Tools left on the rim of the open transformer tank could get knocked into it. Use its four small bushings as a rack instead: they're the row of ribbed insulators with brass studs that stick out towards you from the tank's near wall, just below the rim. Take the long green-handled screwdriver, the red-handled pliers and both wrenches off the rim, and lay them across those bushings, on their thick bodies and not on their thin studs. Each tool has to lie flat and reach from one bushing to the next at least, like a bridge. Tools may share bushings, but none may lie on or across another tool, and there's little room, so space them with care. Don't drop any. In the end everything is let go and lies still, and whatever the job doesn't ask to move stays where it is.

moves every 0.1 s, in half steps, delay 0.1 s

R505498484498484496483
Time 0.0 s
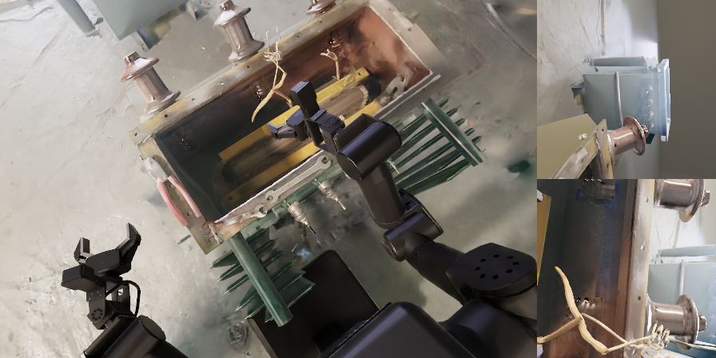C575 R505684352445557561573498568107e582677264 L395681273470522593595498531107e475682167

R512496469497468495483
R523492467499464492470
R523496465497464490480
R520496465497464490471
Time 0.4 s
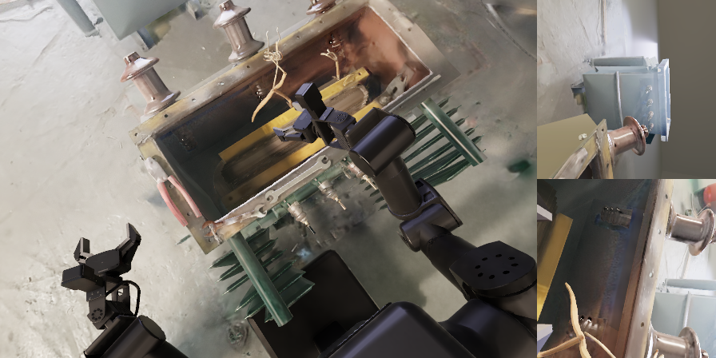C575 R507683346435561545556498583080e593674270 L395681273470522593595498531107e475682167

R520496465497464490481
R520496465497462490471e575450544
R519496464497462490480e572444542
R523498467499464489482
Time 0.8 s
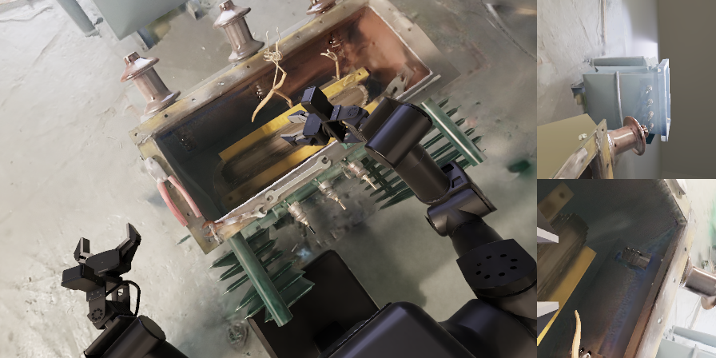C575 R509682338428565526534499594052e606668277 L395681273470522593595498531107e475682167

R520500465500464487491
R519502464502464488495
R517500462502464488500
R518502461503464487500
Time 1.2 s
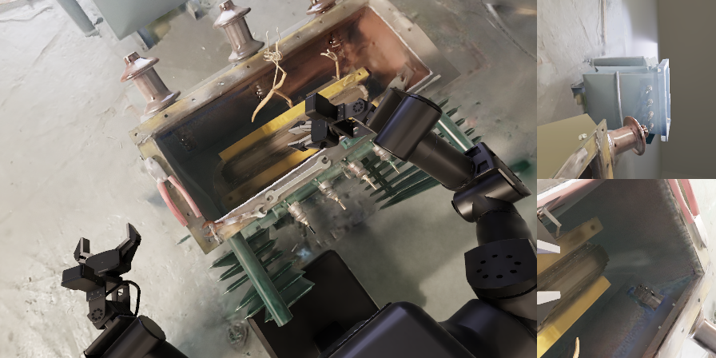C575 R513682328429571504503498600034e618656284 L395681273470522593595498531107e475682167

R518502461504464488500
R518502461503464487500
R517502460503462487500
R511500460503462490500
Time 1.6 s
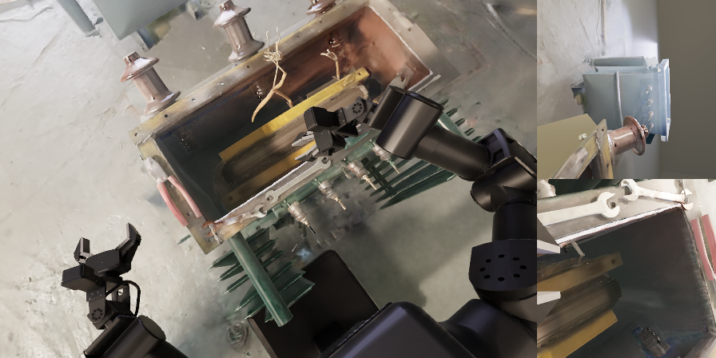C575 R517682319437576486476498597034e622647288 L395681273470522593595498531107e475682167

R511502460502464488500
R504502463507472482500
R496500469511482480500
R491496470508486483500
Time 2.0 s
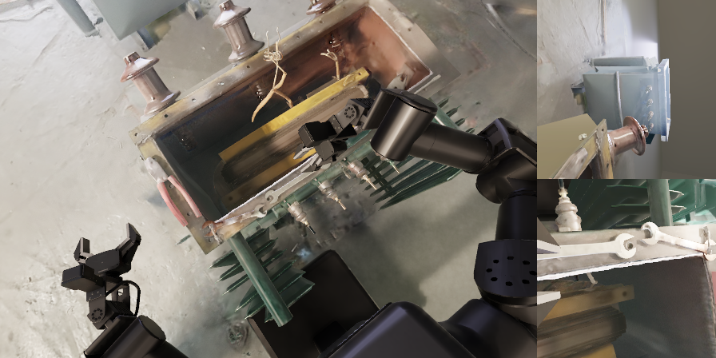C575 R519683312449582475456499590034e622642292 L395681273470522593595498531107e475682167

R490502477507490488500
R490506484506492492500
R491508485503492492500
R494508488503494492500
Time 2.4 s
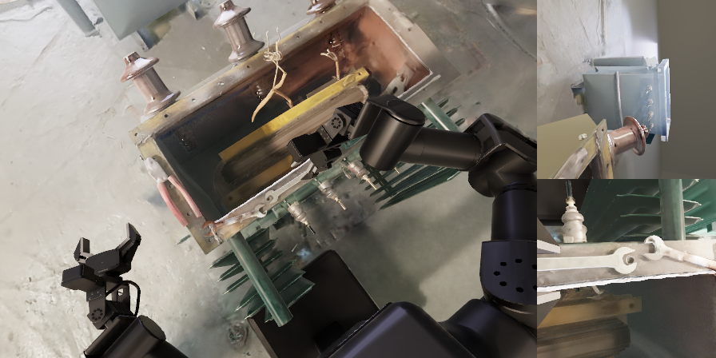C575 R517684307459588476449499586034e617641295 L395681273470522593595498531107e475682167

R493508489505494494500
R494508488505494494500
R494506488503494492500
R496502492
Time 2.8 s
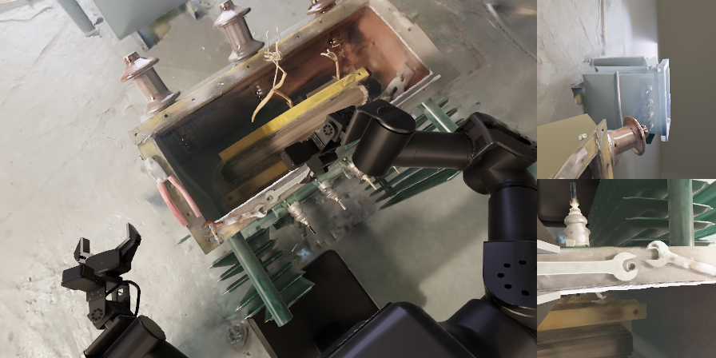C575 R516686305465591477445500584034e614640296 L395681273470522593595498531107e475682167

R497500498
hold
hold
R500506500
R500512500
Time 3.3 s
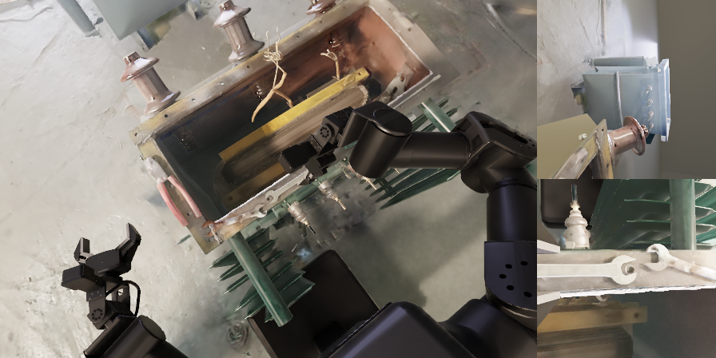C575 R516686304467591477444500583034e613640297 L395681273470522593595498531107e475682167

R501512498
R503514500
R503516500
R503514500
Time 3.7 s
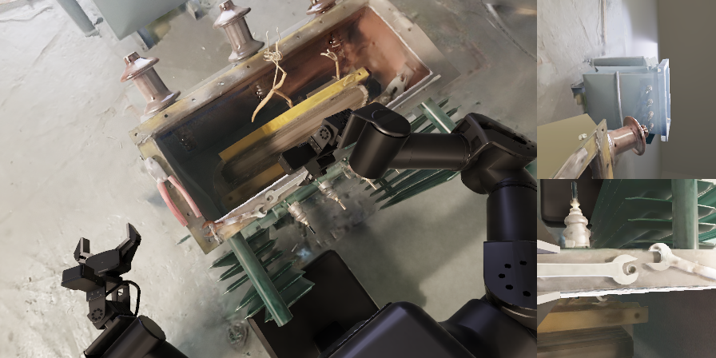C575 R516688304466591477444500583034e613641297 L395681273470522593595498531107e475682167

R503512500
R503514500500498500500
R503514500
R504514501
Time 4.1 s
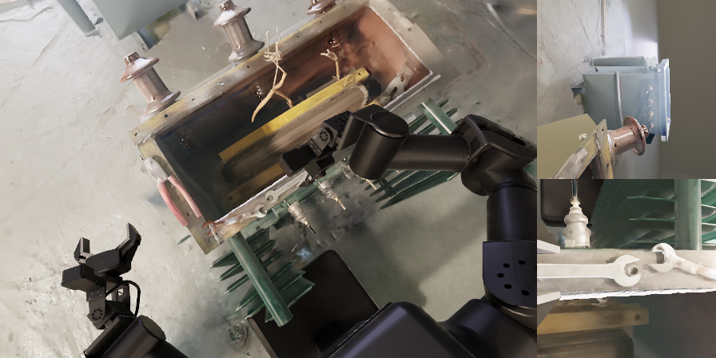C575 R516690304466591477443500582034e613642296 L395681273470522593595498531107e475682167

R503516502
R502514501
R503512500
R501508498
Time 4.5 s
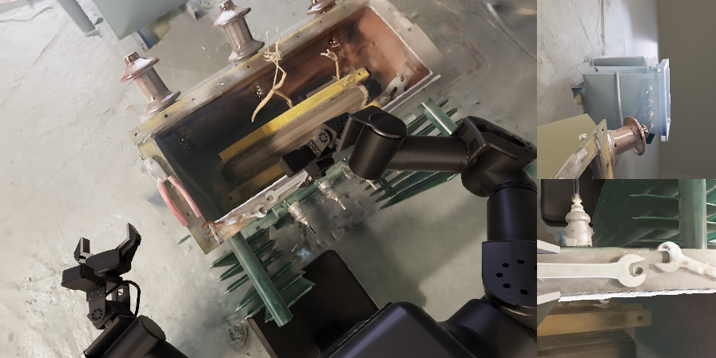C575 R516693304467591477443500582034e614642296 L395681273470522593595498531107e475682167

R501508498
R502508501
R500510500
R500510500
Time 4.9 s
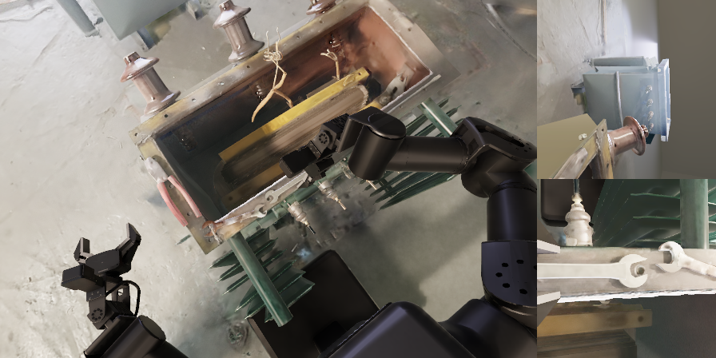C575 R516694304467591477443500582034e614643295 L395681273470522593595498531107e475682167

R501510498
R500500500
hold
hold
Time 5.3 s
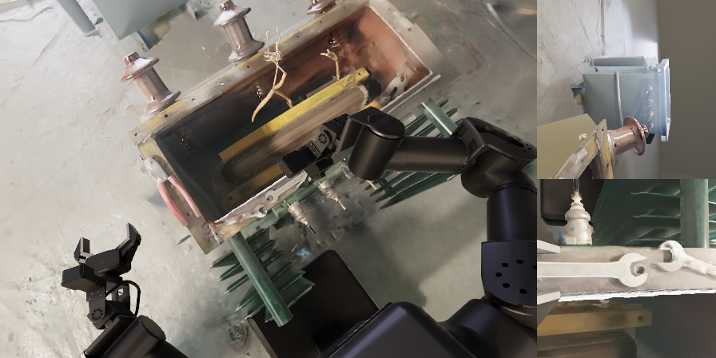C575 R516694304466591477443500582034e614643295 L395681273470522593595498531107e475682167

hold
R500498500
hold
R500498500502500501479
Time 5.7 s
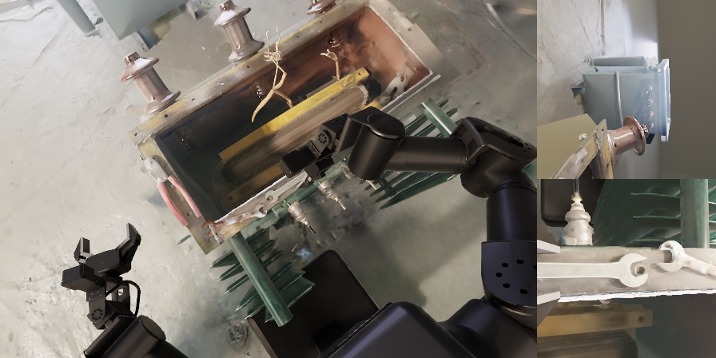C575 R516694304467591477443500582034e613643295 L395681273470522593595498531107e475682167

R500498500502500501479
R500498500500500500473
R502498501500500500483
R502498501500500500485
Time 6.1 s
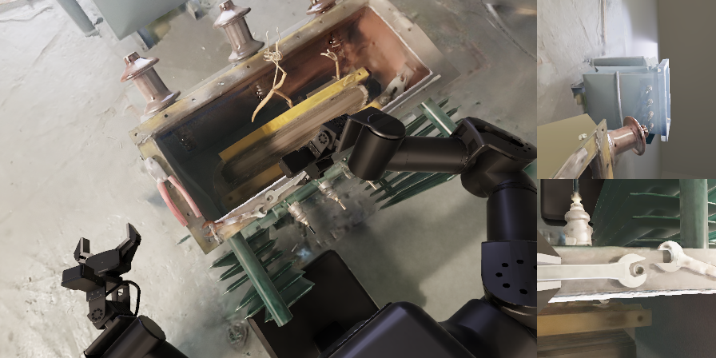C575 R516693304466591477443500582015e614642295 L395681273470522593595498531107e475682167

R500500500500500500485
R500500500500500500485
hold
R503470500502500501490
R506440502503500502490
R531446509509498507490
R557472512512498507490
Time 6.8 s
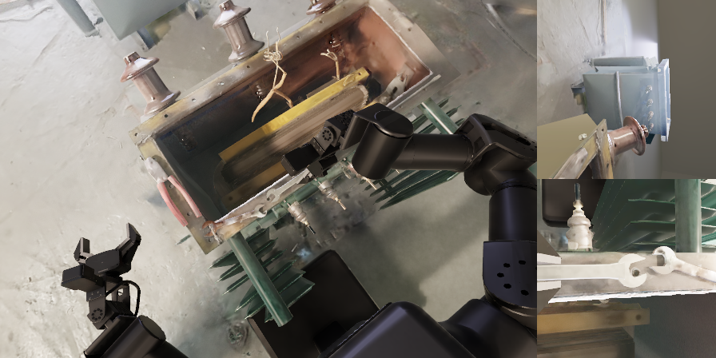C575 R518687304465591479443498582015e616640295 L395681273470522593595498531107e475682167

R558492510508500503490
R558498508509500505490
R567500509511500506490
R577504510510500503490
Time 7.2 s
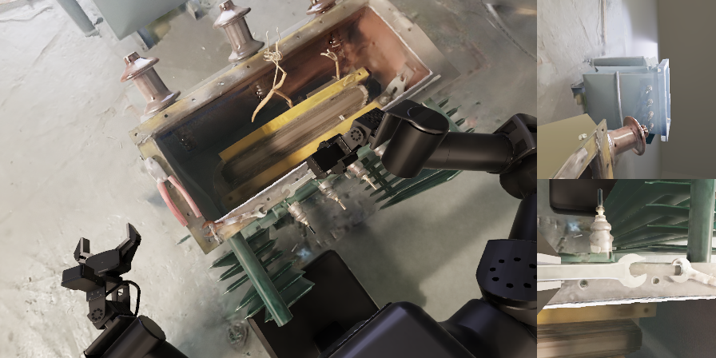C575 R527684306461591484443489581015e628634292 L395681273470522593595498531107e475682167

R549504506
R550504504504500501490
R559502506508500506490
R580504515512500502490
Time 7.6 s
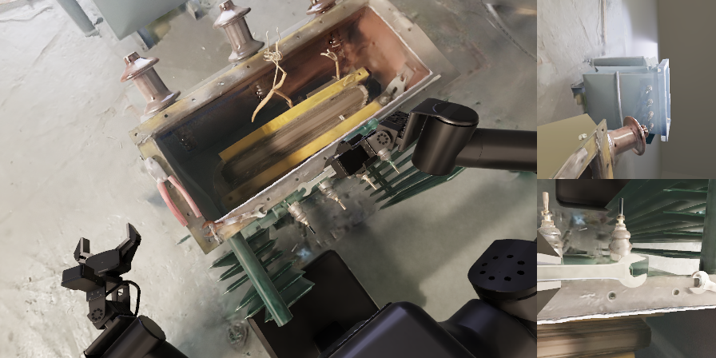C575 R538684307457590489443483580015e640620286 L395681273470522593595498531107e475682167

R581512513512500502490
R581520521510502503490
R572522519509502502490
R564528525510500503490
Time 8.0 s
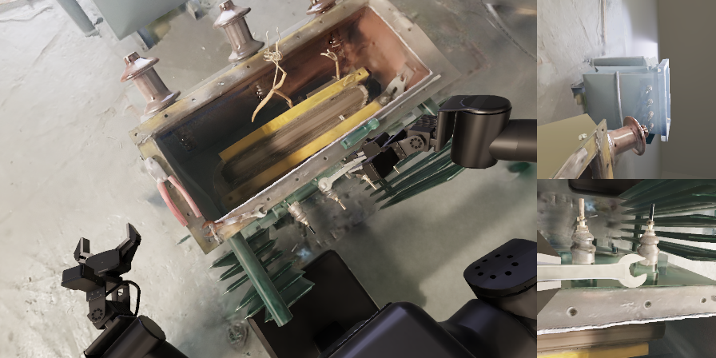C575 R552685311453588497444473578015e646594279 L395681273470522593595498531107e475682167

R560534530513500506490
R555534531511502506490
R549538529509500505490
R547542537511500506490
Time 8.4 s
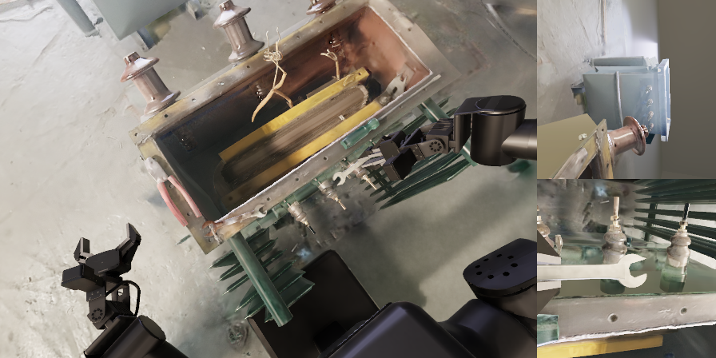C575 R564691317448585505445462574015e646589276 L395681273470522593595498531107e475682167

R542542534511500506490
R542544534511500506490
R541546535511500509490
R539544534509502507490
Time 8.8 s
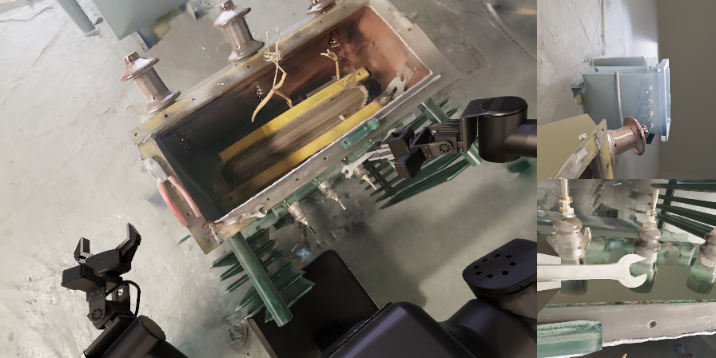C575 R572699325443581513447452570015e647593277 L395681273470522593595498531107e475682167

R523542526505502504490
R507538521503500502490
R498532516
R496524515
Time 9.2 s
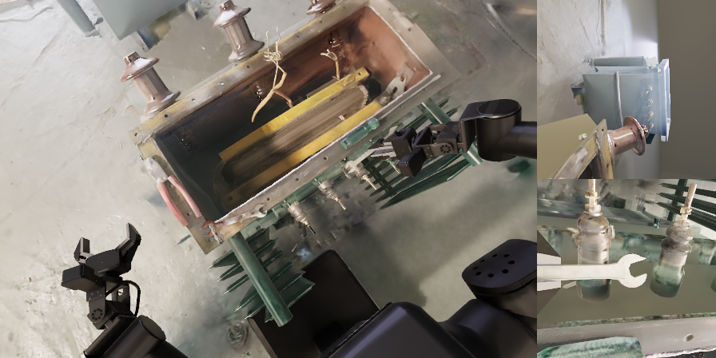C575 R576707331441579516449448568015e647601279 L395681273470522593595498531107e475682167

R497516510
R495512506
R495514506
R495514506
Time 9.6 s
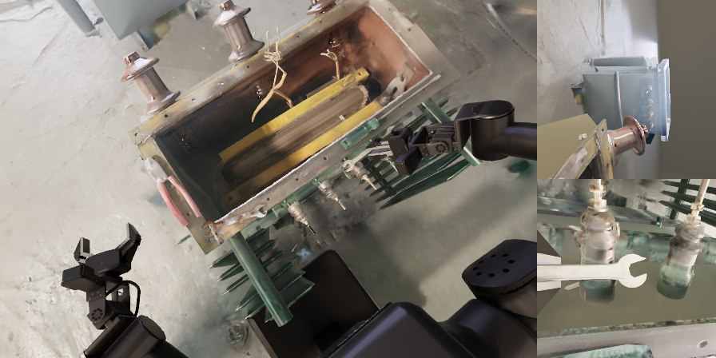C575 R576710333441579516449448568015e647605280 L395681273470522593595498531107e475682167

R496514505
R493514505
R495512503
R498506503
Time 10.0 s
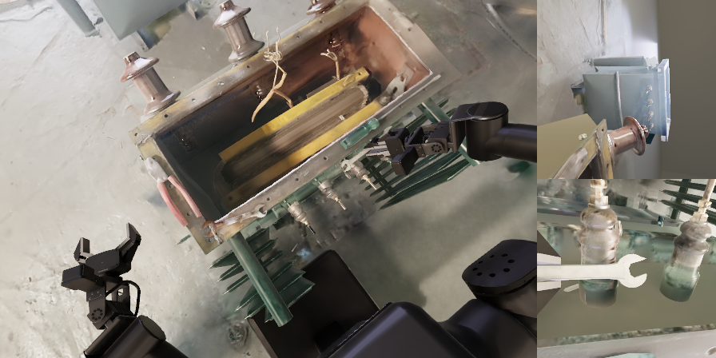C575 R575713333441579516449448568015e646608281 L395681273470522593595498531107e475682167

hold
hold
hold
hold
R498500499502500501514
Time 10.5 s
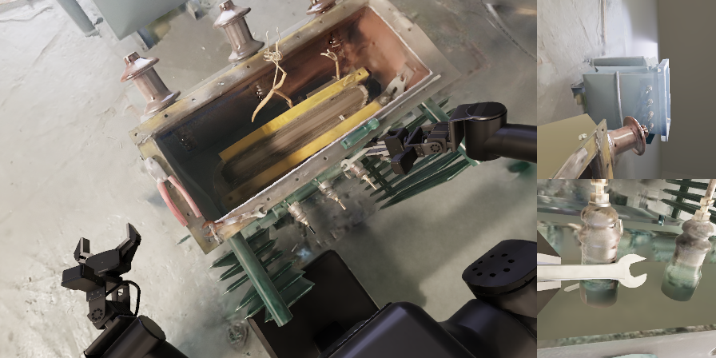C575 R575713334441579516449447568015e646609281 L395681273470522593595498531107e475682167

R498500499500500500513
R501500498500500500511
hold
hold
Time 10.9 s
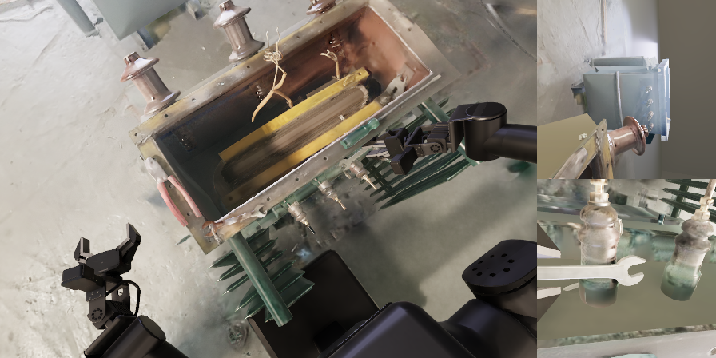C575 R574713334440579517449447568027e646609281 L395681273470522593595498531107e475682167

hold
R518478494
R532454489
R534432489499502494500
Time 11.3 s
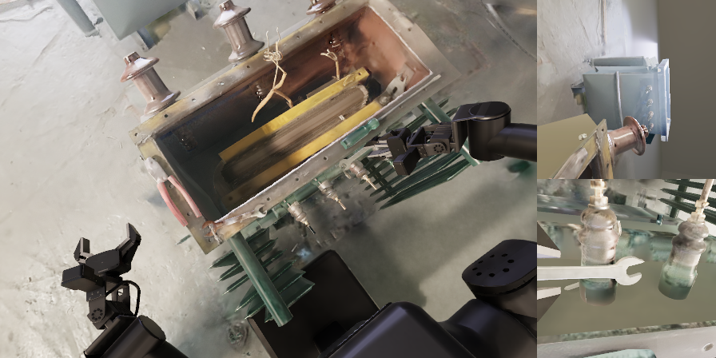C575 R576710333440578517449447568027e646605280 L395681273470522593595498531107e475682167

R524420483496502492500
R512404482495502491500
R505396481494502488500
R491406495494502488500
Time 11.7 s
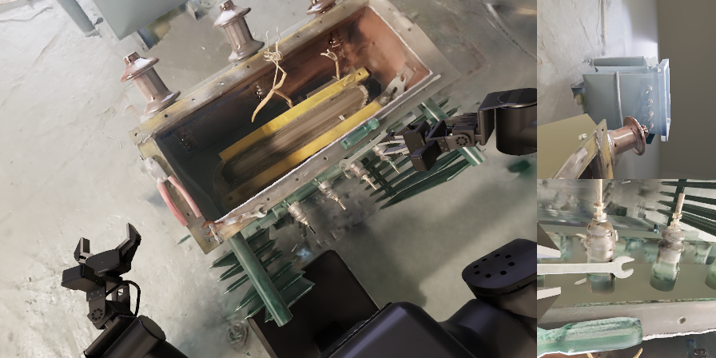C575 R581694329445583514448453571027e646588276 L395681273470522593595498531107e475682167

R478420508494502488500
R459452529496502489511
R451476543497502490511
R450492537495502493508
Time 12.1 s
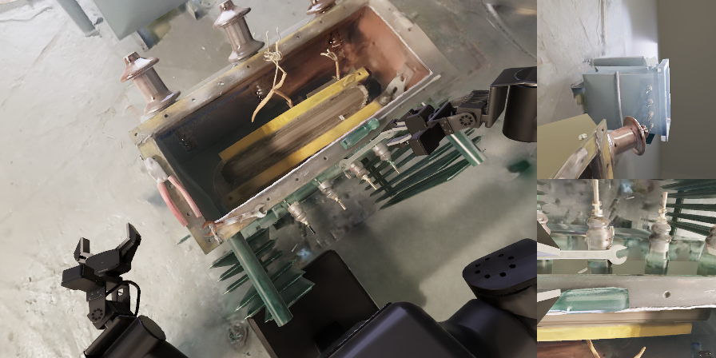C575 R577681332454588511445462574033e645580273 L395681273470522593595498531107e475682167

R470494522
R477500520498500499505
R480506522498500496505
R475506521
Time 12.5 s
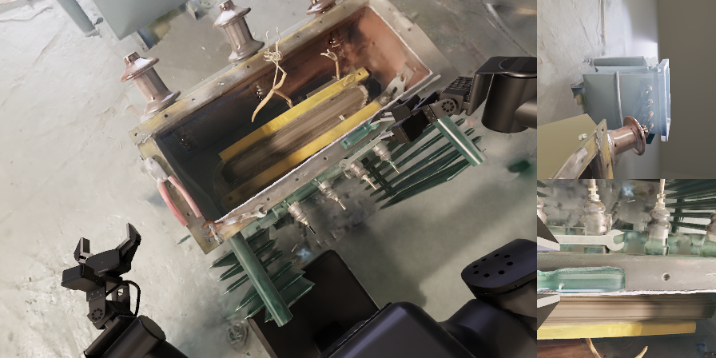C575 R571681337458590509444466576040e644586278 L395681273470522593595498531107e475682167

R479504517500500500500
R484504513498502499500
R487502513
R488502511
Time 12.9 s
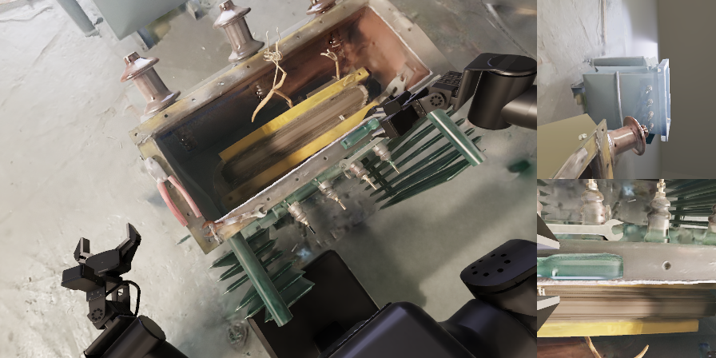C575 R567682339459591508444468576042e644593281 L395681273470522593595498531107e475682167

R488504511498500499500
R488504511
R490500510
R496498505
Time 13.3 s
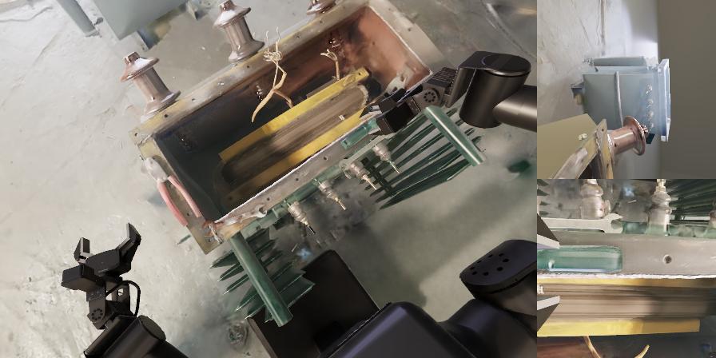C575 R566683341460591507443469576042e644598282 L395681273470522593595498531107e475682167

hold
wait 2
R477500500499504502500
R460500496499506502500
R452498490498504506500
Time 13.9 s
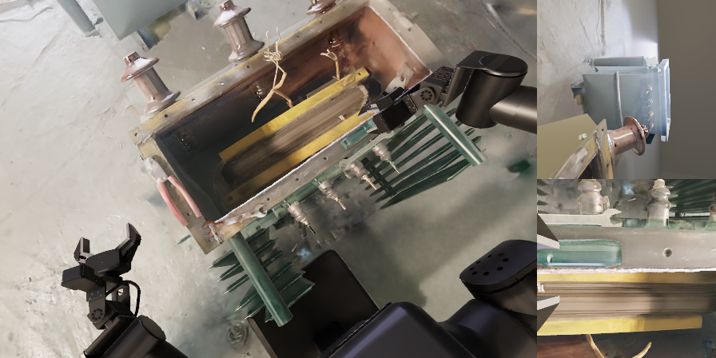C575 R563683342460591508445469578042e644601283 L395681273470522593595498531107e475682167

R472498493
R478498495
R477500497499502502500
R474498494
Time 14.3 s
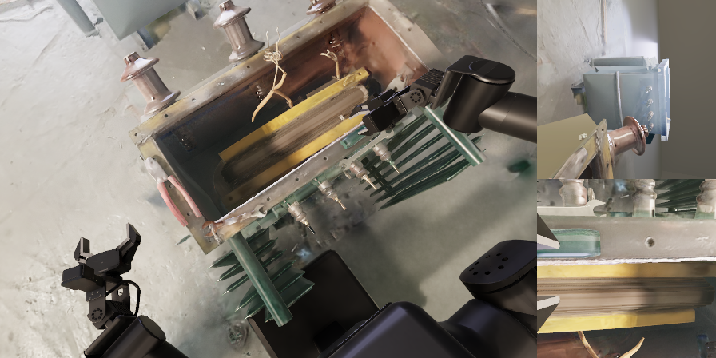C575 R558683341459591508447469579042e644607284 L395681273470522593595498531107e475682167

R478496495
R480496497500502503500
R481496498
R481496498
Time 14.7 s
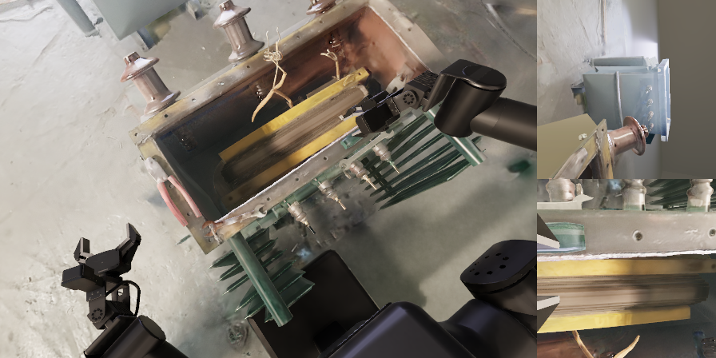C575 R554683340458591508449469580042e643613284 L395681273470522593595498531107e475682167

R483496499499502502500
R488496498
R493496499
R496496499
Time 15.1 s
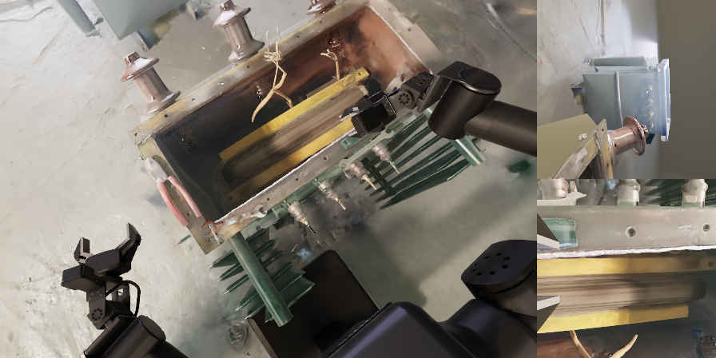C575 R552683340458590508450470581042e642617285 L395681273470522593595498531107e475682167

R497496500
R497496500
R497496500
hold
hold
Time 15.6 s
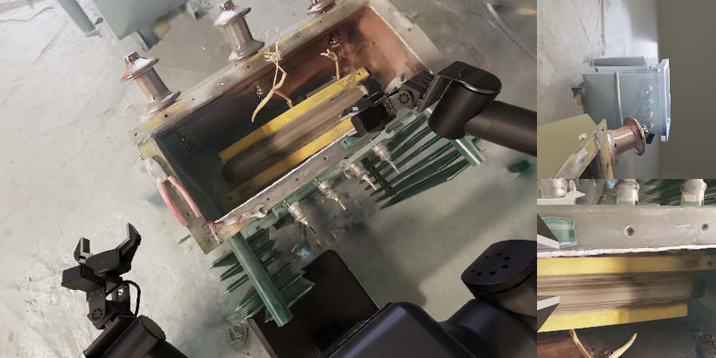C575 R552682340458590508450469581042e642617285 L395681273470522593595498531107e475682167

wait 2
R494504501
R490508500
R488508498
R490508497
R488508498
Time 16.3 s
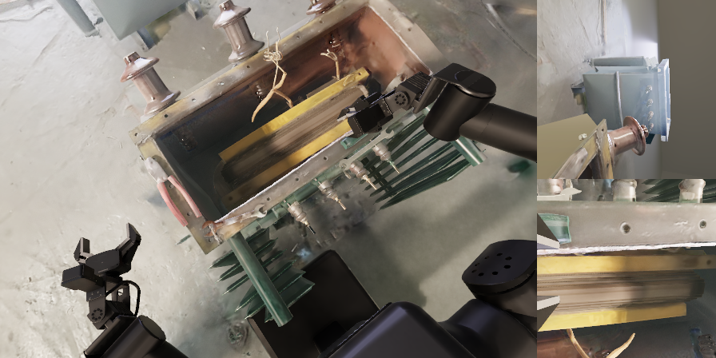C575 R550683340458590508450469581042e641621285 L395681273470522593595498531107e475682167

R490508497
R493510499
R496512499
R498512499
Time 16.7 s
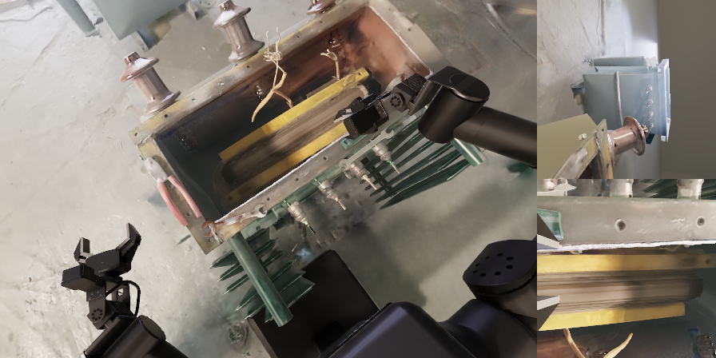C575 R548685340458590508450469581042e640624285 L395681273470522593595498531107e475682167

R500512500
R502516501
R502514501
R503516500
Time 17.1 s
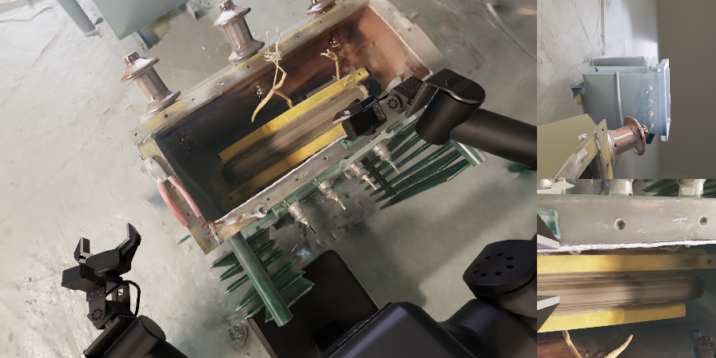C575 R548687339458590508450469581042e640625285 L395681273470522593595498531107e475682167

R503518500
R501518498
R501518498
R501518498
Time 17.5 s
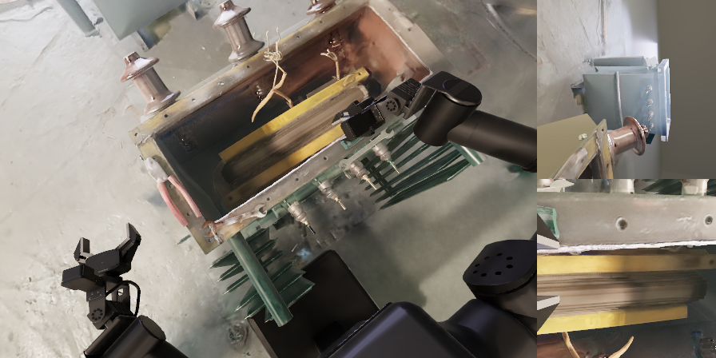C575 R548689340458590508450469581042e639627285 L395681273470522593595498531107e475682167

R504516498
R504516498
R504516498
R503514500
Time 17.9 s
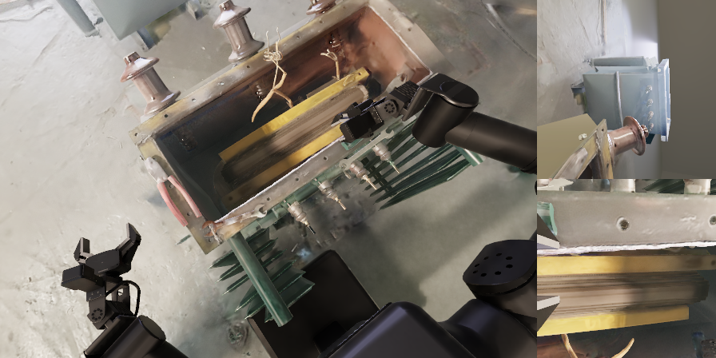C575 R548691340457590508450469581042e639628285 L395681273470522593595498531107e475682167

R503512500
R501512498
R501512498
R500500500
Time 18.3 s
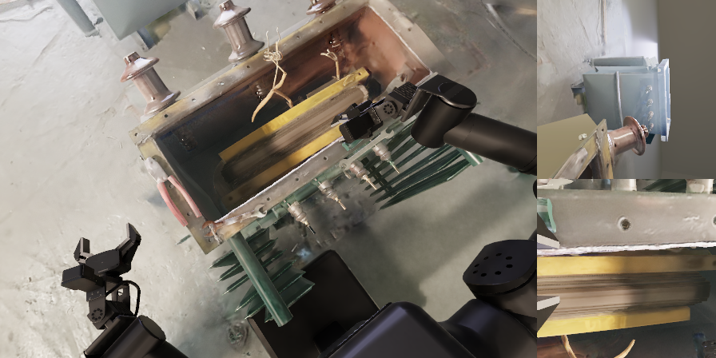C575 R547692340457590508450469580042e639628285 L395681273470522593595498531107e475682167

hold
hold
hold
R500502500
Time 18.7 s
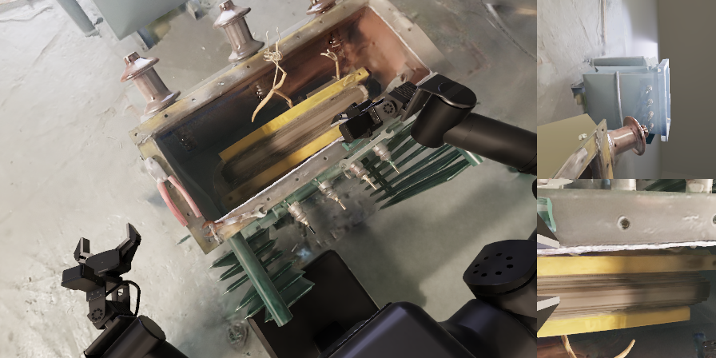C575 R547692340458590508450469581042e639629285 L395681273470522593595498531107e475682167

R500498500
R502498501502500501485
R502498501502500501485
R501500498500500500462
R498500499500500500469
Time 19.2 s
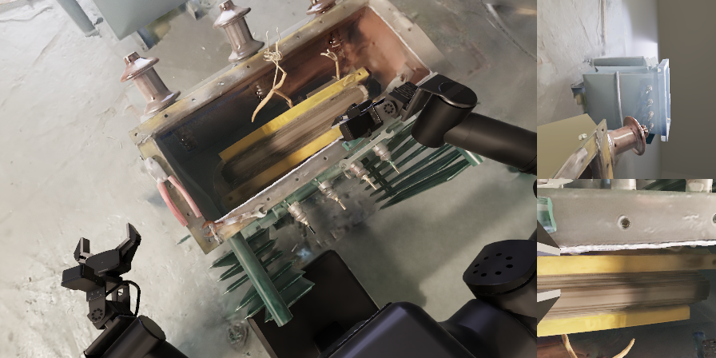C575 R547692340457590508450469581024e639628285 L395681273470522593595498531107e475682167

R500500500500500500482
hold
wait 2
R503470502500500500516
R506440505500500500516
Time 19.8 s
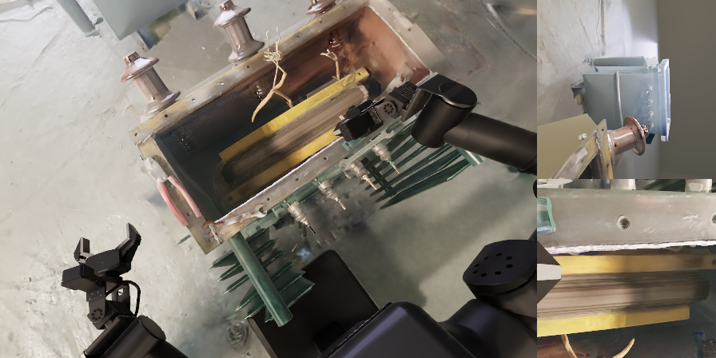C575 R547692340457590508450469581000e639628285 L395681273470522593595498531107e475682167

R525442507504494498525
R543462504505490497516
R556486501503490492521
R554498502502492491514
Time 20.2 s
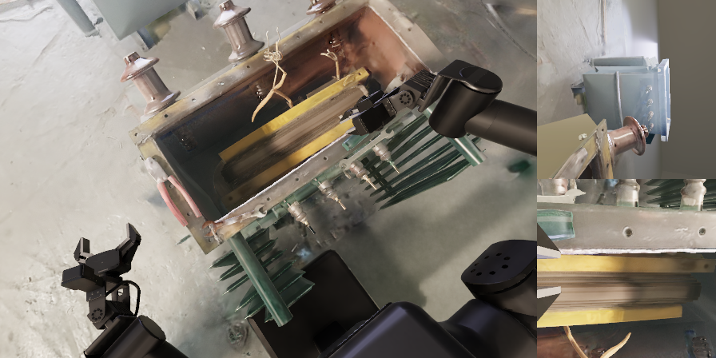C575 R552682340457590507446468577028e643615284 L395681273470522593595498531107e475682167

R546502500502492494508
R533504501501496496500
R528506500
R523506500
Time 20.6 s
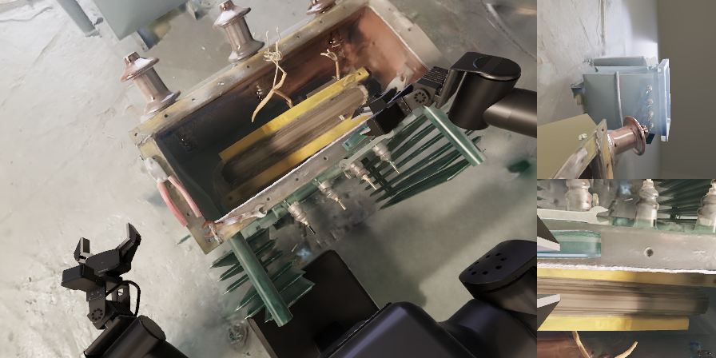C575 R560681340459591506441468574038e644602283 L395681273470522593595498531107e475682167

R523504503500498497500
R519502505
R519502505
R518502504
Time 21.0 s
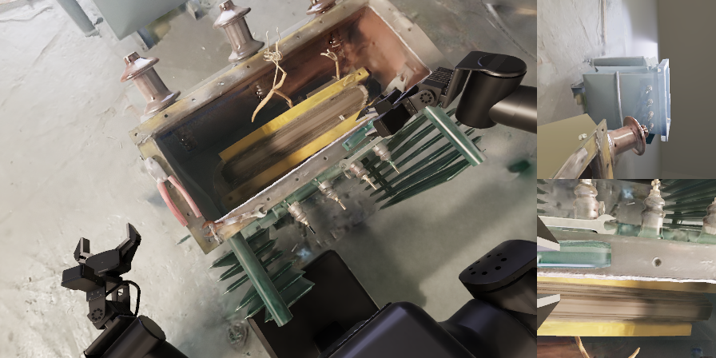C575 R563682339460591505440469574038e644599283 L395681273470522593595498531107e475682167

R518502504
R513502503
R508500503
hold
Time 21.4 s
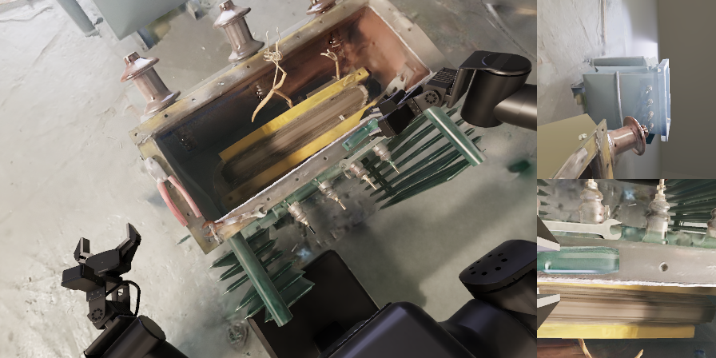C575 R566683340460592505440469574038e644597282 L395681273470522593595498531107e475682167

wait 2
R502506501501498498500
R500512500
R498512499
R500512500
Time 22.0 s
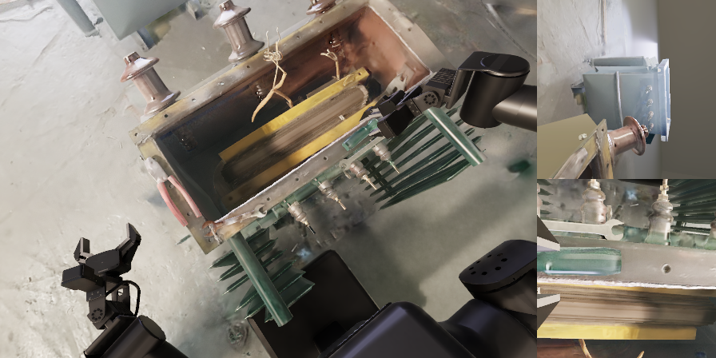C575 R566684340461592506439469573038e644597282 L395681273470522593595498531107e475682167

R500514500
R500514500
R500514500
R499514502
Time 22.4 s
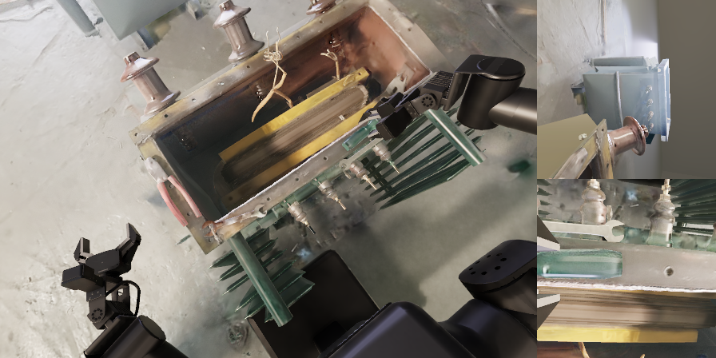C575 R566686340461592506439469573038e644599283 L395681273470522593595498531107e475682167

R500514500
R500514500
R500516500
R500514500
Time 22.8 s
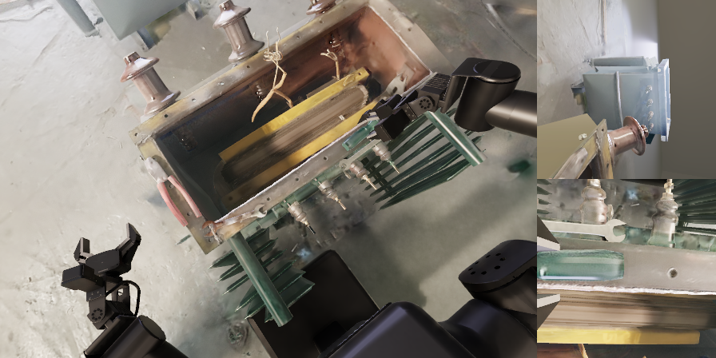C575 R566689340461592506439469573038e644601283 L395681273470522593595498531107e475682167

R500512500
R500514500
R500514500
R500510500
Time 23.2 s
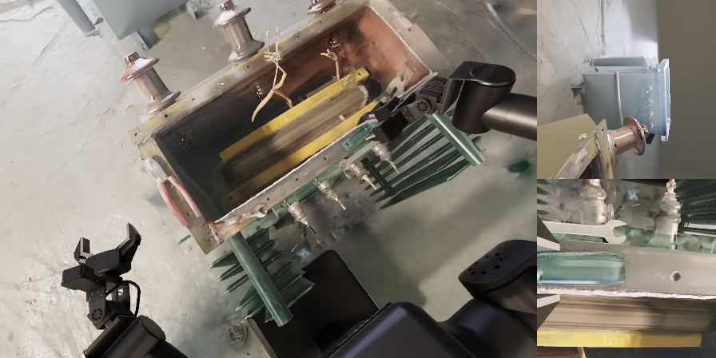C575 R566691340461592506439469573038e644603283 L395681273470522593595498531107e475682167

R500508500
R499508502
R499510502
R500508500
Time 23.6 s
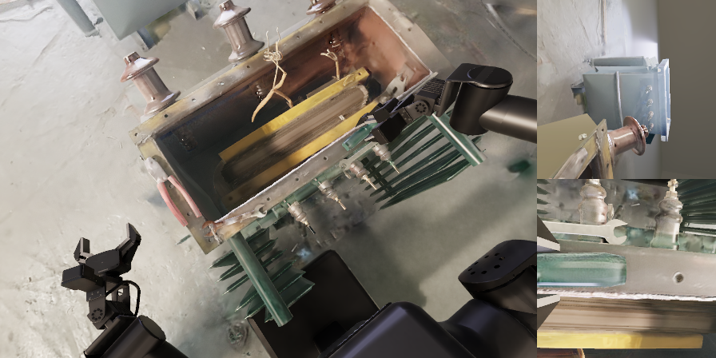C575 R566693340461592506439469573038e644605283 L395681273470522593595498531107e475682167

R500500500
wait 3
R500500500
R500498500
R500498500500500500489
R500498500500500500489
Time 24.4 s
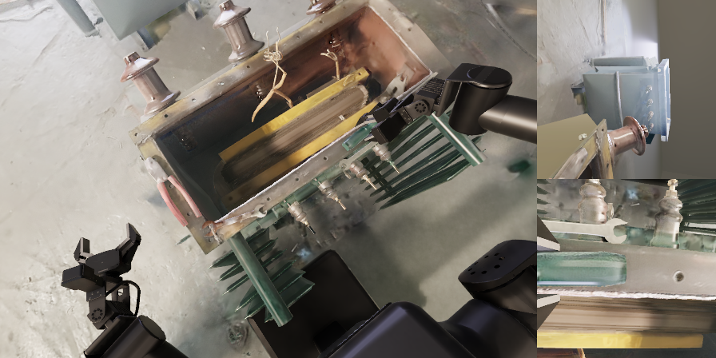C575 R566693340461592506439469573037e644606283 L395681273470522593595498531107e475682167

R500498500500500500464
R500498500502500501468
R500498500502500501469
R498500499500498500469
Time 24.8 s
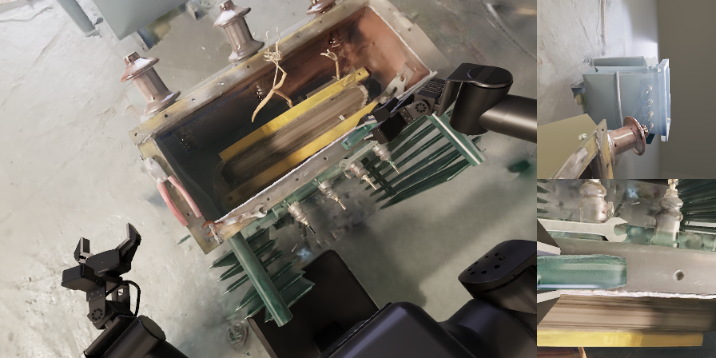C575 R566692340460592506439469573032e644605283 L395681273470522593595498531107e475682167

hold
hold
hold
hold
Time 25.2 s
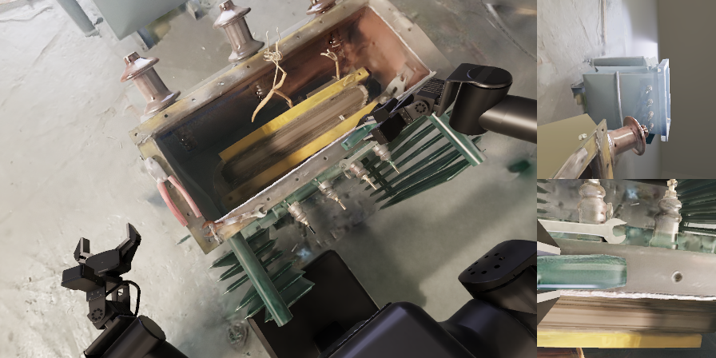C575 R566692340460592506439469573032e644605283 L395681273470522593595498531107e475682167

R500470497
R498440493503500502490
R487448472511500506490
R478476447513500510490
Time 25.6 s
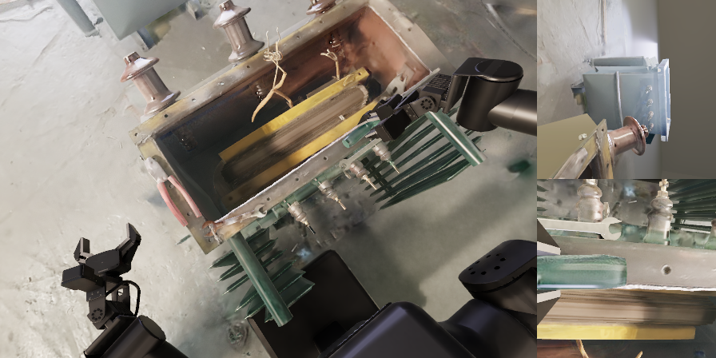C575 R564685339458590508440466573032e644597282 L395681273470522593595498531107e475682167

R484494444508498506490
R484498444506498505490
R475498439508500509490
R472500429510500510490
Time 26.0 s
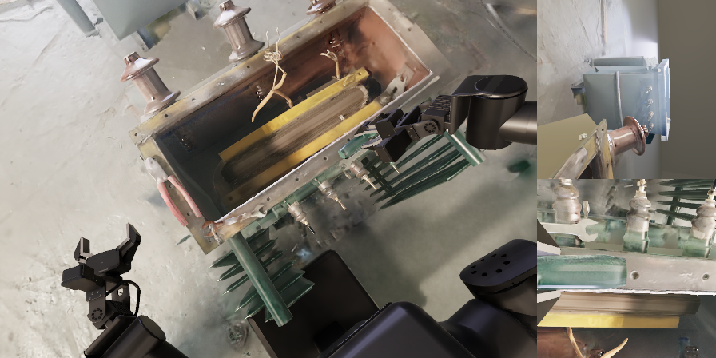C575 R560683328452587515443457570032e644586279 L395681273470522593595498531107e475682167

R472502429511500509490
R470504428510498510490
R471504431510498510490
R467512435510500510490
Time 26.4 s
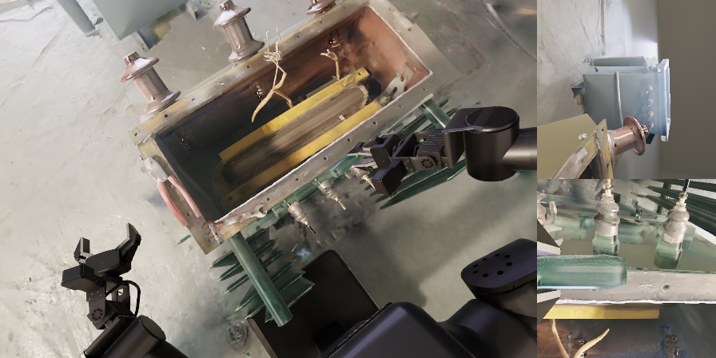C575 R554683315446581522447446566032e644583277 L395681273470522593595498531107e475682167

R459520439511498512490
R462522445508498512490
R460532450508498512490
R454542458513500513490
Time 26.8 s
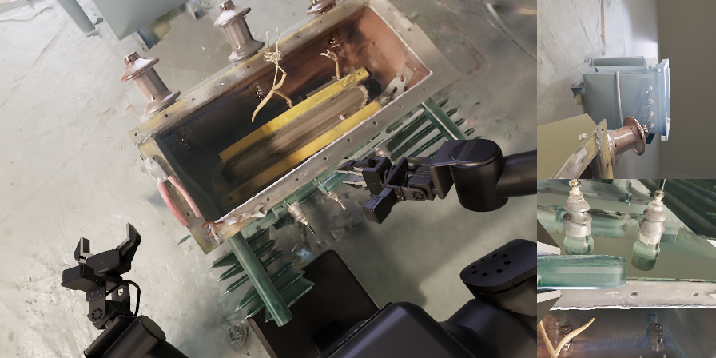C575 R547687306440574530452436560032e645590279 L395681273470522593595498531107e475682167

R455540457507500513490
R454542458507500513490
R453546465512500514490
R456548460507500513490
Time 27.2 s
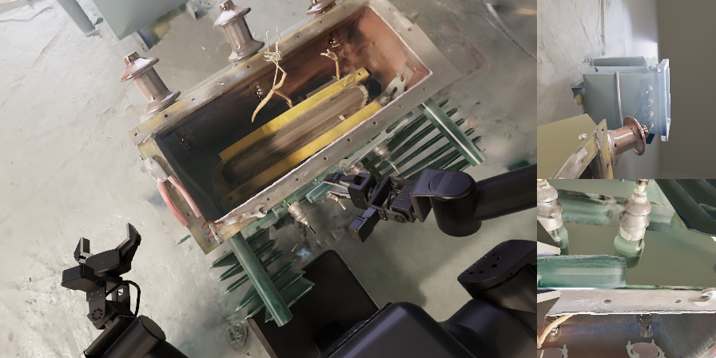C575 R539693301434565537457427553032e645609282 L395681273470522593595498531107e475682167

R459554475504502511490
R456552488505502509490
R469538494505502507490
R477524507
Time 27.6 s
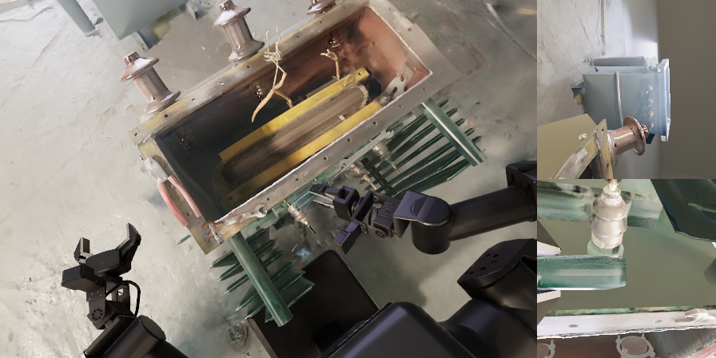C575 R529704297429557542464420547032e644635277 L395681273470522593595498531107e475682167

R480520522
R480516525
R482510519
R484506513
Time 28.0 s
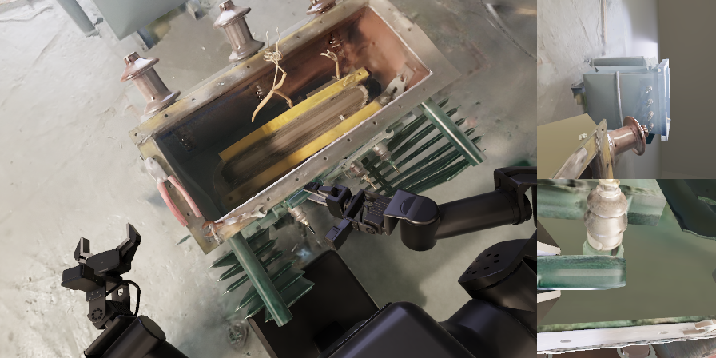C575 R526708300429556542464419547031e641641276 L395681273470522593595498531107e475682167

R490506510
R491508508
R491510508
R489508507
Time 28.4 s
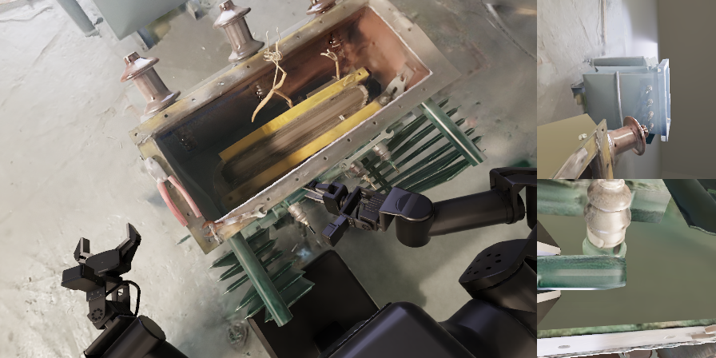C575 R524710302429556542465419547031e640643276 L395681273470522593595498531107e475682167

R489508507
R492504504
hold
hold
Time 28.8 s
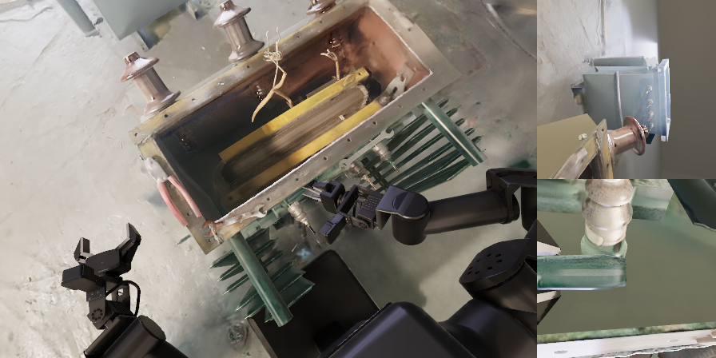C575 R523712303428556542465419547032e639645276 L395681273470522593595498531107e475682167

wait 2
R498500499500500500515
R498500499498500499515
R500500500498498499513
hold
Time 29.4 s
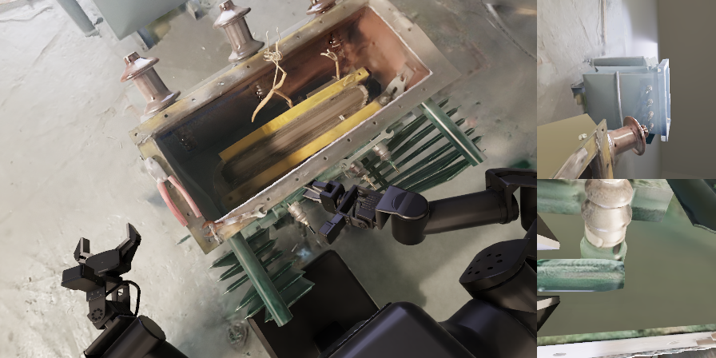C575 R523712303429556542464419547043e639645276 L395681273470522593595498531107e475682167

R500498503
R502498501
R522482489
R543466475
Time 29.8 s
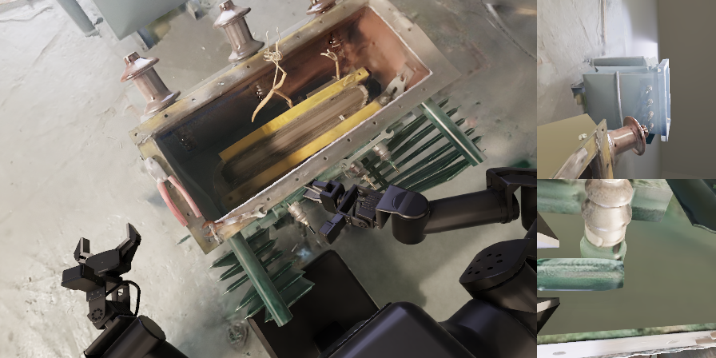C575 R523712303428556542464419547045e639645276 L395681273470522593595498531107e475682167

R552460467
R550458466
R538444471486504492500
R526430477474508484500
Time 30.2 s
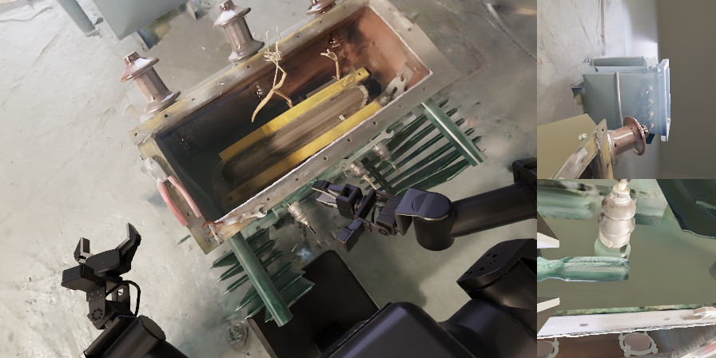C575 R533702298430558541464421550045e645629278 L395681273470522593595498531107e475682167

R498416483471506485500
R482416488472506483500
R453434488476508489500
R428452484478508495500
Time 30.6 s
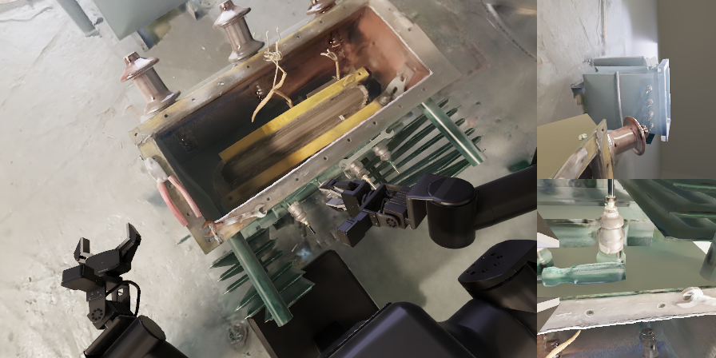C575 R536692294442575531458439567045e644619282 L395681273470522593595498531107e475682167

R436472477480506502500
R434482481484502500496
R431496481481504495500
R418494478481504495500
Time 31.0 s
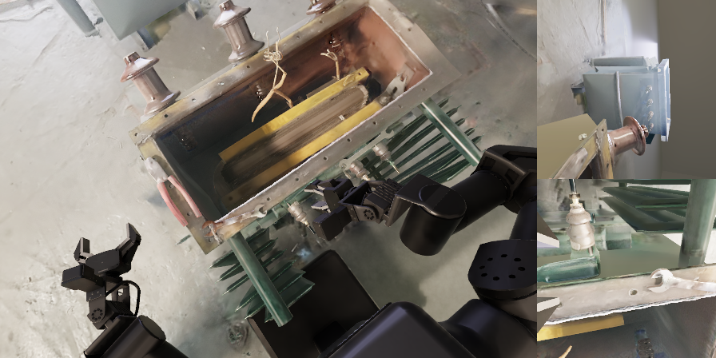C575 R525686291447582523459452578044e630641286 L395681273470522593595498531107e475682167

R442492487488502498500
R443492488488502498500
R440504486480498499500
R456498491488502498500
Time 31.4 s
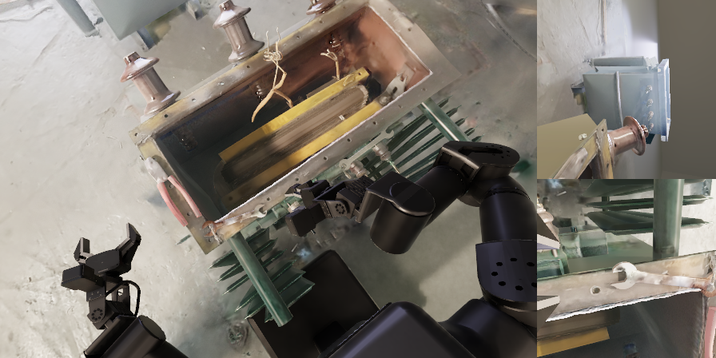C575 R511686287450586512460464584042e610650292 L395681273470522593595498531107e475682167

R484494498499506494500e448576453
R469498488493508489500e415590443
R471510469489506488500e414584444
R448512456482508488494e389576447
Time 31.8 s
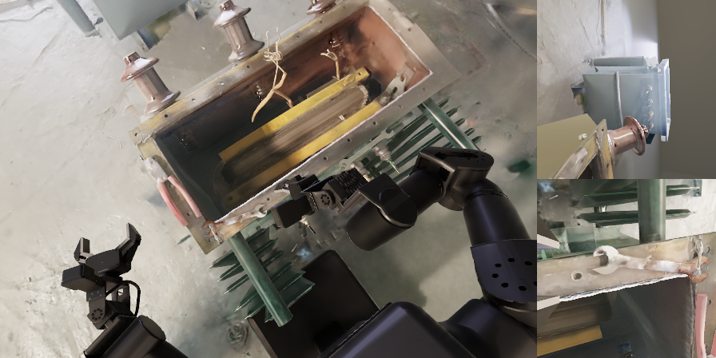C575 R506685289450586511461467586042e603654291 L395681273470522593595498531107e475682167

R429514448477508487494e375560452
R412516450472504490500e375540462
R440510470482502496500e427516480
R480498497
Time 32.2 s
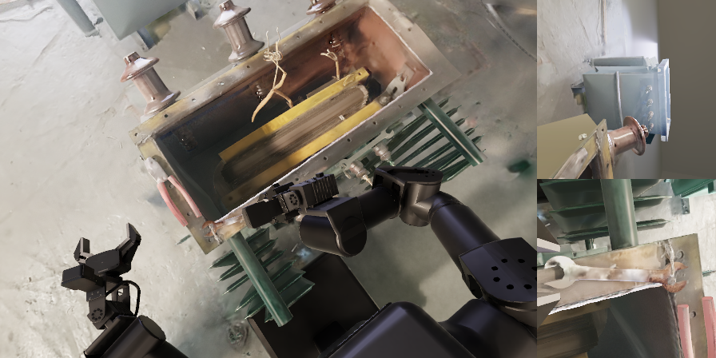C575 R493687282456590499463482591037e584665283 L395681273470522593595498531107e475682167

hold
hold
hold
R475502490490498513500
R451504481483498525500
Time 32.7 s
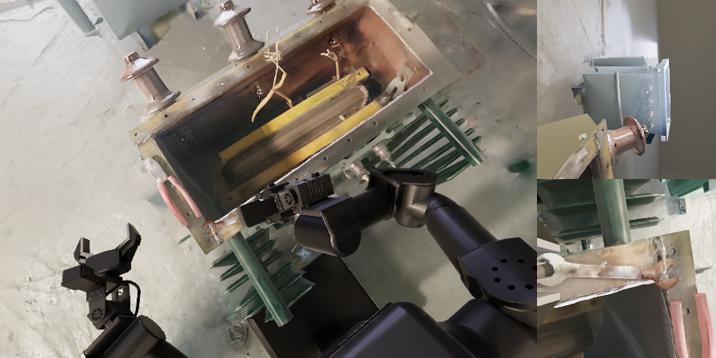C575 R491686282454589498463483591037e581666281 L395681273470522593595498531107e475682167

R450508476477502523500
R459508480476504514500
R464506487481504511500
R481502492491502505500
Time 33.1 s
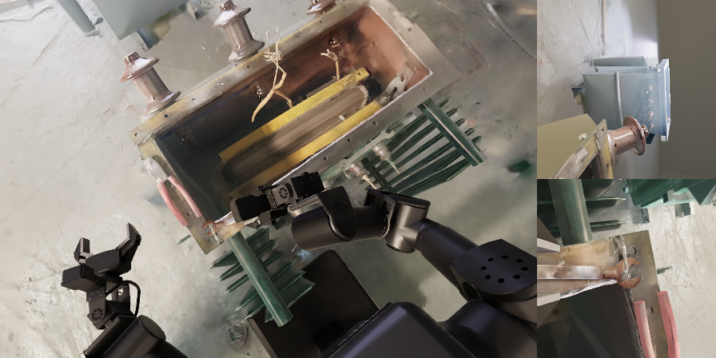C575 R481687278442581487466490593037e579675269 L395681273470522593595498531107e475682167

R486504492492500504500e493500499
R482502493492500504500e492498501
R483500499493502502500
R482498496493502502500
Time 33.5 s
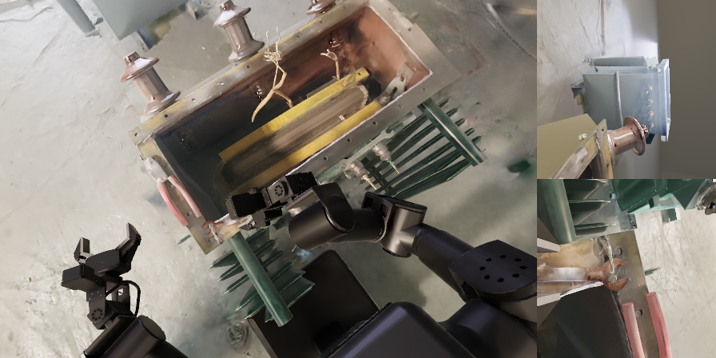C575 R478688276440578483467495594037e577676267 L395681273470522593595498531107e475682167

R485500496495502503500
R485500496493500505500
R487502494492500504500
R490502497
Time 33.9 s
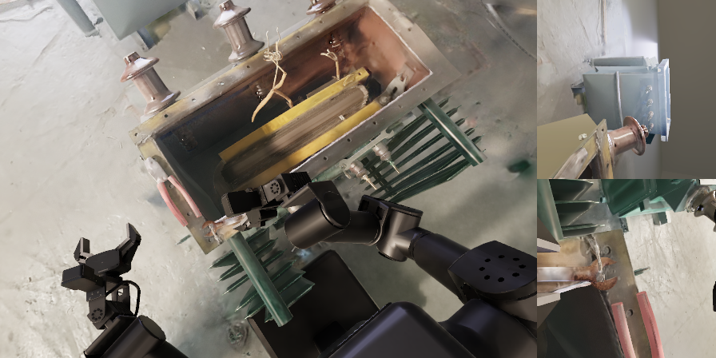C575 R474688276438575479468499595037e575676264 L395681273470522593595498531107e475682167

R495502496e498498506
Re501496508
hold
hold
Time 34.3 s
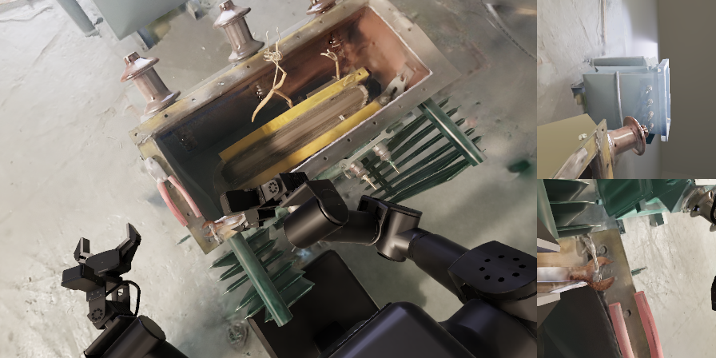C575 R473688275437575479468500595037e574676264 L395681273470522593595498531107e475682167

hold
R500504500
R499510502
R500514503
R502516501
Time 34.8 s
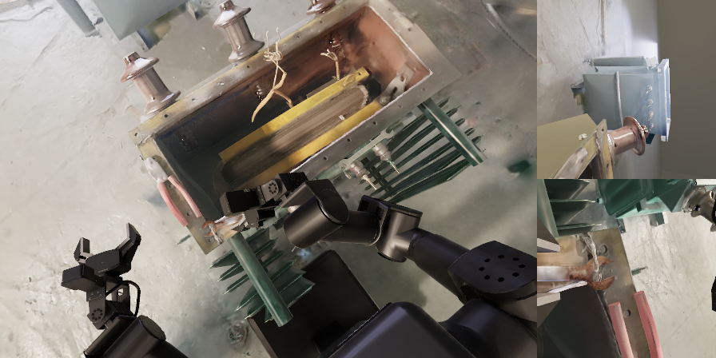C575 R473689275437575479468499595037e574676264 L395681273470522593595498531107e475682167

R500516500
R500514500
R500514500
R500514500
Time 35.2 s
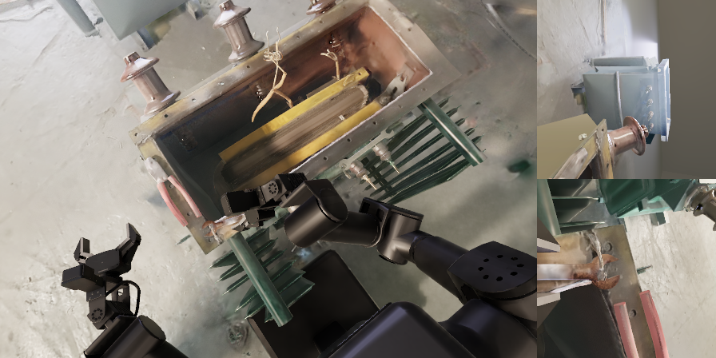C575 R473692276437575479468500595037e575677262 L395681273470522593595498531107e475682167

R500514497e509498507
R501510498e510496510
R504510501
R500500500
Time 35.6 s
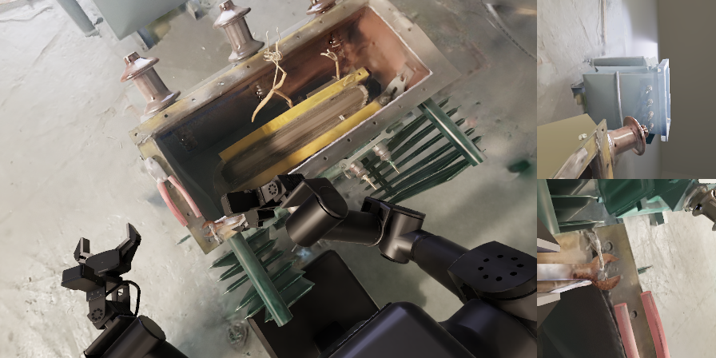C575 R472693276436574479468500595037e576677263 L395681273470522593595498531107e475682167

R500500500500500500500
hold
hold
R500500500
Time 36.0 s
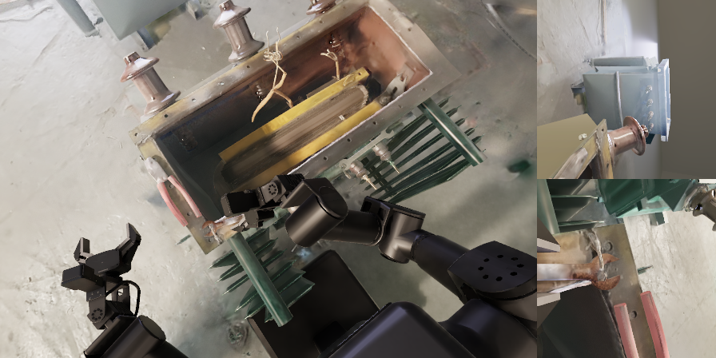C575 R472693275437574479467499595037e576677263 L395681273470522593595498531107e475682167

R500498500
R500498500500500500476
R500498500500500500476
R500498500500500500471
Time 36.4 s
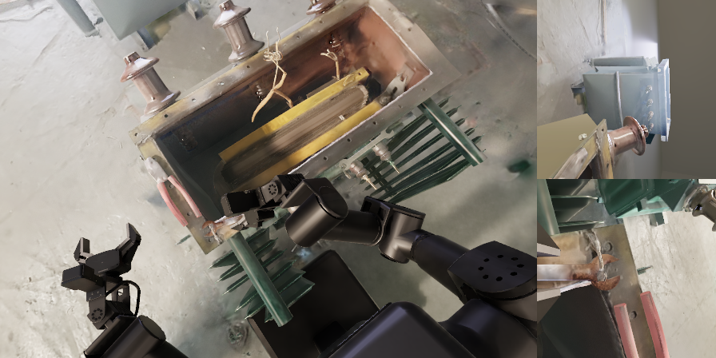C575 R472693275437574478468500595029e576677263 L395681273470522593595498531107e475682167

R502498501500500500483
R500498500500500500484e504496511
R500500500500500500484e504496511
R500500500500500500484
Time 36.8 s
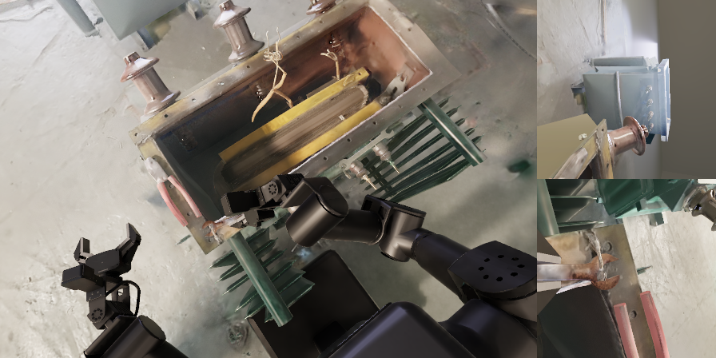C575 R472692275437574478468500595016e576677264 L395681273470522593595498531107e475682167

hold
hold
hold
hold
R504470501
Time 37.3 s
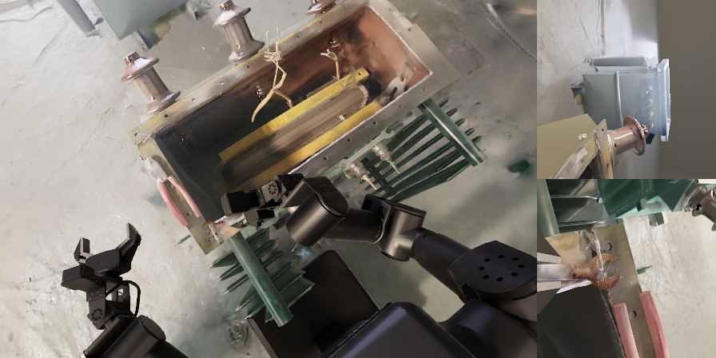C575 R472692275437574478468500595016e577676265 L395681273470522593595498531107e475682167

R509440502500498500490
R530444514504496501490
R555470521504494501490
R555490521
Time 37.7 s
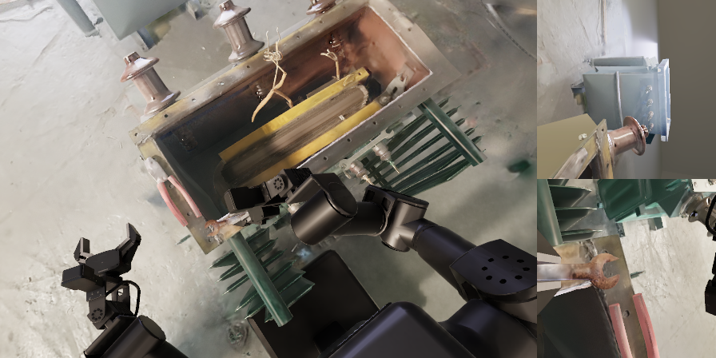C575 R477684276437574477466500594016e578674270 L395681273470522593595498531107e475682167

R556496519
R563498517500496500490
R572500522
R544502515
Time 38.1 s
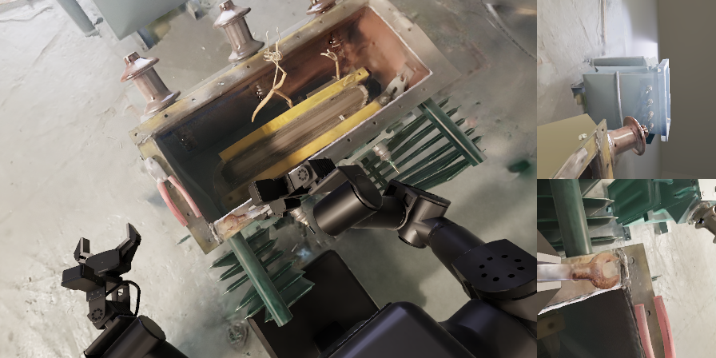C575 R488683279438575476463500593016e588674272 L395681273470522593595498531107e475682167

R546502513500498500490
R560500514
R573502524501498498490
R546502513
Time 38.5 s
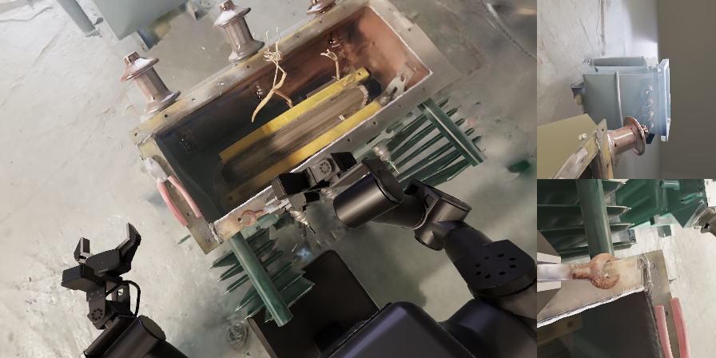C575 R499683282438574475462500592016e599673270 L395681273470522593595498531107e475682167

R544500515
R560498514500496500490
R574502523e577478490
R546504516e554480500
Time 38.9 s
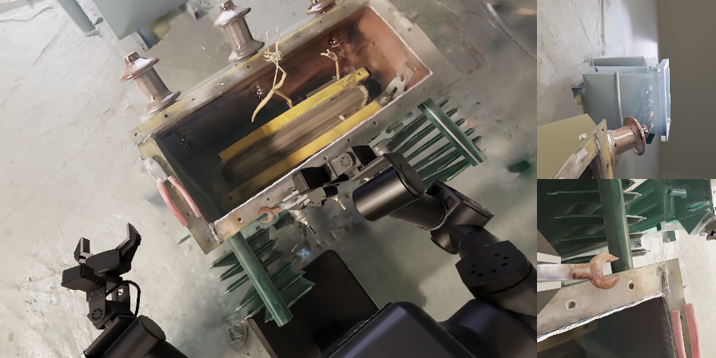C575 R510683285439575473459500591016e609672268 L395681273470522593595498531107e475682167

R548502517501498498490
R560498514
R574502523501498498490
R546502513
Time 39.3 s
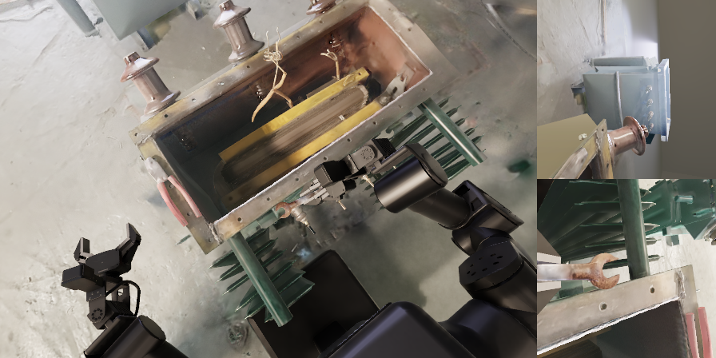C575 R521683288440575472457500590016e620669266 L395681273470522593595498531107e475682167

R546504516e546474490
R559504519500498500490e558468485
R574506529501498498490
R572512529500498497490
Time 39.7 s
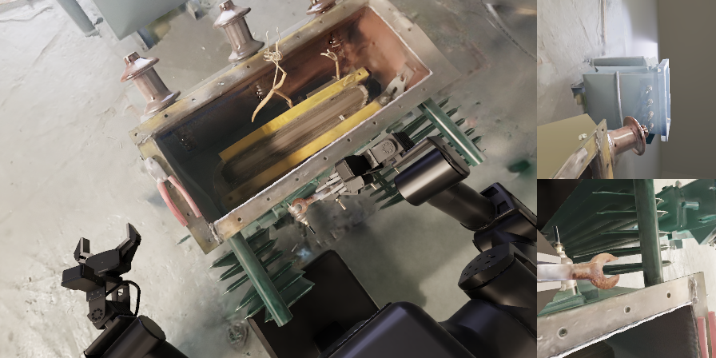C575 R533683292440575471455499589016e631664262 L395681273470522593595498531107e475682167

R569518532500498497490
R562518531498498499490e542468490
R558522536498498499490e540462498
R560528543501496496490
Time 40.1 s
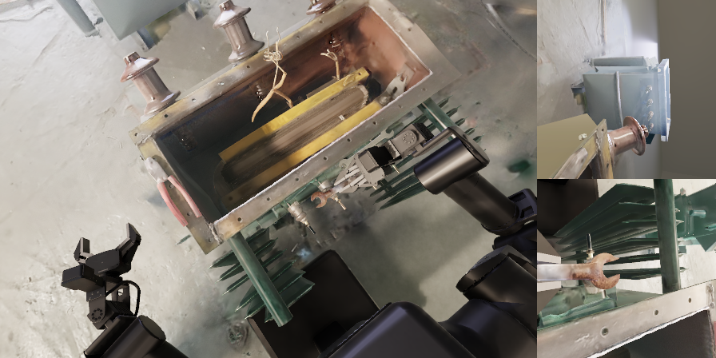C575 R546686298442575468452499588016e638659258 L395681273470522593595498531107e475682167

R556528539500496497490
R553526540500496500490
R553528542500496500490e520468513
R550526540e522462520
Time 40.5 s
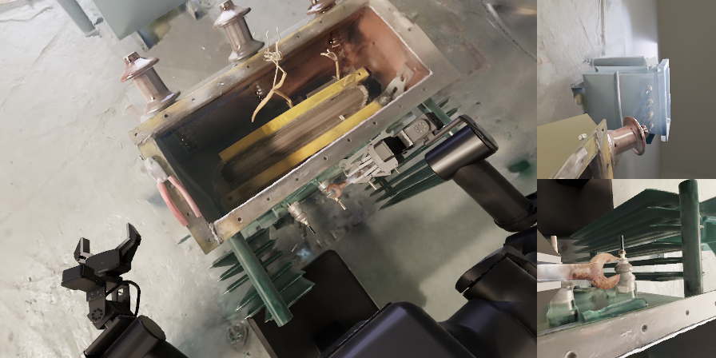C575 R557691305443575466448499585016e642655258 L395681273470522593595498531107e475682167

R554528541501496496490
R554528541
R549526541498496499490
R549524541e502472532
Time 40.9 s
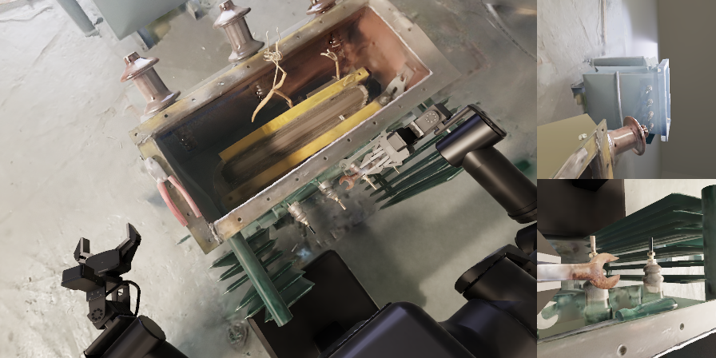C575 R568697313446576465445500584016e644650262 L395681273470522593595498531107e475682167

R549524544500496500490e504466537
R552526541500494497490
R535532530
R520530523
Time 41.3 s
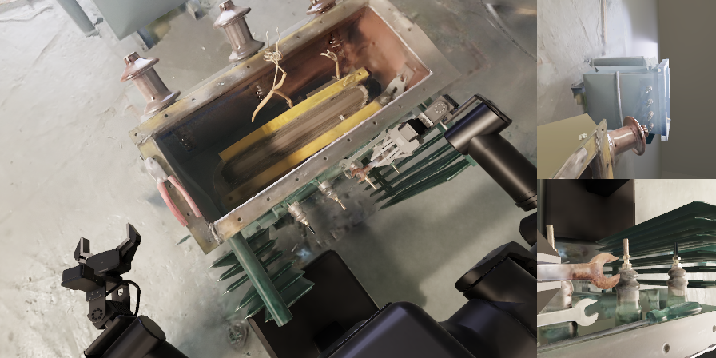C575 R577703321447576462442500581016e644646267 L395681273470522593595498531107e475682167

R516526515e495488519
R513522513502498501490e497484520
R511514509
R501512506
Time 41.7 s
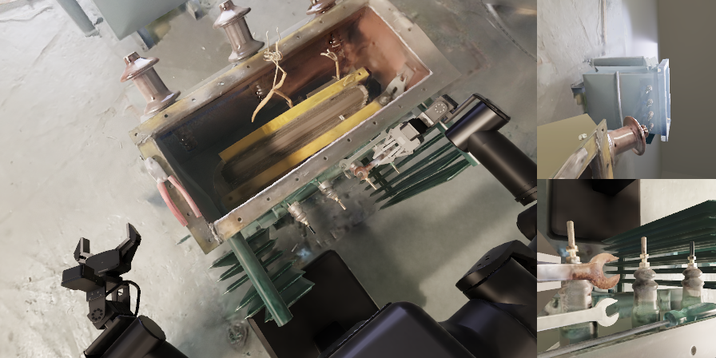C575 R581708323447576462441500581016e642645270 L395681273470522593595498531107e475682167

R499512504
R499514502e498494509
R499512502e498492509
R502512501
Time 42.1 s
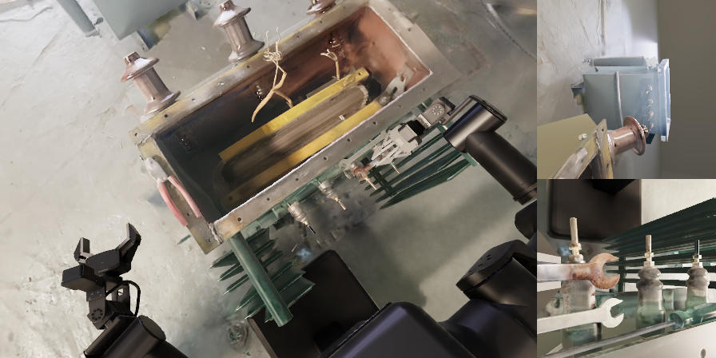C575 R581711324447576462441499581016e641646271 L395681273470522593595498531107e475682167

R498512503
R498508503
hold
hold
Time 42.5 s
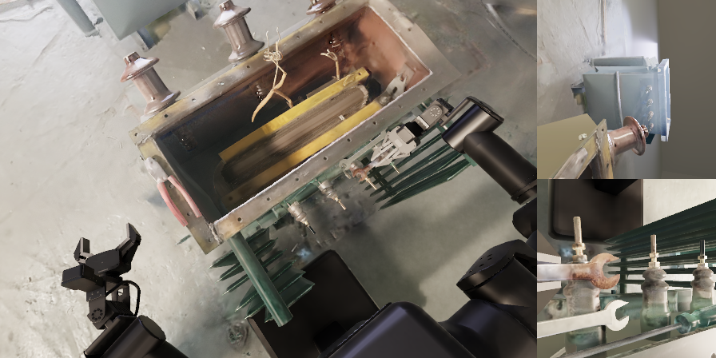C575 R581713324448576462441500581016e641646272 L395681273470522593595498531107e475682167

hold
hold
R499500502 L522494517497498500476
R500504500 L543488536494498498476
R500502500500500500514 L560488550491496495475e495498509
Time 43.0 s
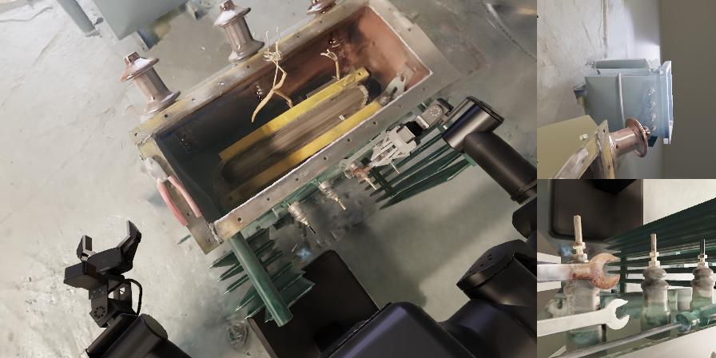C575 R581713324448576462441499581016e641646272 L397681275469524592595499532095e475682168

R500500500498500499512 L558488549488494496488e486496512
R500500500500500500510 L550490540488498498495
L549490541485494496500
Re503488505 L554494545481490492500
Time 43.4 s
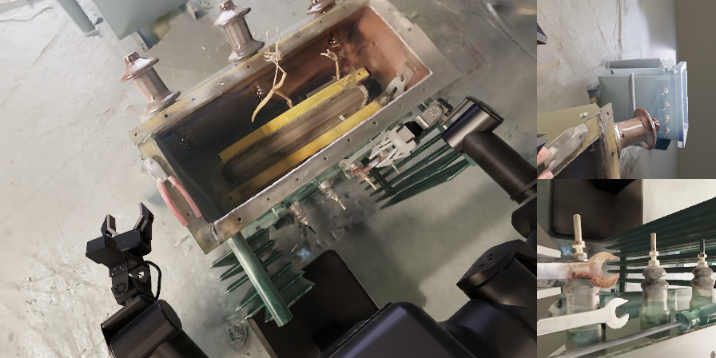C575 R580713324447576462441499581026e640646272 L406680283467532589593498536077e475682171

Re505486507 L546486542488494493500e482490539
R504500498 L539484538485492493500e476484550
L534494532473488492500
R514478511 L549484547477488487500
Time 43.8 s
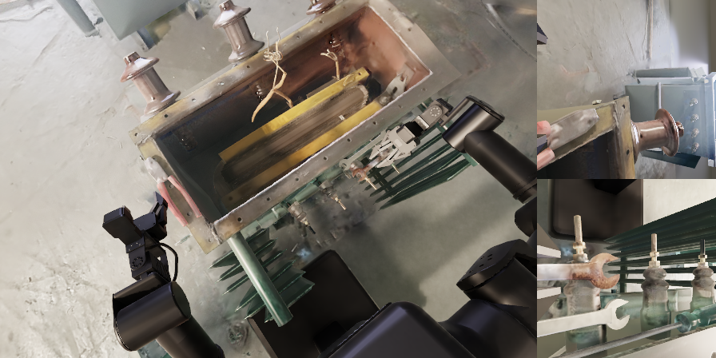C575 R581713324448576462441499581026e641644273 L415682289461550578589499545077e473680183

R527456521 L547484547477486487500
R530438524501506498500 L540492540477488487500
R524432514501512498500 L522496527477488487500
R518448504501508498500 L511498519483490489500
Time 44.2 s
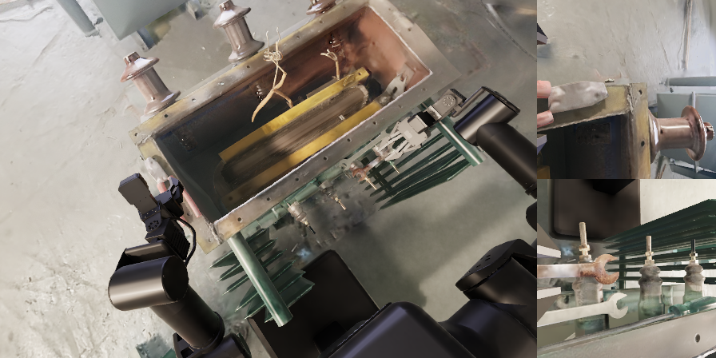C575 R585703327446576464444499583026e644639273 L425682297460566564585499553077e471673199

R515450497498508499500 L507502513483490489500
R511440496498514499500e530466475 L507510511483488489500
R511432499501514498500e528476468 L504512511483488489500
R511432499500514500500 L504508508489494494500
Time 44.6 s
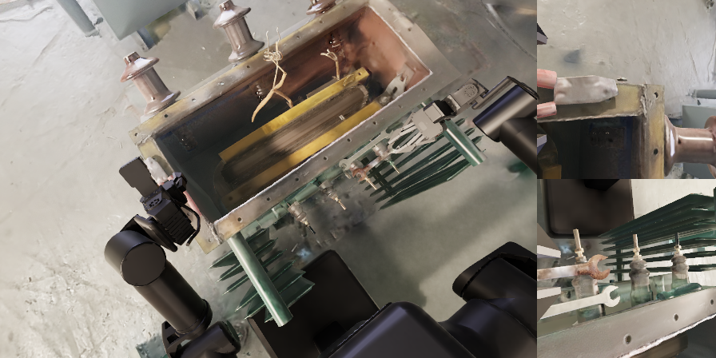C575 R588691328444576469451500587026e650632269 L427683299461577551580500560077e466668206

R509436502499516502500 L499498504
R505446504502514501500 Le471494485
R499470502502508501500 Le465494480
R500480510500514500500 L491504495
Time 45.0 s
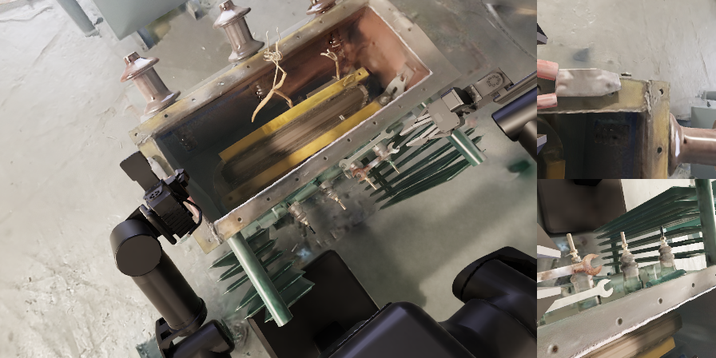C575 R590680328441576475461500592026e653632263 L428683300463579549579499561077e463665207

R501482518500522500500e509492489
R499482517502520501500
R498498512500514500500 Le463492479
R497508513500512500500 Le456490472
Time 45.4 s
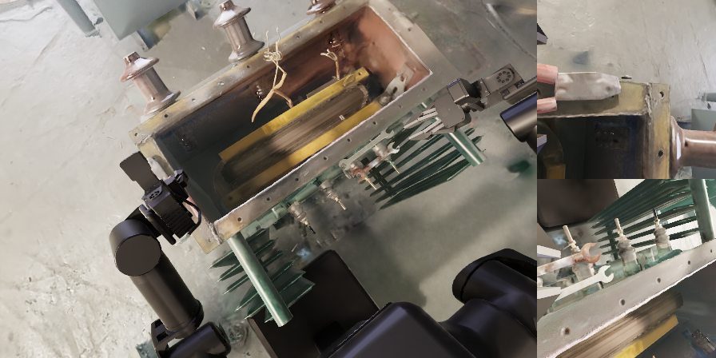C575 R591676332438577483473500596026e654631261 L428683300463579549579499561077e461665205

R496510512500510500500 L491506493
R494508511499508502500
R494508511499508502500
R497508513500508500500 Le460486476
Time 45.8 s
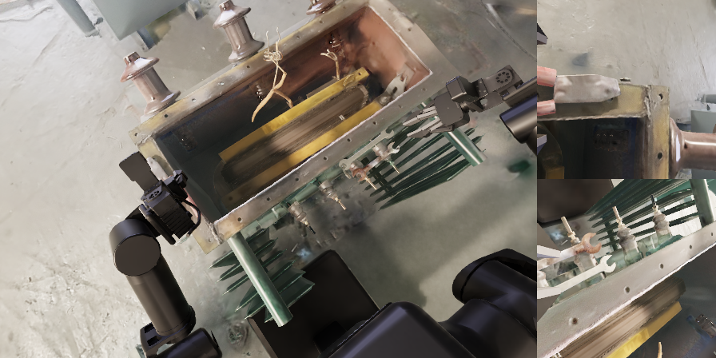C575 R591678334437576488481500598026e654632260 L427683300462578549579501561077e457664203

R495508509500506500500 Le454482474
R495504503 L489502494
R494502501
R494500501
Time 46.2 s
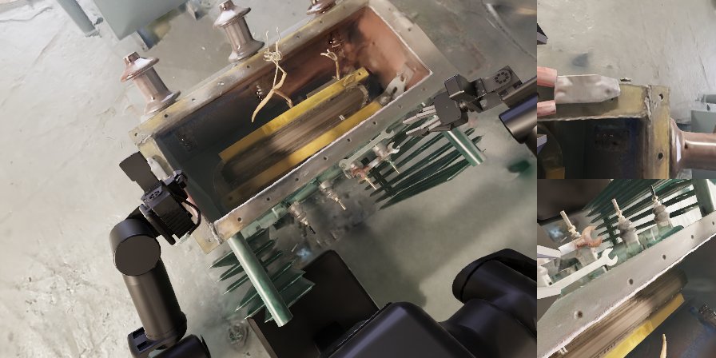C575 R591679336437577490485500599026e654632260 L427683300461578548579501561077e452662200

R494500501
R494500501
R494500501
R496500499
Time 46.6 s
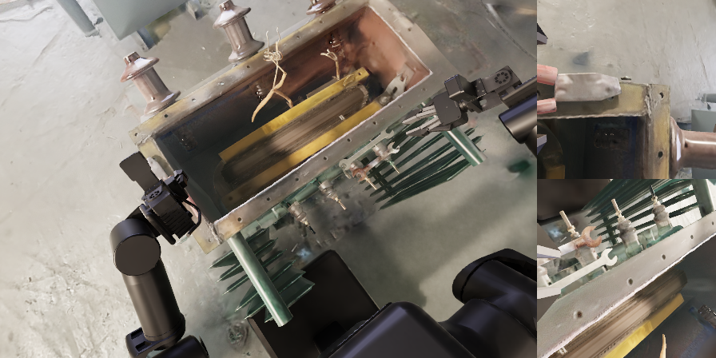C575 R591679336436577490485500599026e654632261 L427683300462579549579500561077e452662200

hold
hold
hold
L500514500
L499526502501502498500
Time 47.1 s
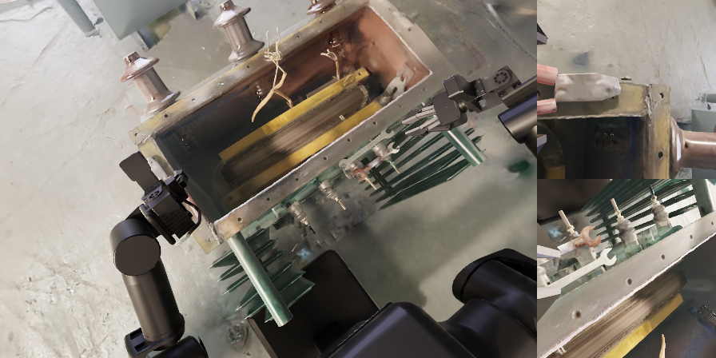C575 R591679336436576490485500599026e654632261 L427684300462579548579500561077e451662200

L500530500
L500526497e487498484
L502516497e484494488
L500512497
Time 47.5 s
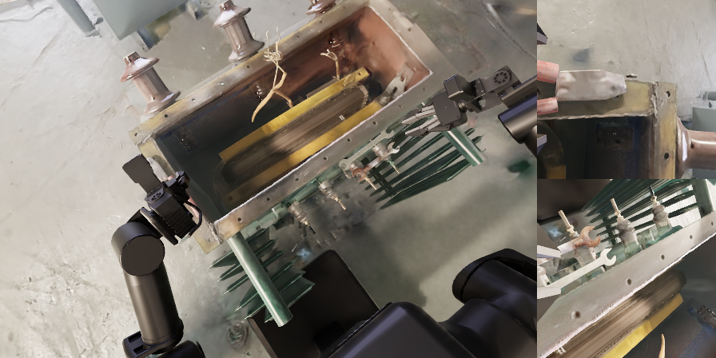C575 R591679336436576490485500599026e654632261 L427688300463579550579499561077e450662198

L500512500500502500495
L500516500500500500495
L498518499
L503516500
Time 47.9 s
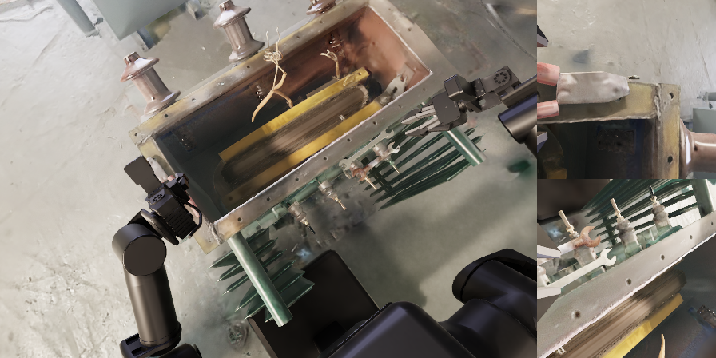C575 R591679336436576490485500599026e654632261 L427690300462578549579500561073e449662196

L503510500498502499476e489494494
L503504500500502500476e488492493
L498500499500500503460
L500498500500500500472
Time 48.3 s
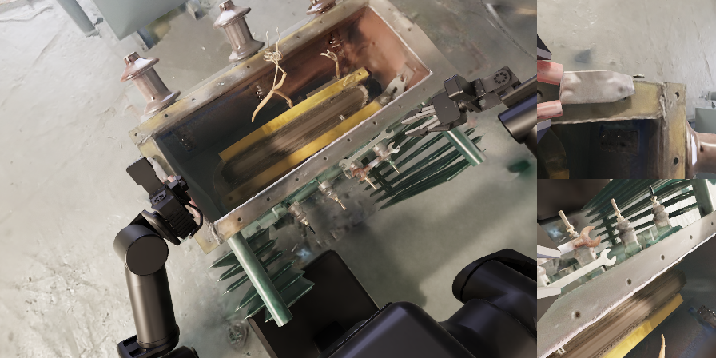C575 R591679336436576490485500599026e654632261 L427692300463579549579500561053e448661196

L500500500500500500460
L502500501500500500460
L502500501500500500460
hold
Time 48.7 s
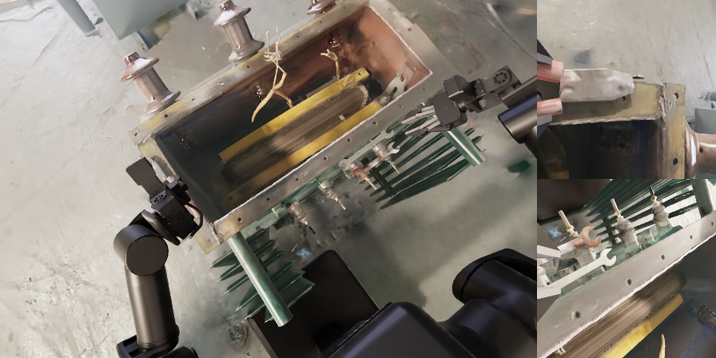C575 R591679336436576490485500599026e654632261 L427692300463579549579500561044e448661195

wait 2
L506470499500506500490
L508440499499510502490
L528442500501520506490
L551462497502530507490
L566486491501534508490
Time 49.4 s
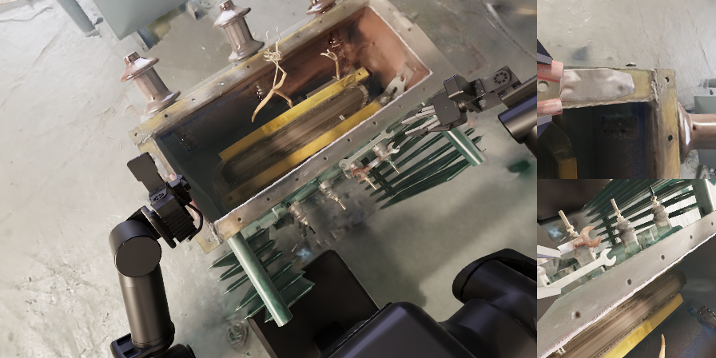C575 R591679336436576490485500599026e654632261 L433684299467579552586502551044e446659197

L566494488501532508490
L550500489501524506490e481492482
L550500491501524506490e478488483
L556498488500528510490
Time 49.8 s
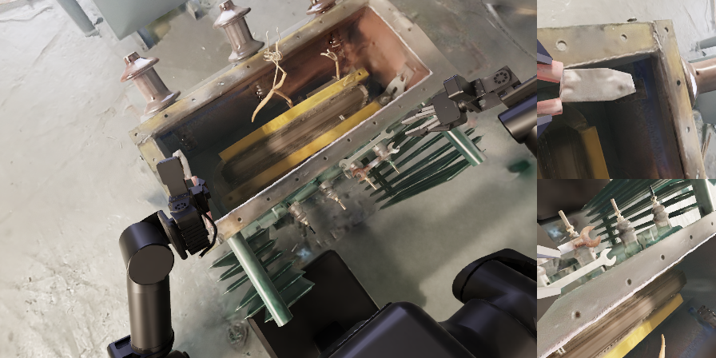C575 R591679336436576490485500599026e654632261 L446683298476577559595505532044e445659194

L549496493499522507490
L549496493501522506490
L563494491502530507490e482484493
L550496491501524506490e477478494
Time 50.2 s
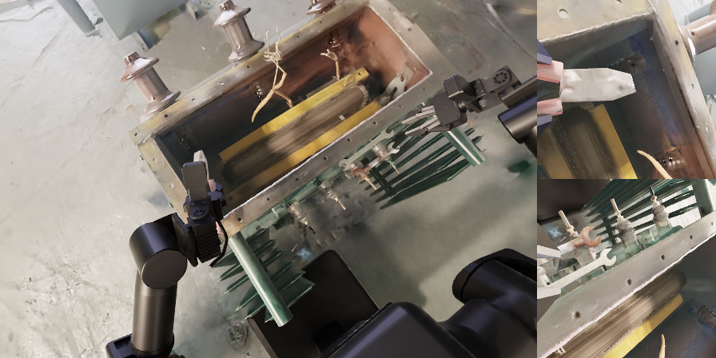C575 R591679336436576490485500599026e654632261 L458683296484576562599509514044e443658193

L543496491501522508490
L559494490501528508490
L552496493501524506490
L552494495501524506490e484476508
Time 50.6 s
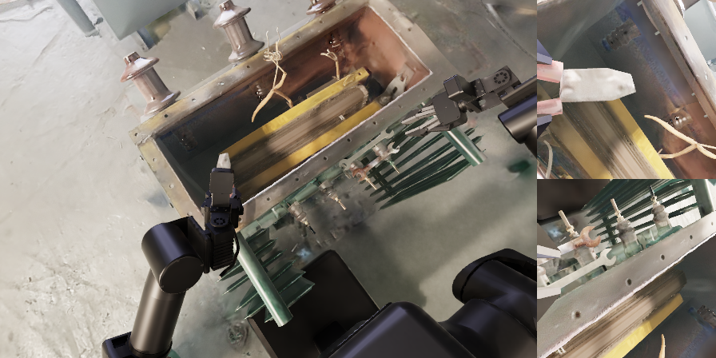C575 R591679336436576490485500599026e654632261 L469684294492576564599514496044e441655193

L565494493502528507490e481470511
L549494493502522507490
L547496492501524506490
L560496492501530508490
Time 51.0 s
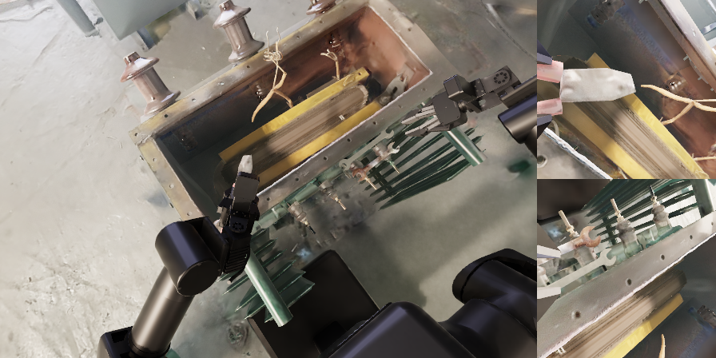C575 R591679336436576490485500599026e654632261 L480684292501576565596518479044e439651195

L553494494502524507490e489472520
L556494494501524506490e488466521
L557494492501528508490
L551492494502522507490
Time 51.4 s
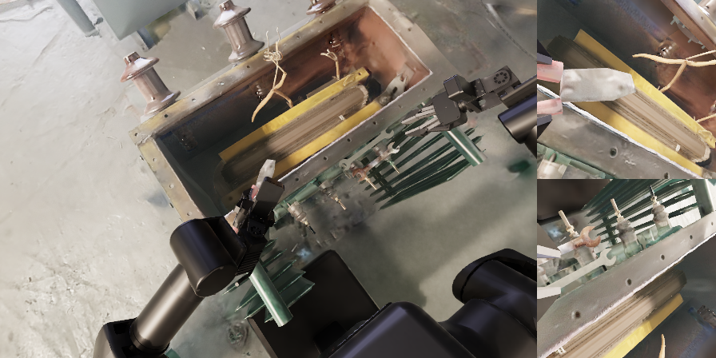C575 R591679336436576490485500599026e654632261 L492684291510576564589521461044e438647199

L555494492501524506490
L565496493501530506490e498464532
L556494494502524504490e495462529
L549492496504524508490
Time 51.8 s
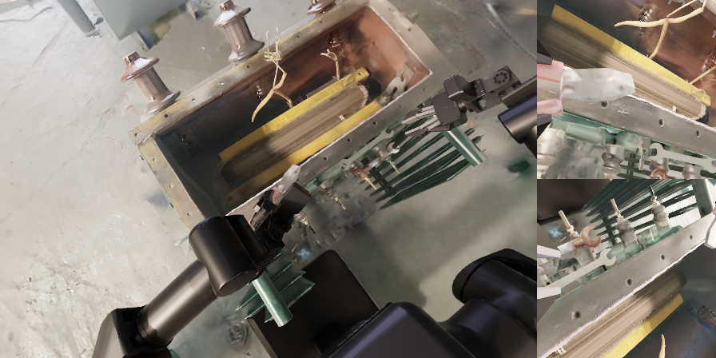C575 R591679336436576490485500599026e654632261 L504684289518577561581524446044e439644204

L562494493501528508490
L556494491501524506490
L555500495502526507490e508466532
L564508497502532507490e511460537
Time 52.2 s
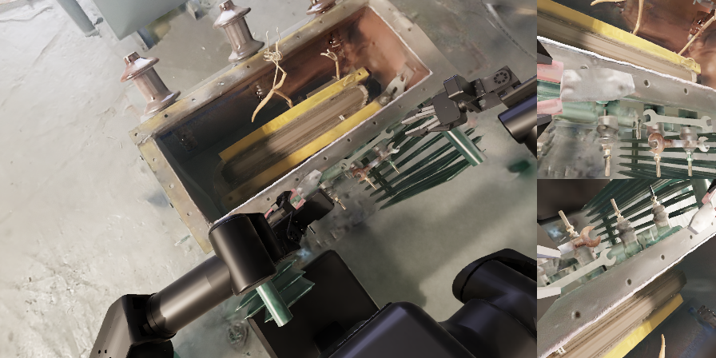C575 R591679336436576490485500599026e654632261 L516684287526578558568528432044e441639210

L547504499501524506490
L539516506502514504490
L546534513502510504490
L537528504499508502490
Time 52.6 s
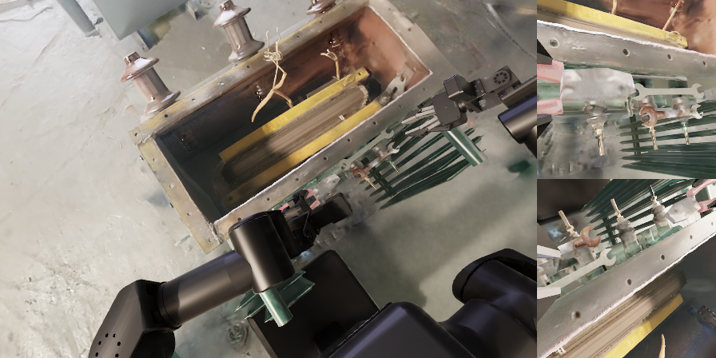C575 R591679336436576490485500599026e654632261 L525687288531578554556531423044e443635216

L527536511
L523552523
L525558517
L517552514
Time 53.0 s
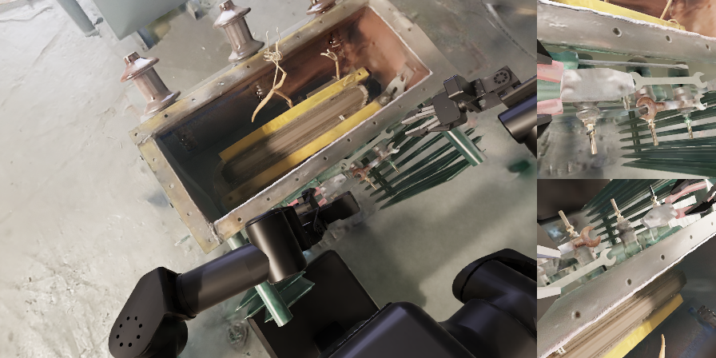C575 R591679336436576490485500599026e654632261 L531696291532578554554531422044e448638219

L507546513
L504540508
L504532508
L503522505
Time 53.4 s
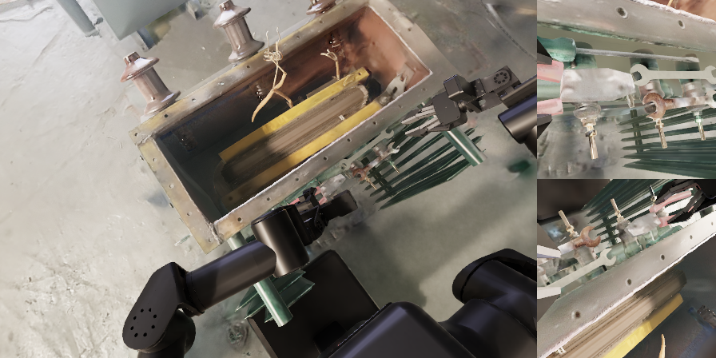C575 R591679336436576490485500599026e654632261 L532704294532578553554531422044e451641220

L502516504
L500514503
L500514503
L500514503e505516494
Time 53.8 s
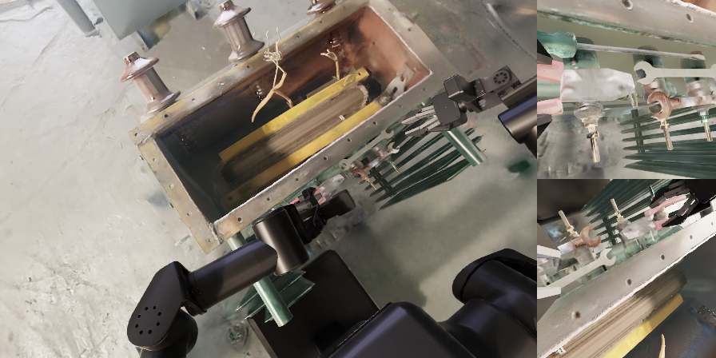C575 R591679336436576490485500599026e654632261 L532708295532578553554531422044e452642220

L500514503e505518494
L500514503
L500508503
hold
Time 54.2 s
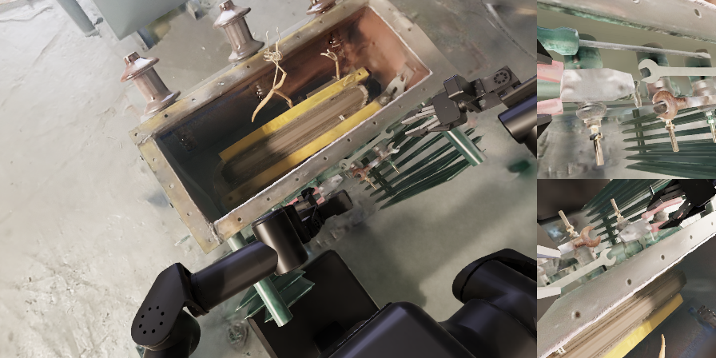C575 R591679336436576490485500599026e654632261 L532711295532578553554531422044e453644219

hold
hold
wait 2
L500500500500500500522
L500500500500500500522
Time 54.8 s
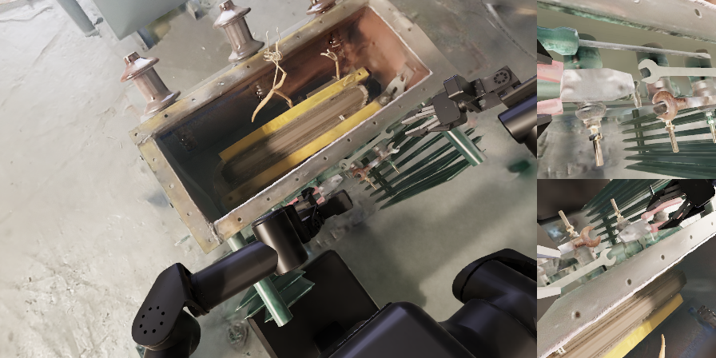C575 R591679336436576490485500599026e654632261 L532711295532578553554531422045e453644219

L500498500500500500519
L500498500500500500506
hold
hold
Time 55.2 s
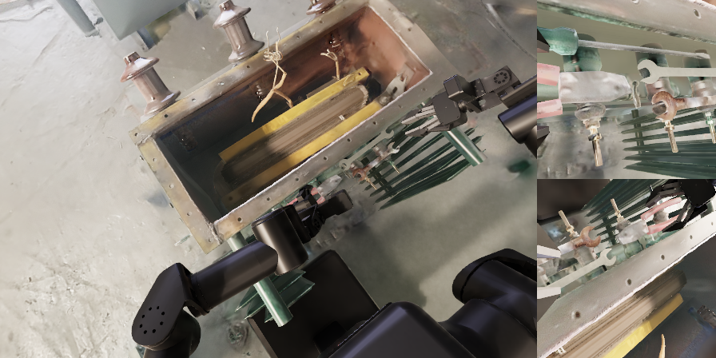C575 R591679336436576490485500599026e654632261 L532711295532578553554531422065e452644219

L490476484
L482452468
L480432474
L488422480
L498410486e494490501
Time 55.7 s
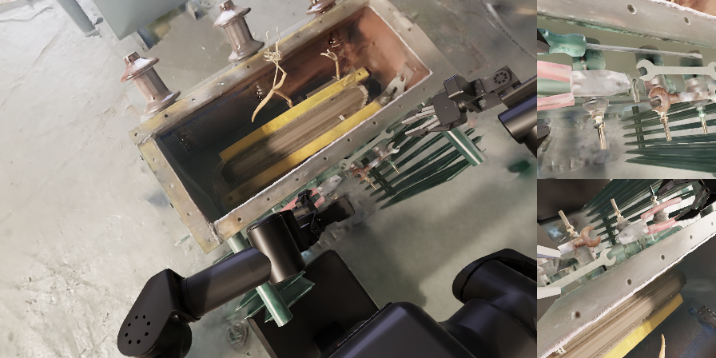C575 R591679336436576490485500599026e654632261 L531701289533579552554530421065e449642217

L504404488e503488510
L509440495
L505478504
hold
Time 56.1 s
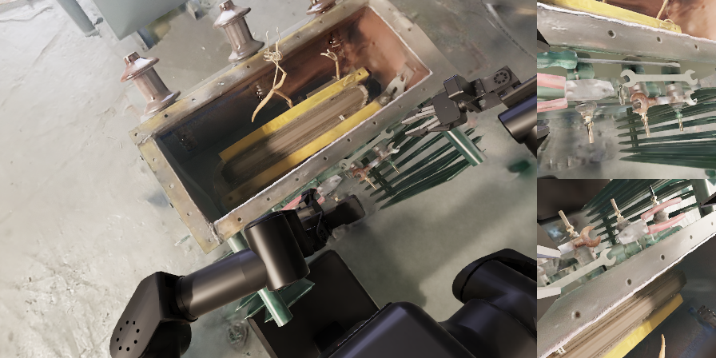C575 R591679336436576490485500599026e654632261 L531687287533578553554530421065e448640218

hold
hold
hold
hold
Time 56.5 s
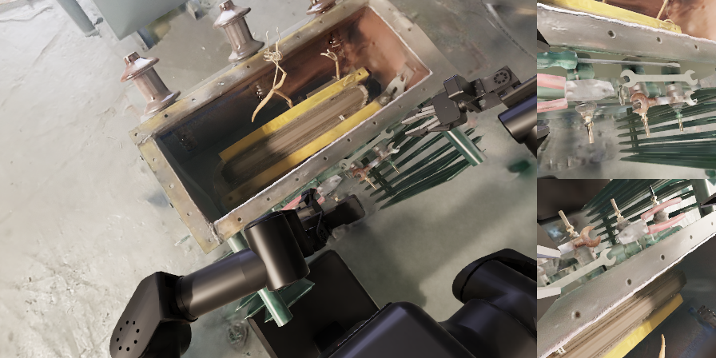C575 R591679336436576490485500599026e654632261 L531687287533578553554530422065e448640218

hold
hold
hold
hold
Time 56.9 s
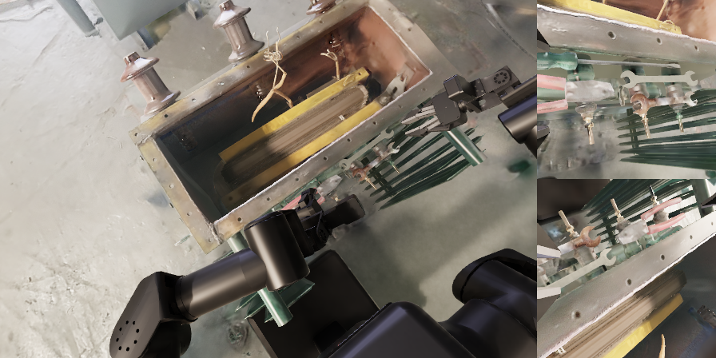C575 R591679336436576490485500599026e654632261 L531687287533578553554531422065e448639218

hold
hold
hold
hold
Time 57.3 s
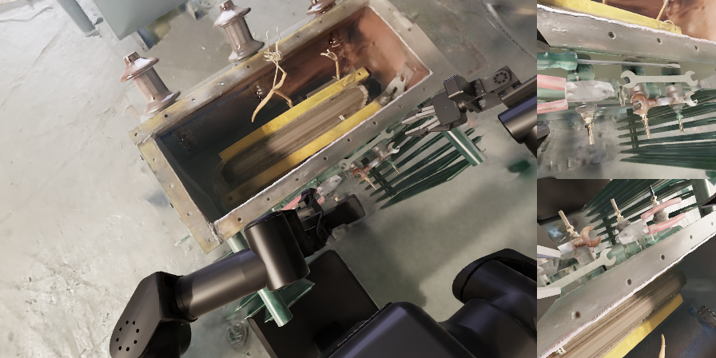C575 R591679336436576490485500599026e654632261 L531687287532578553554531422065e448639218

done
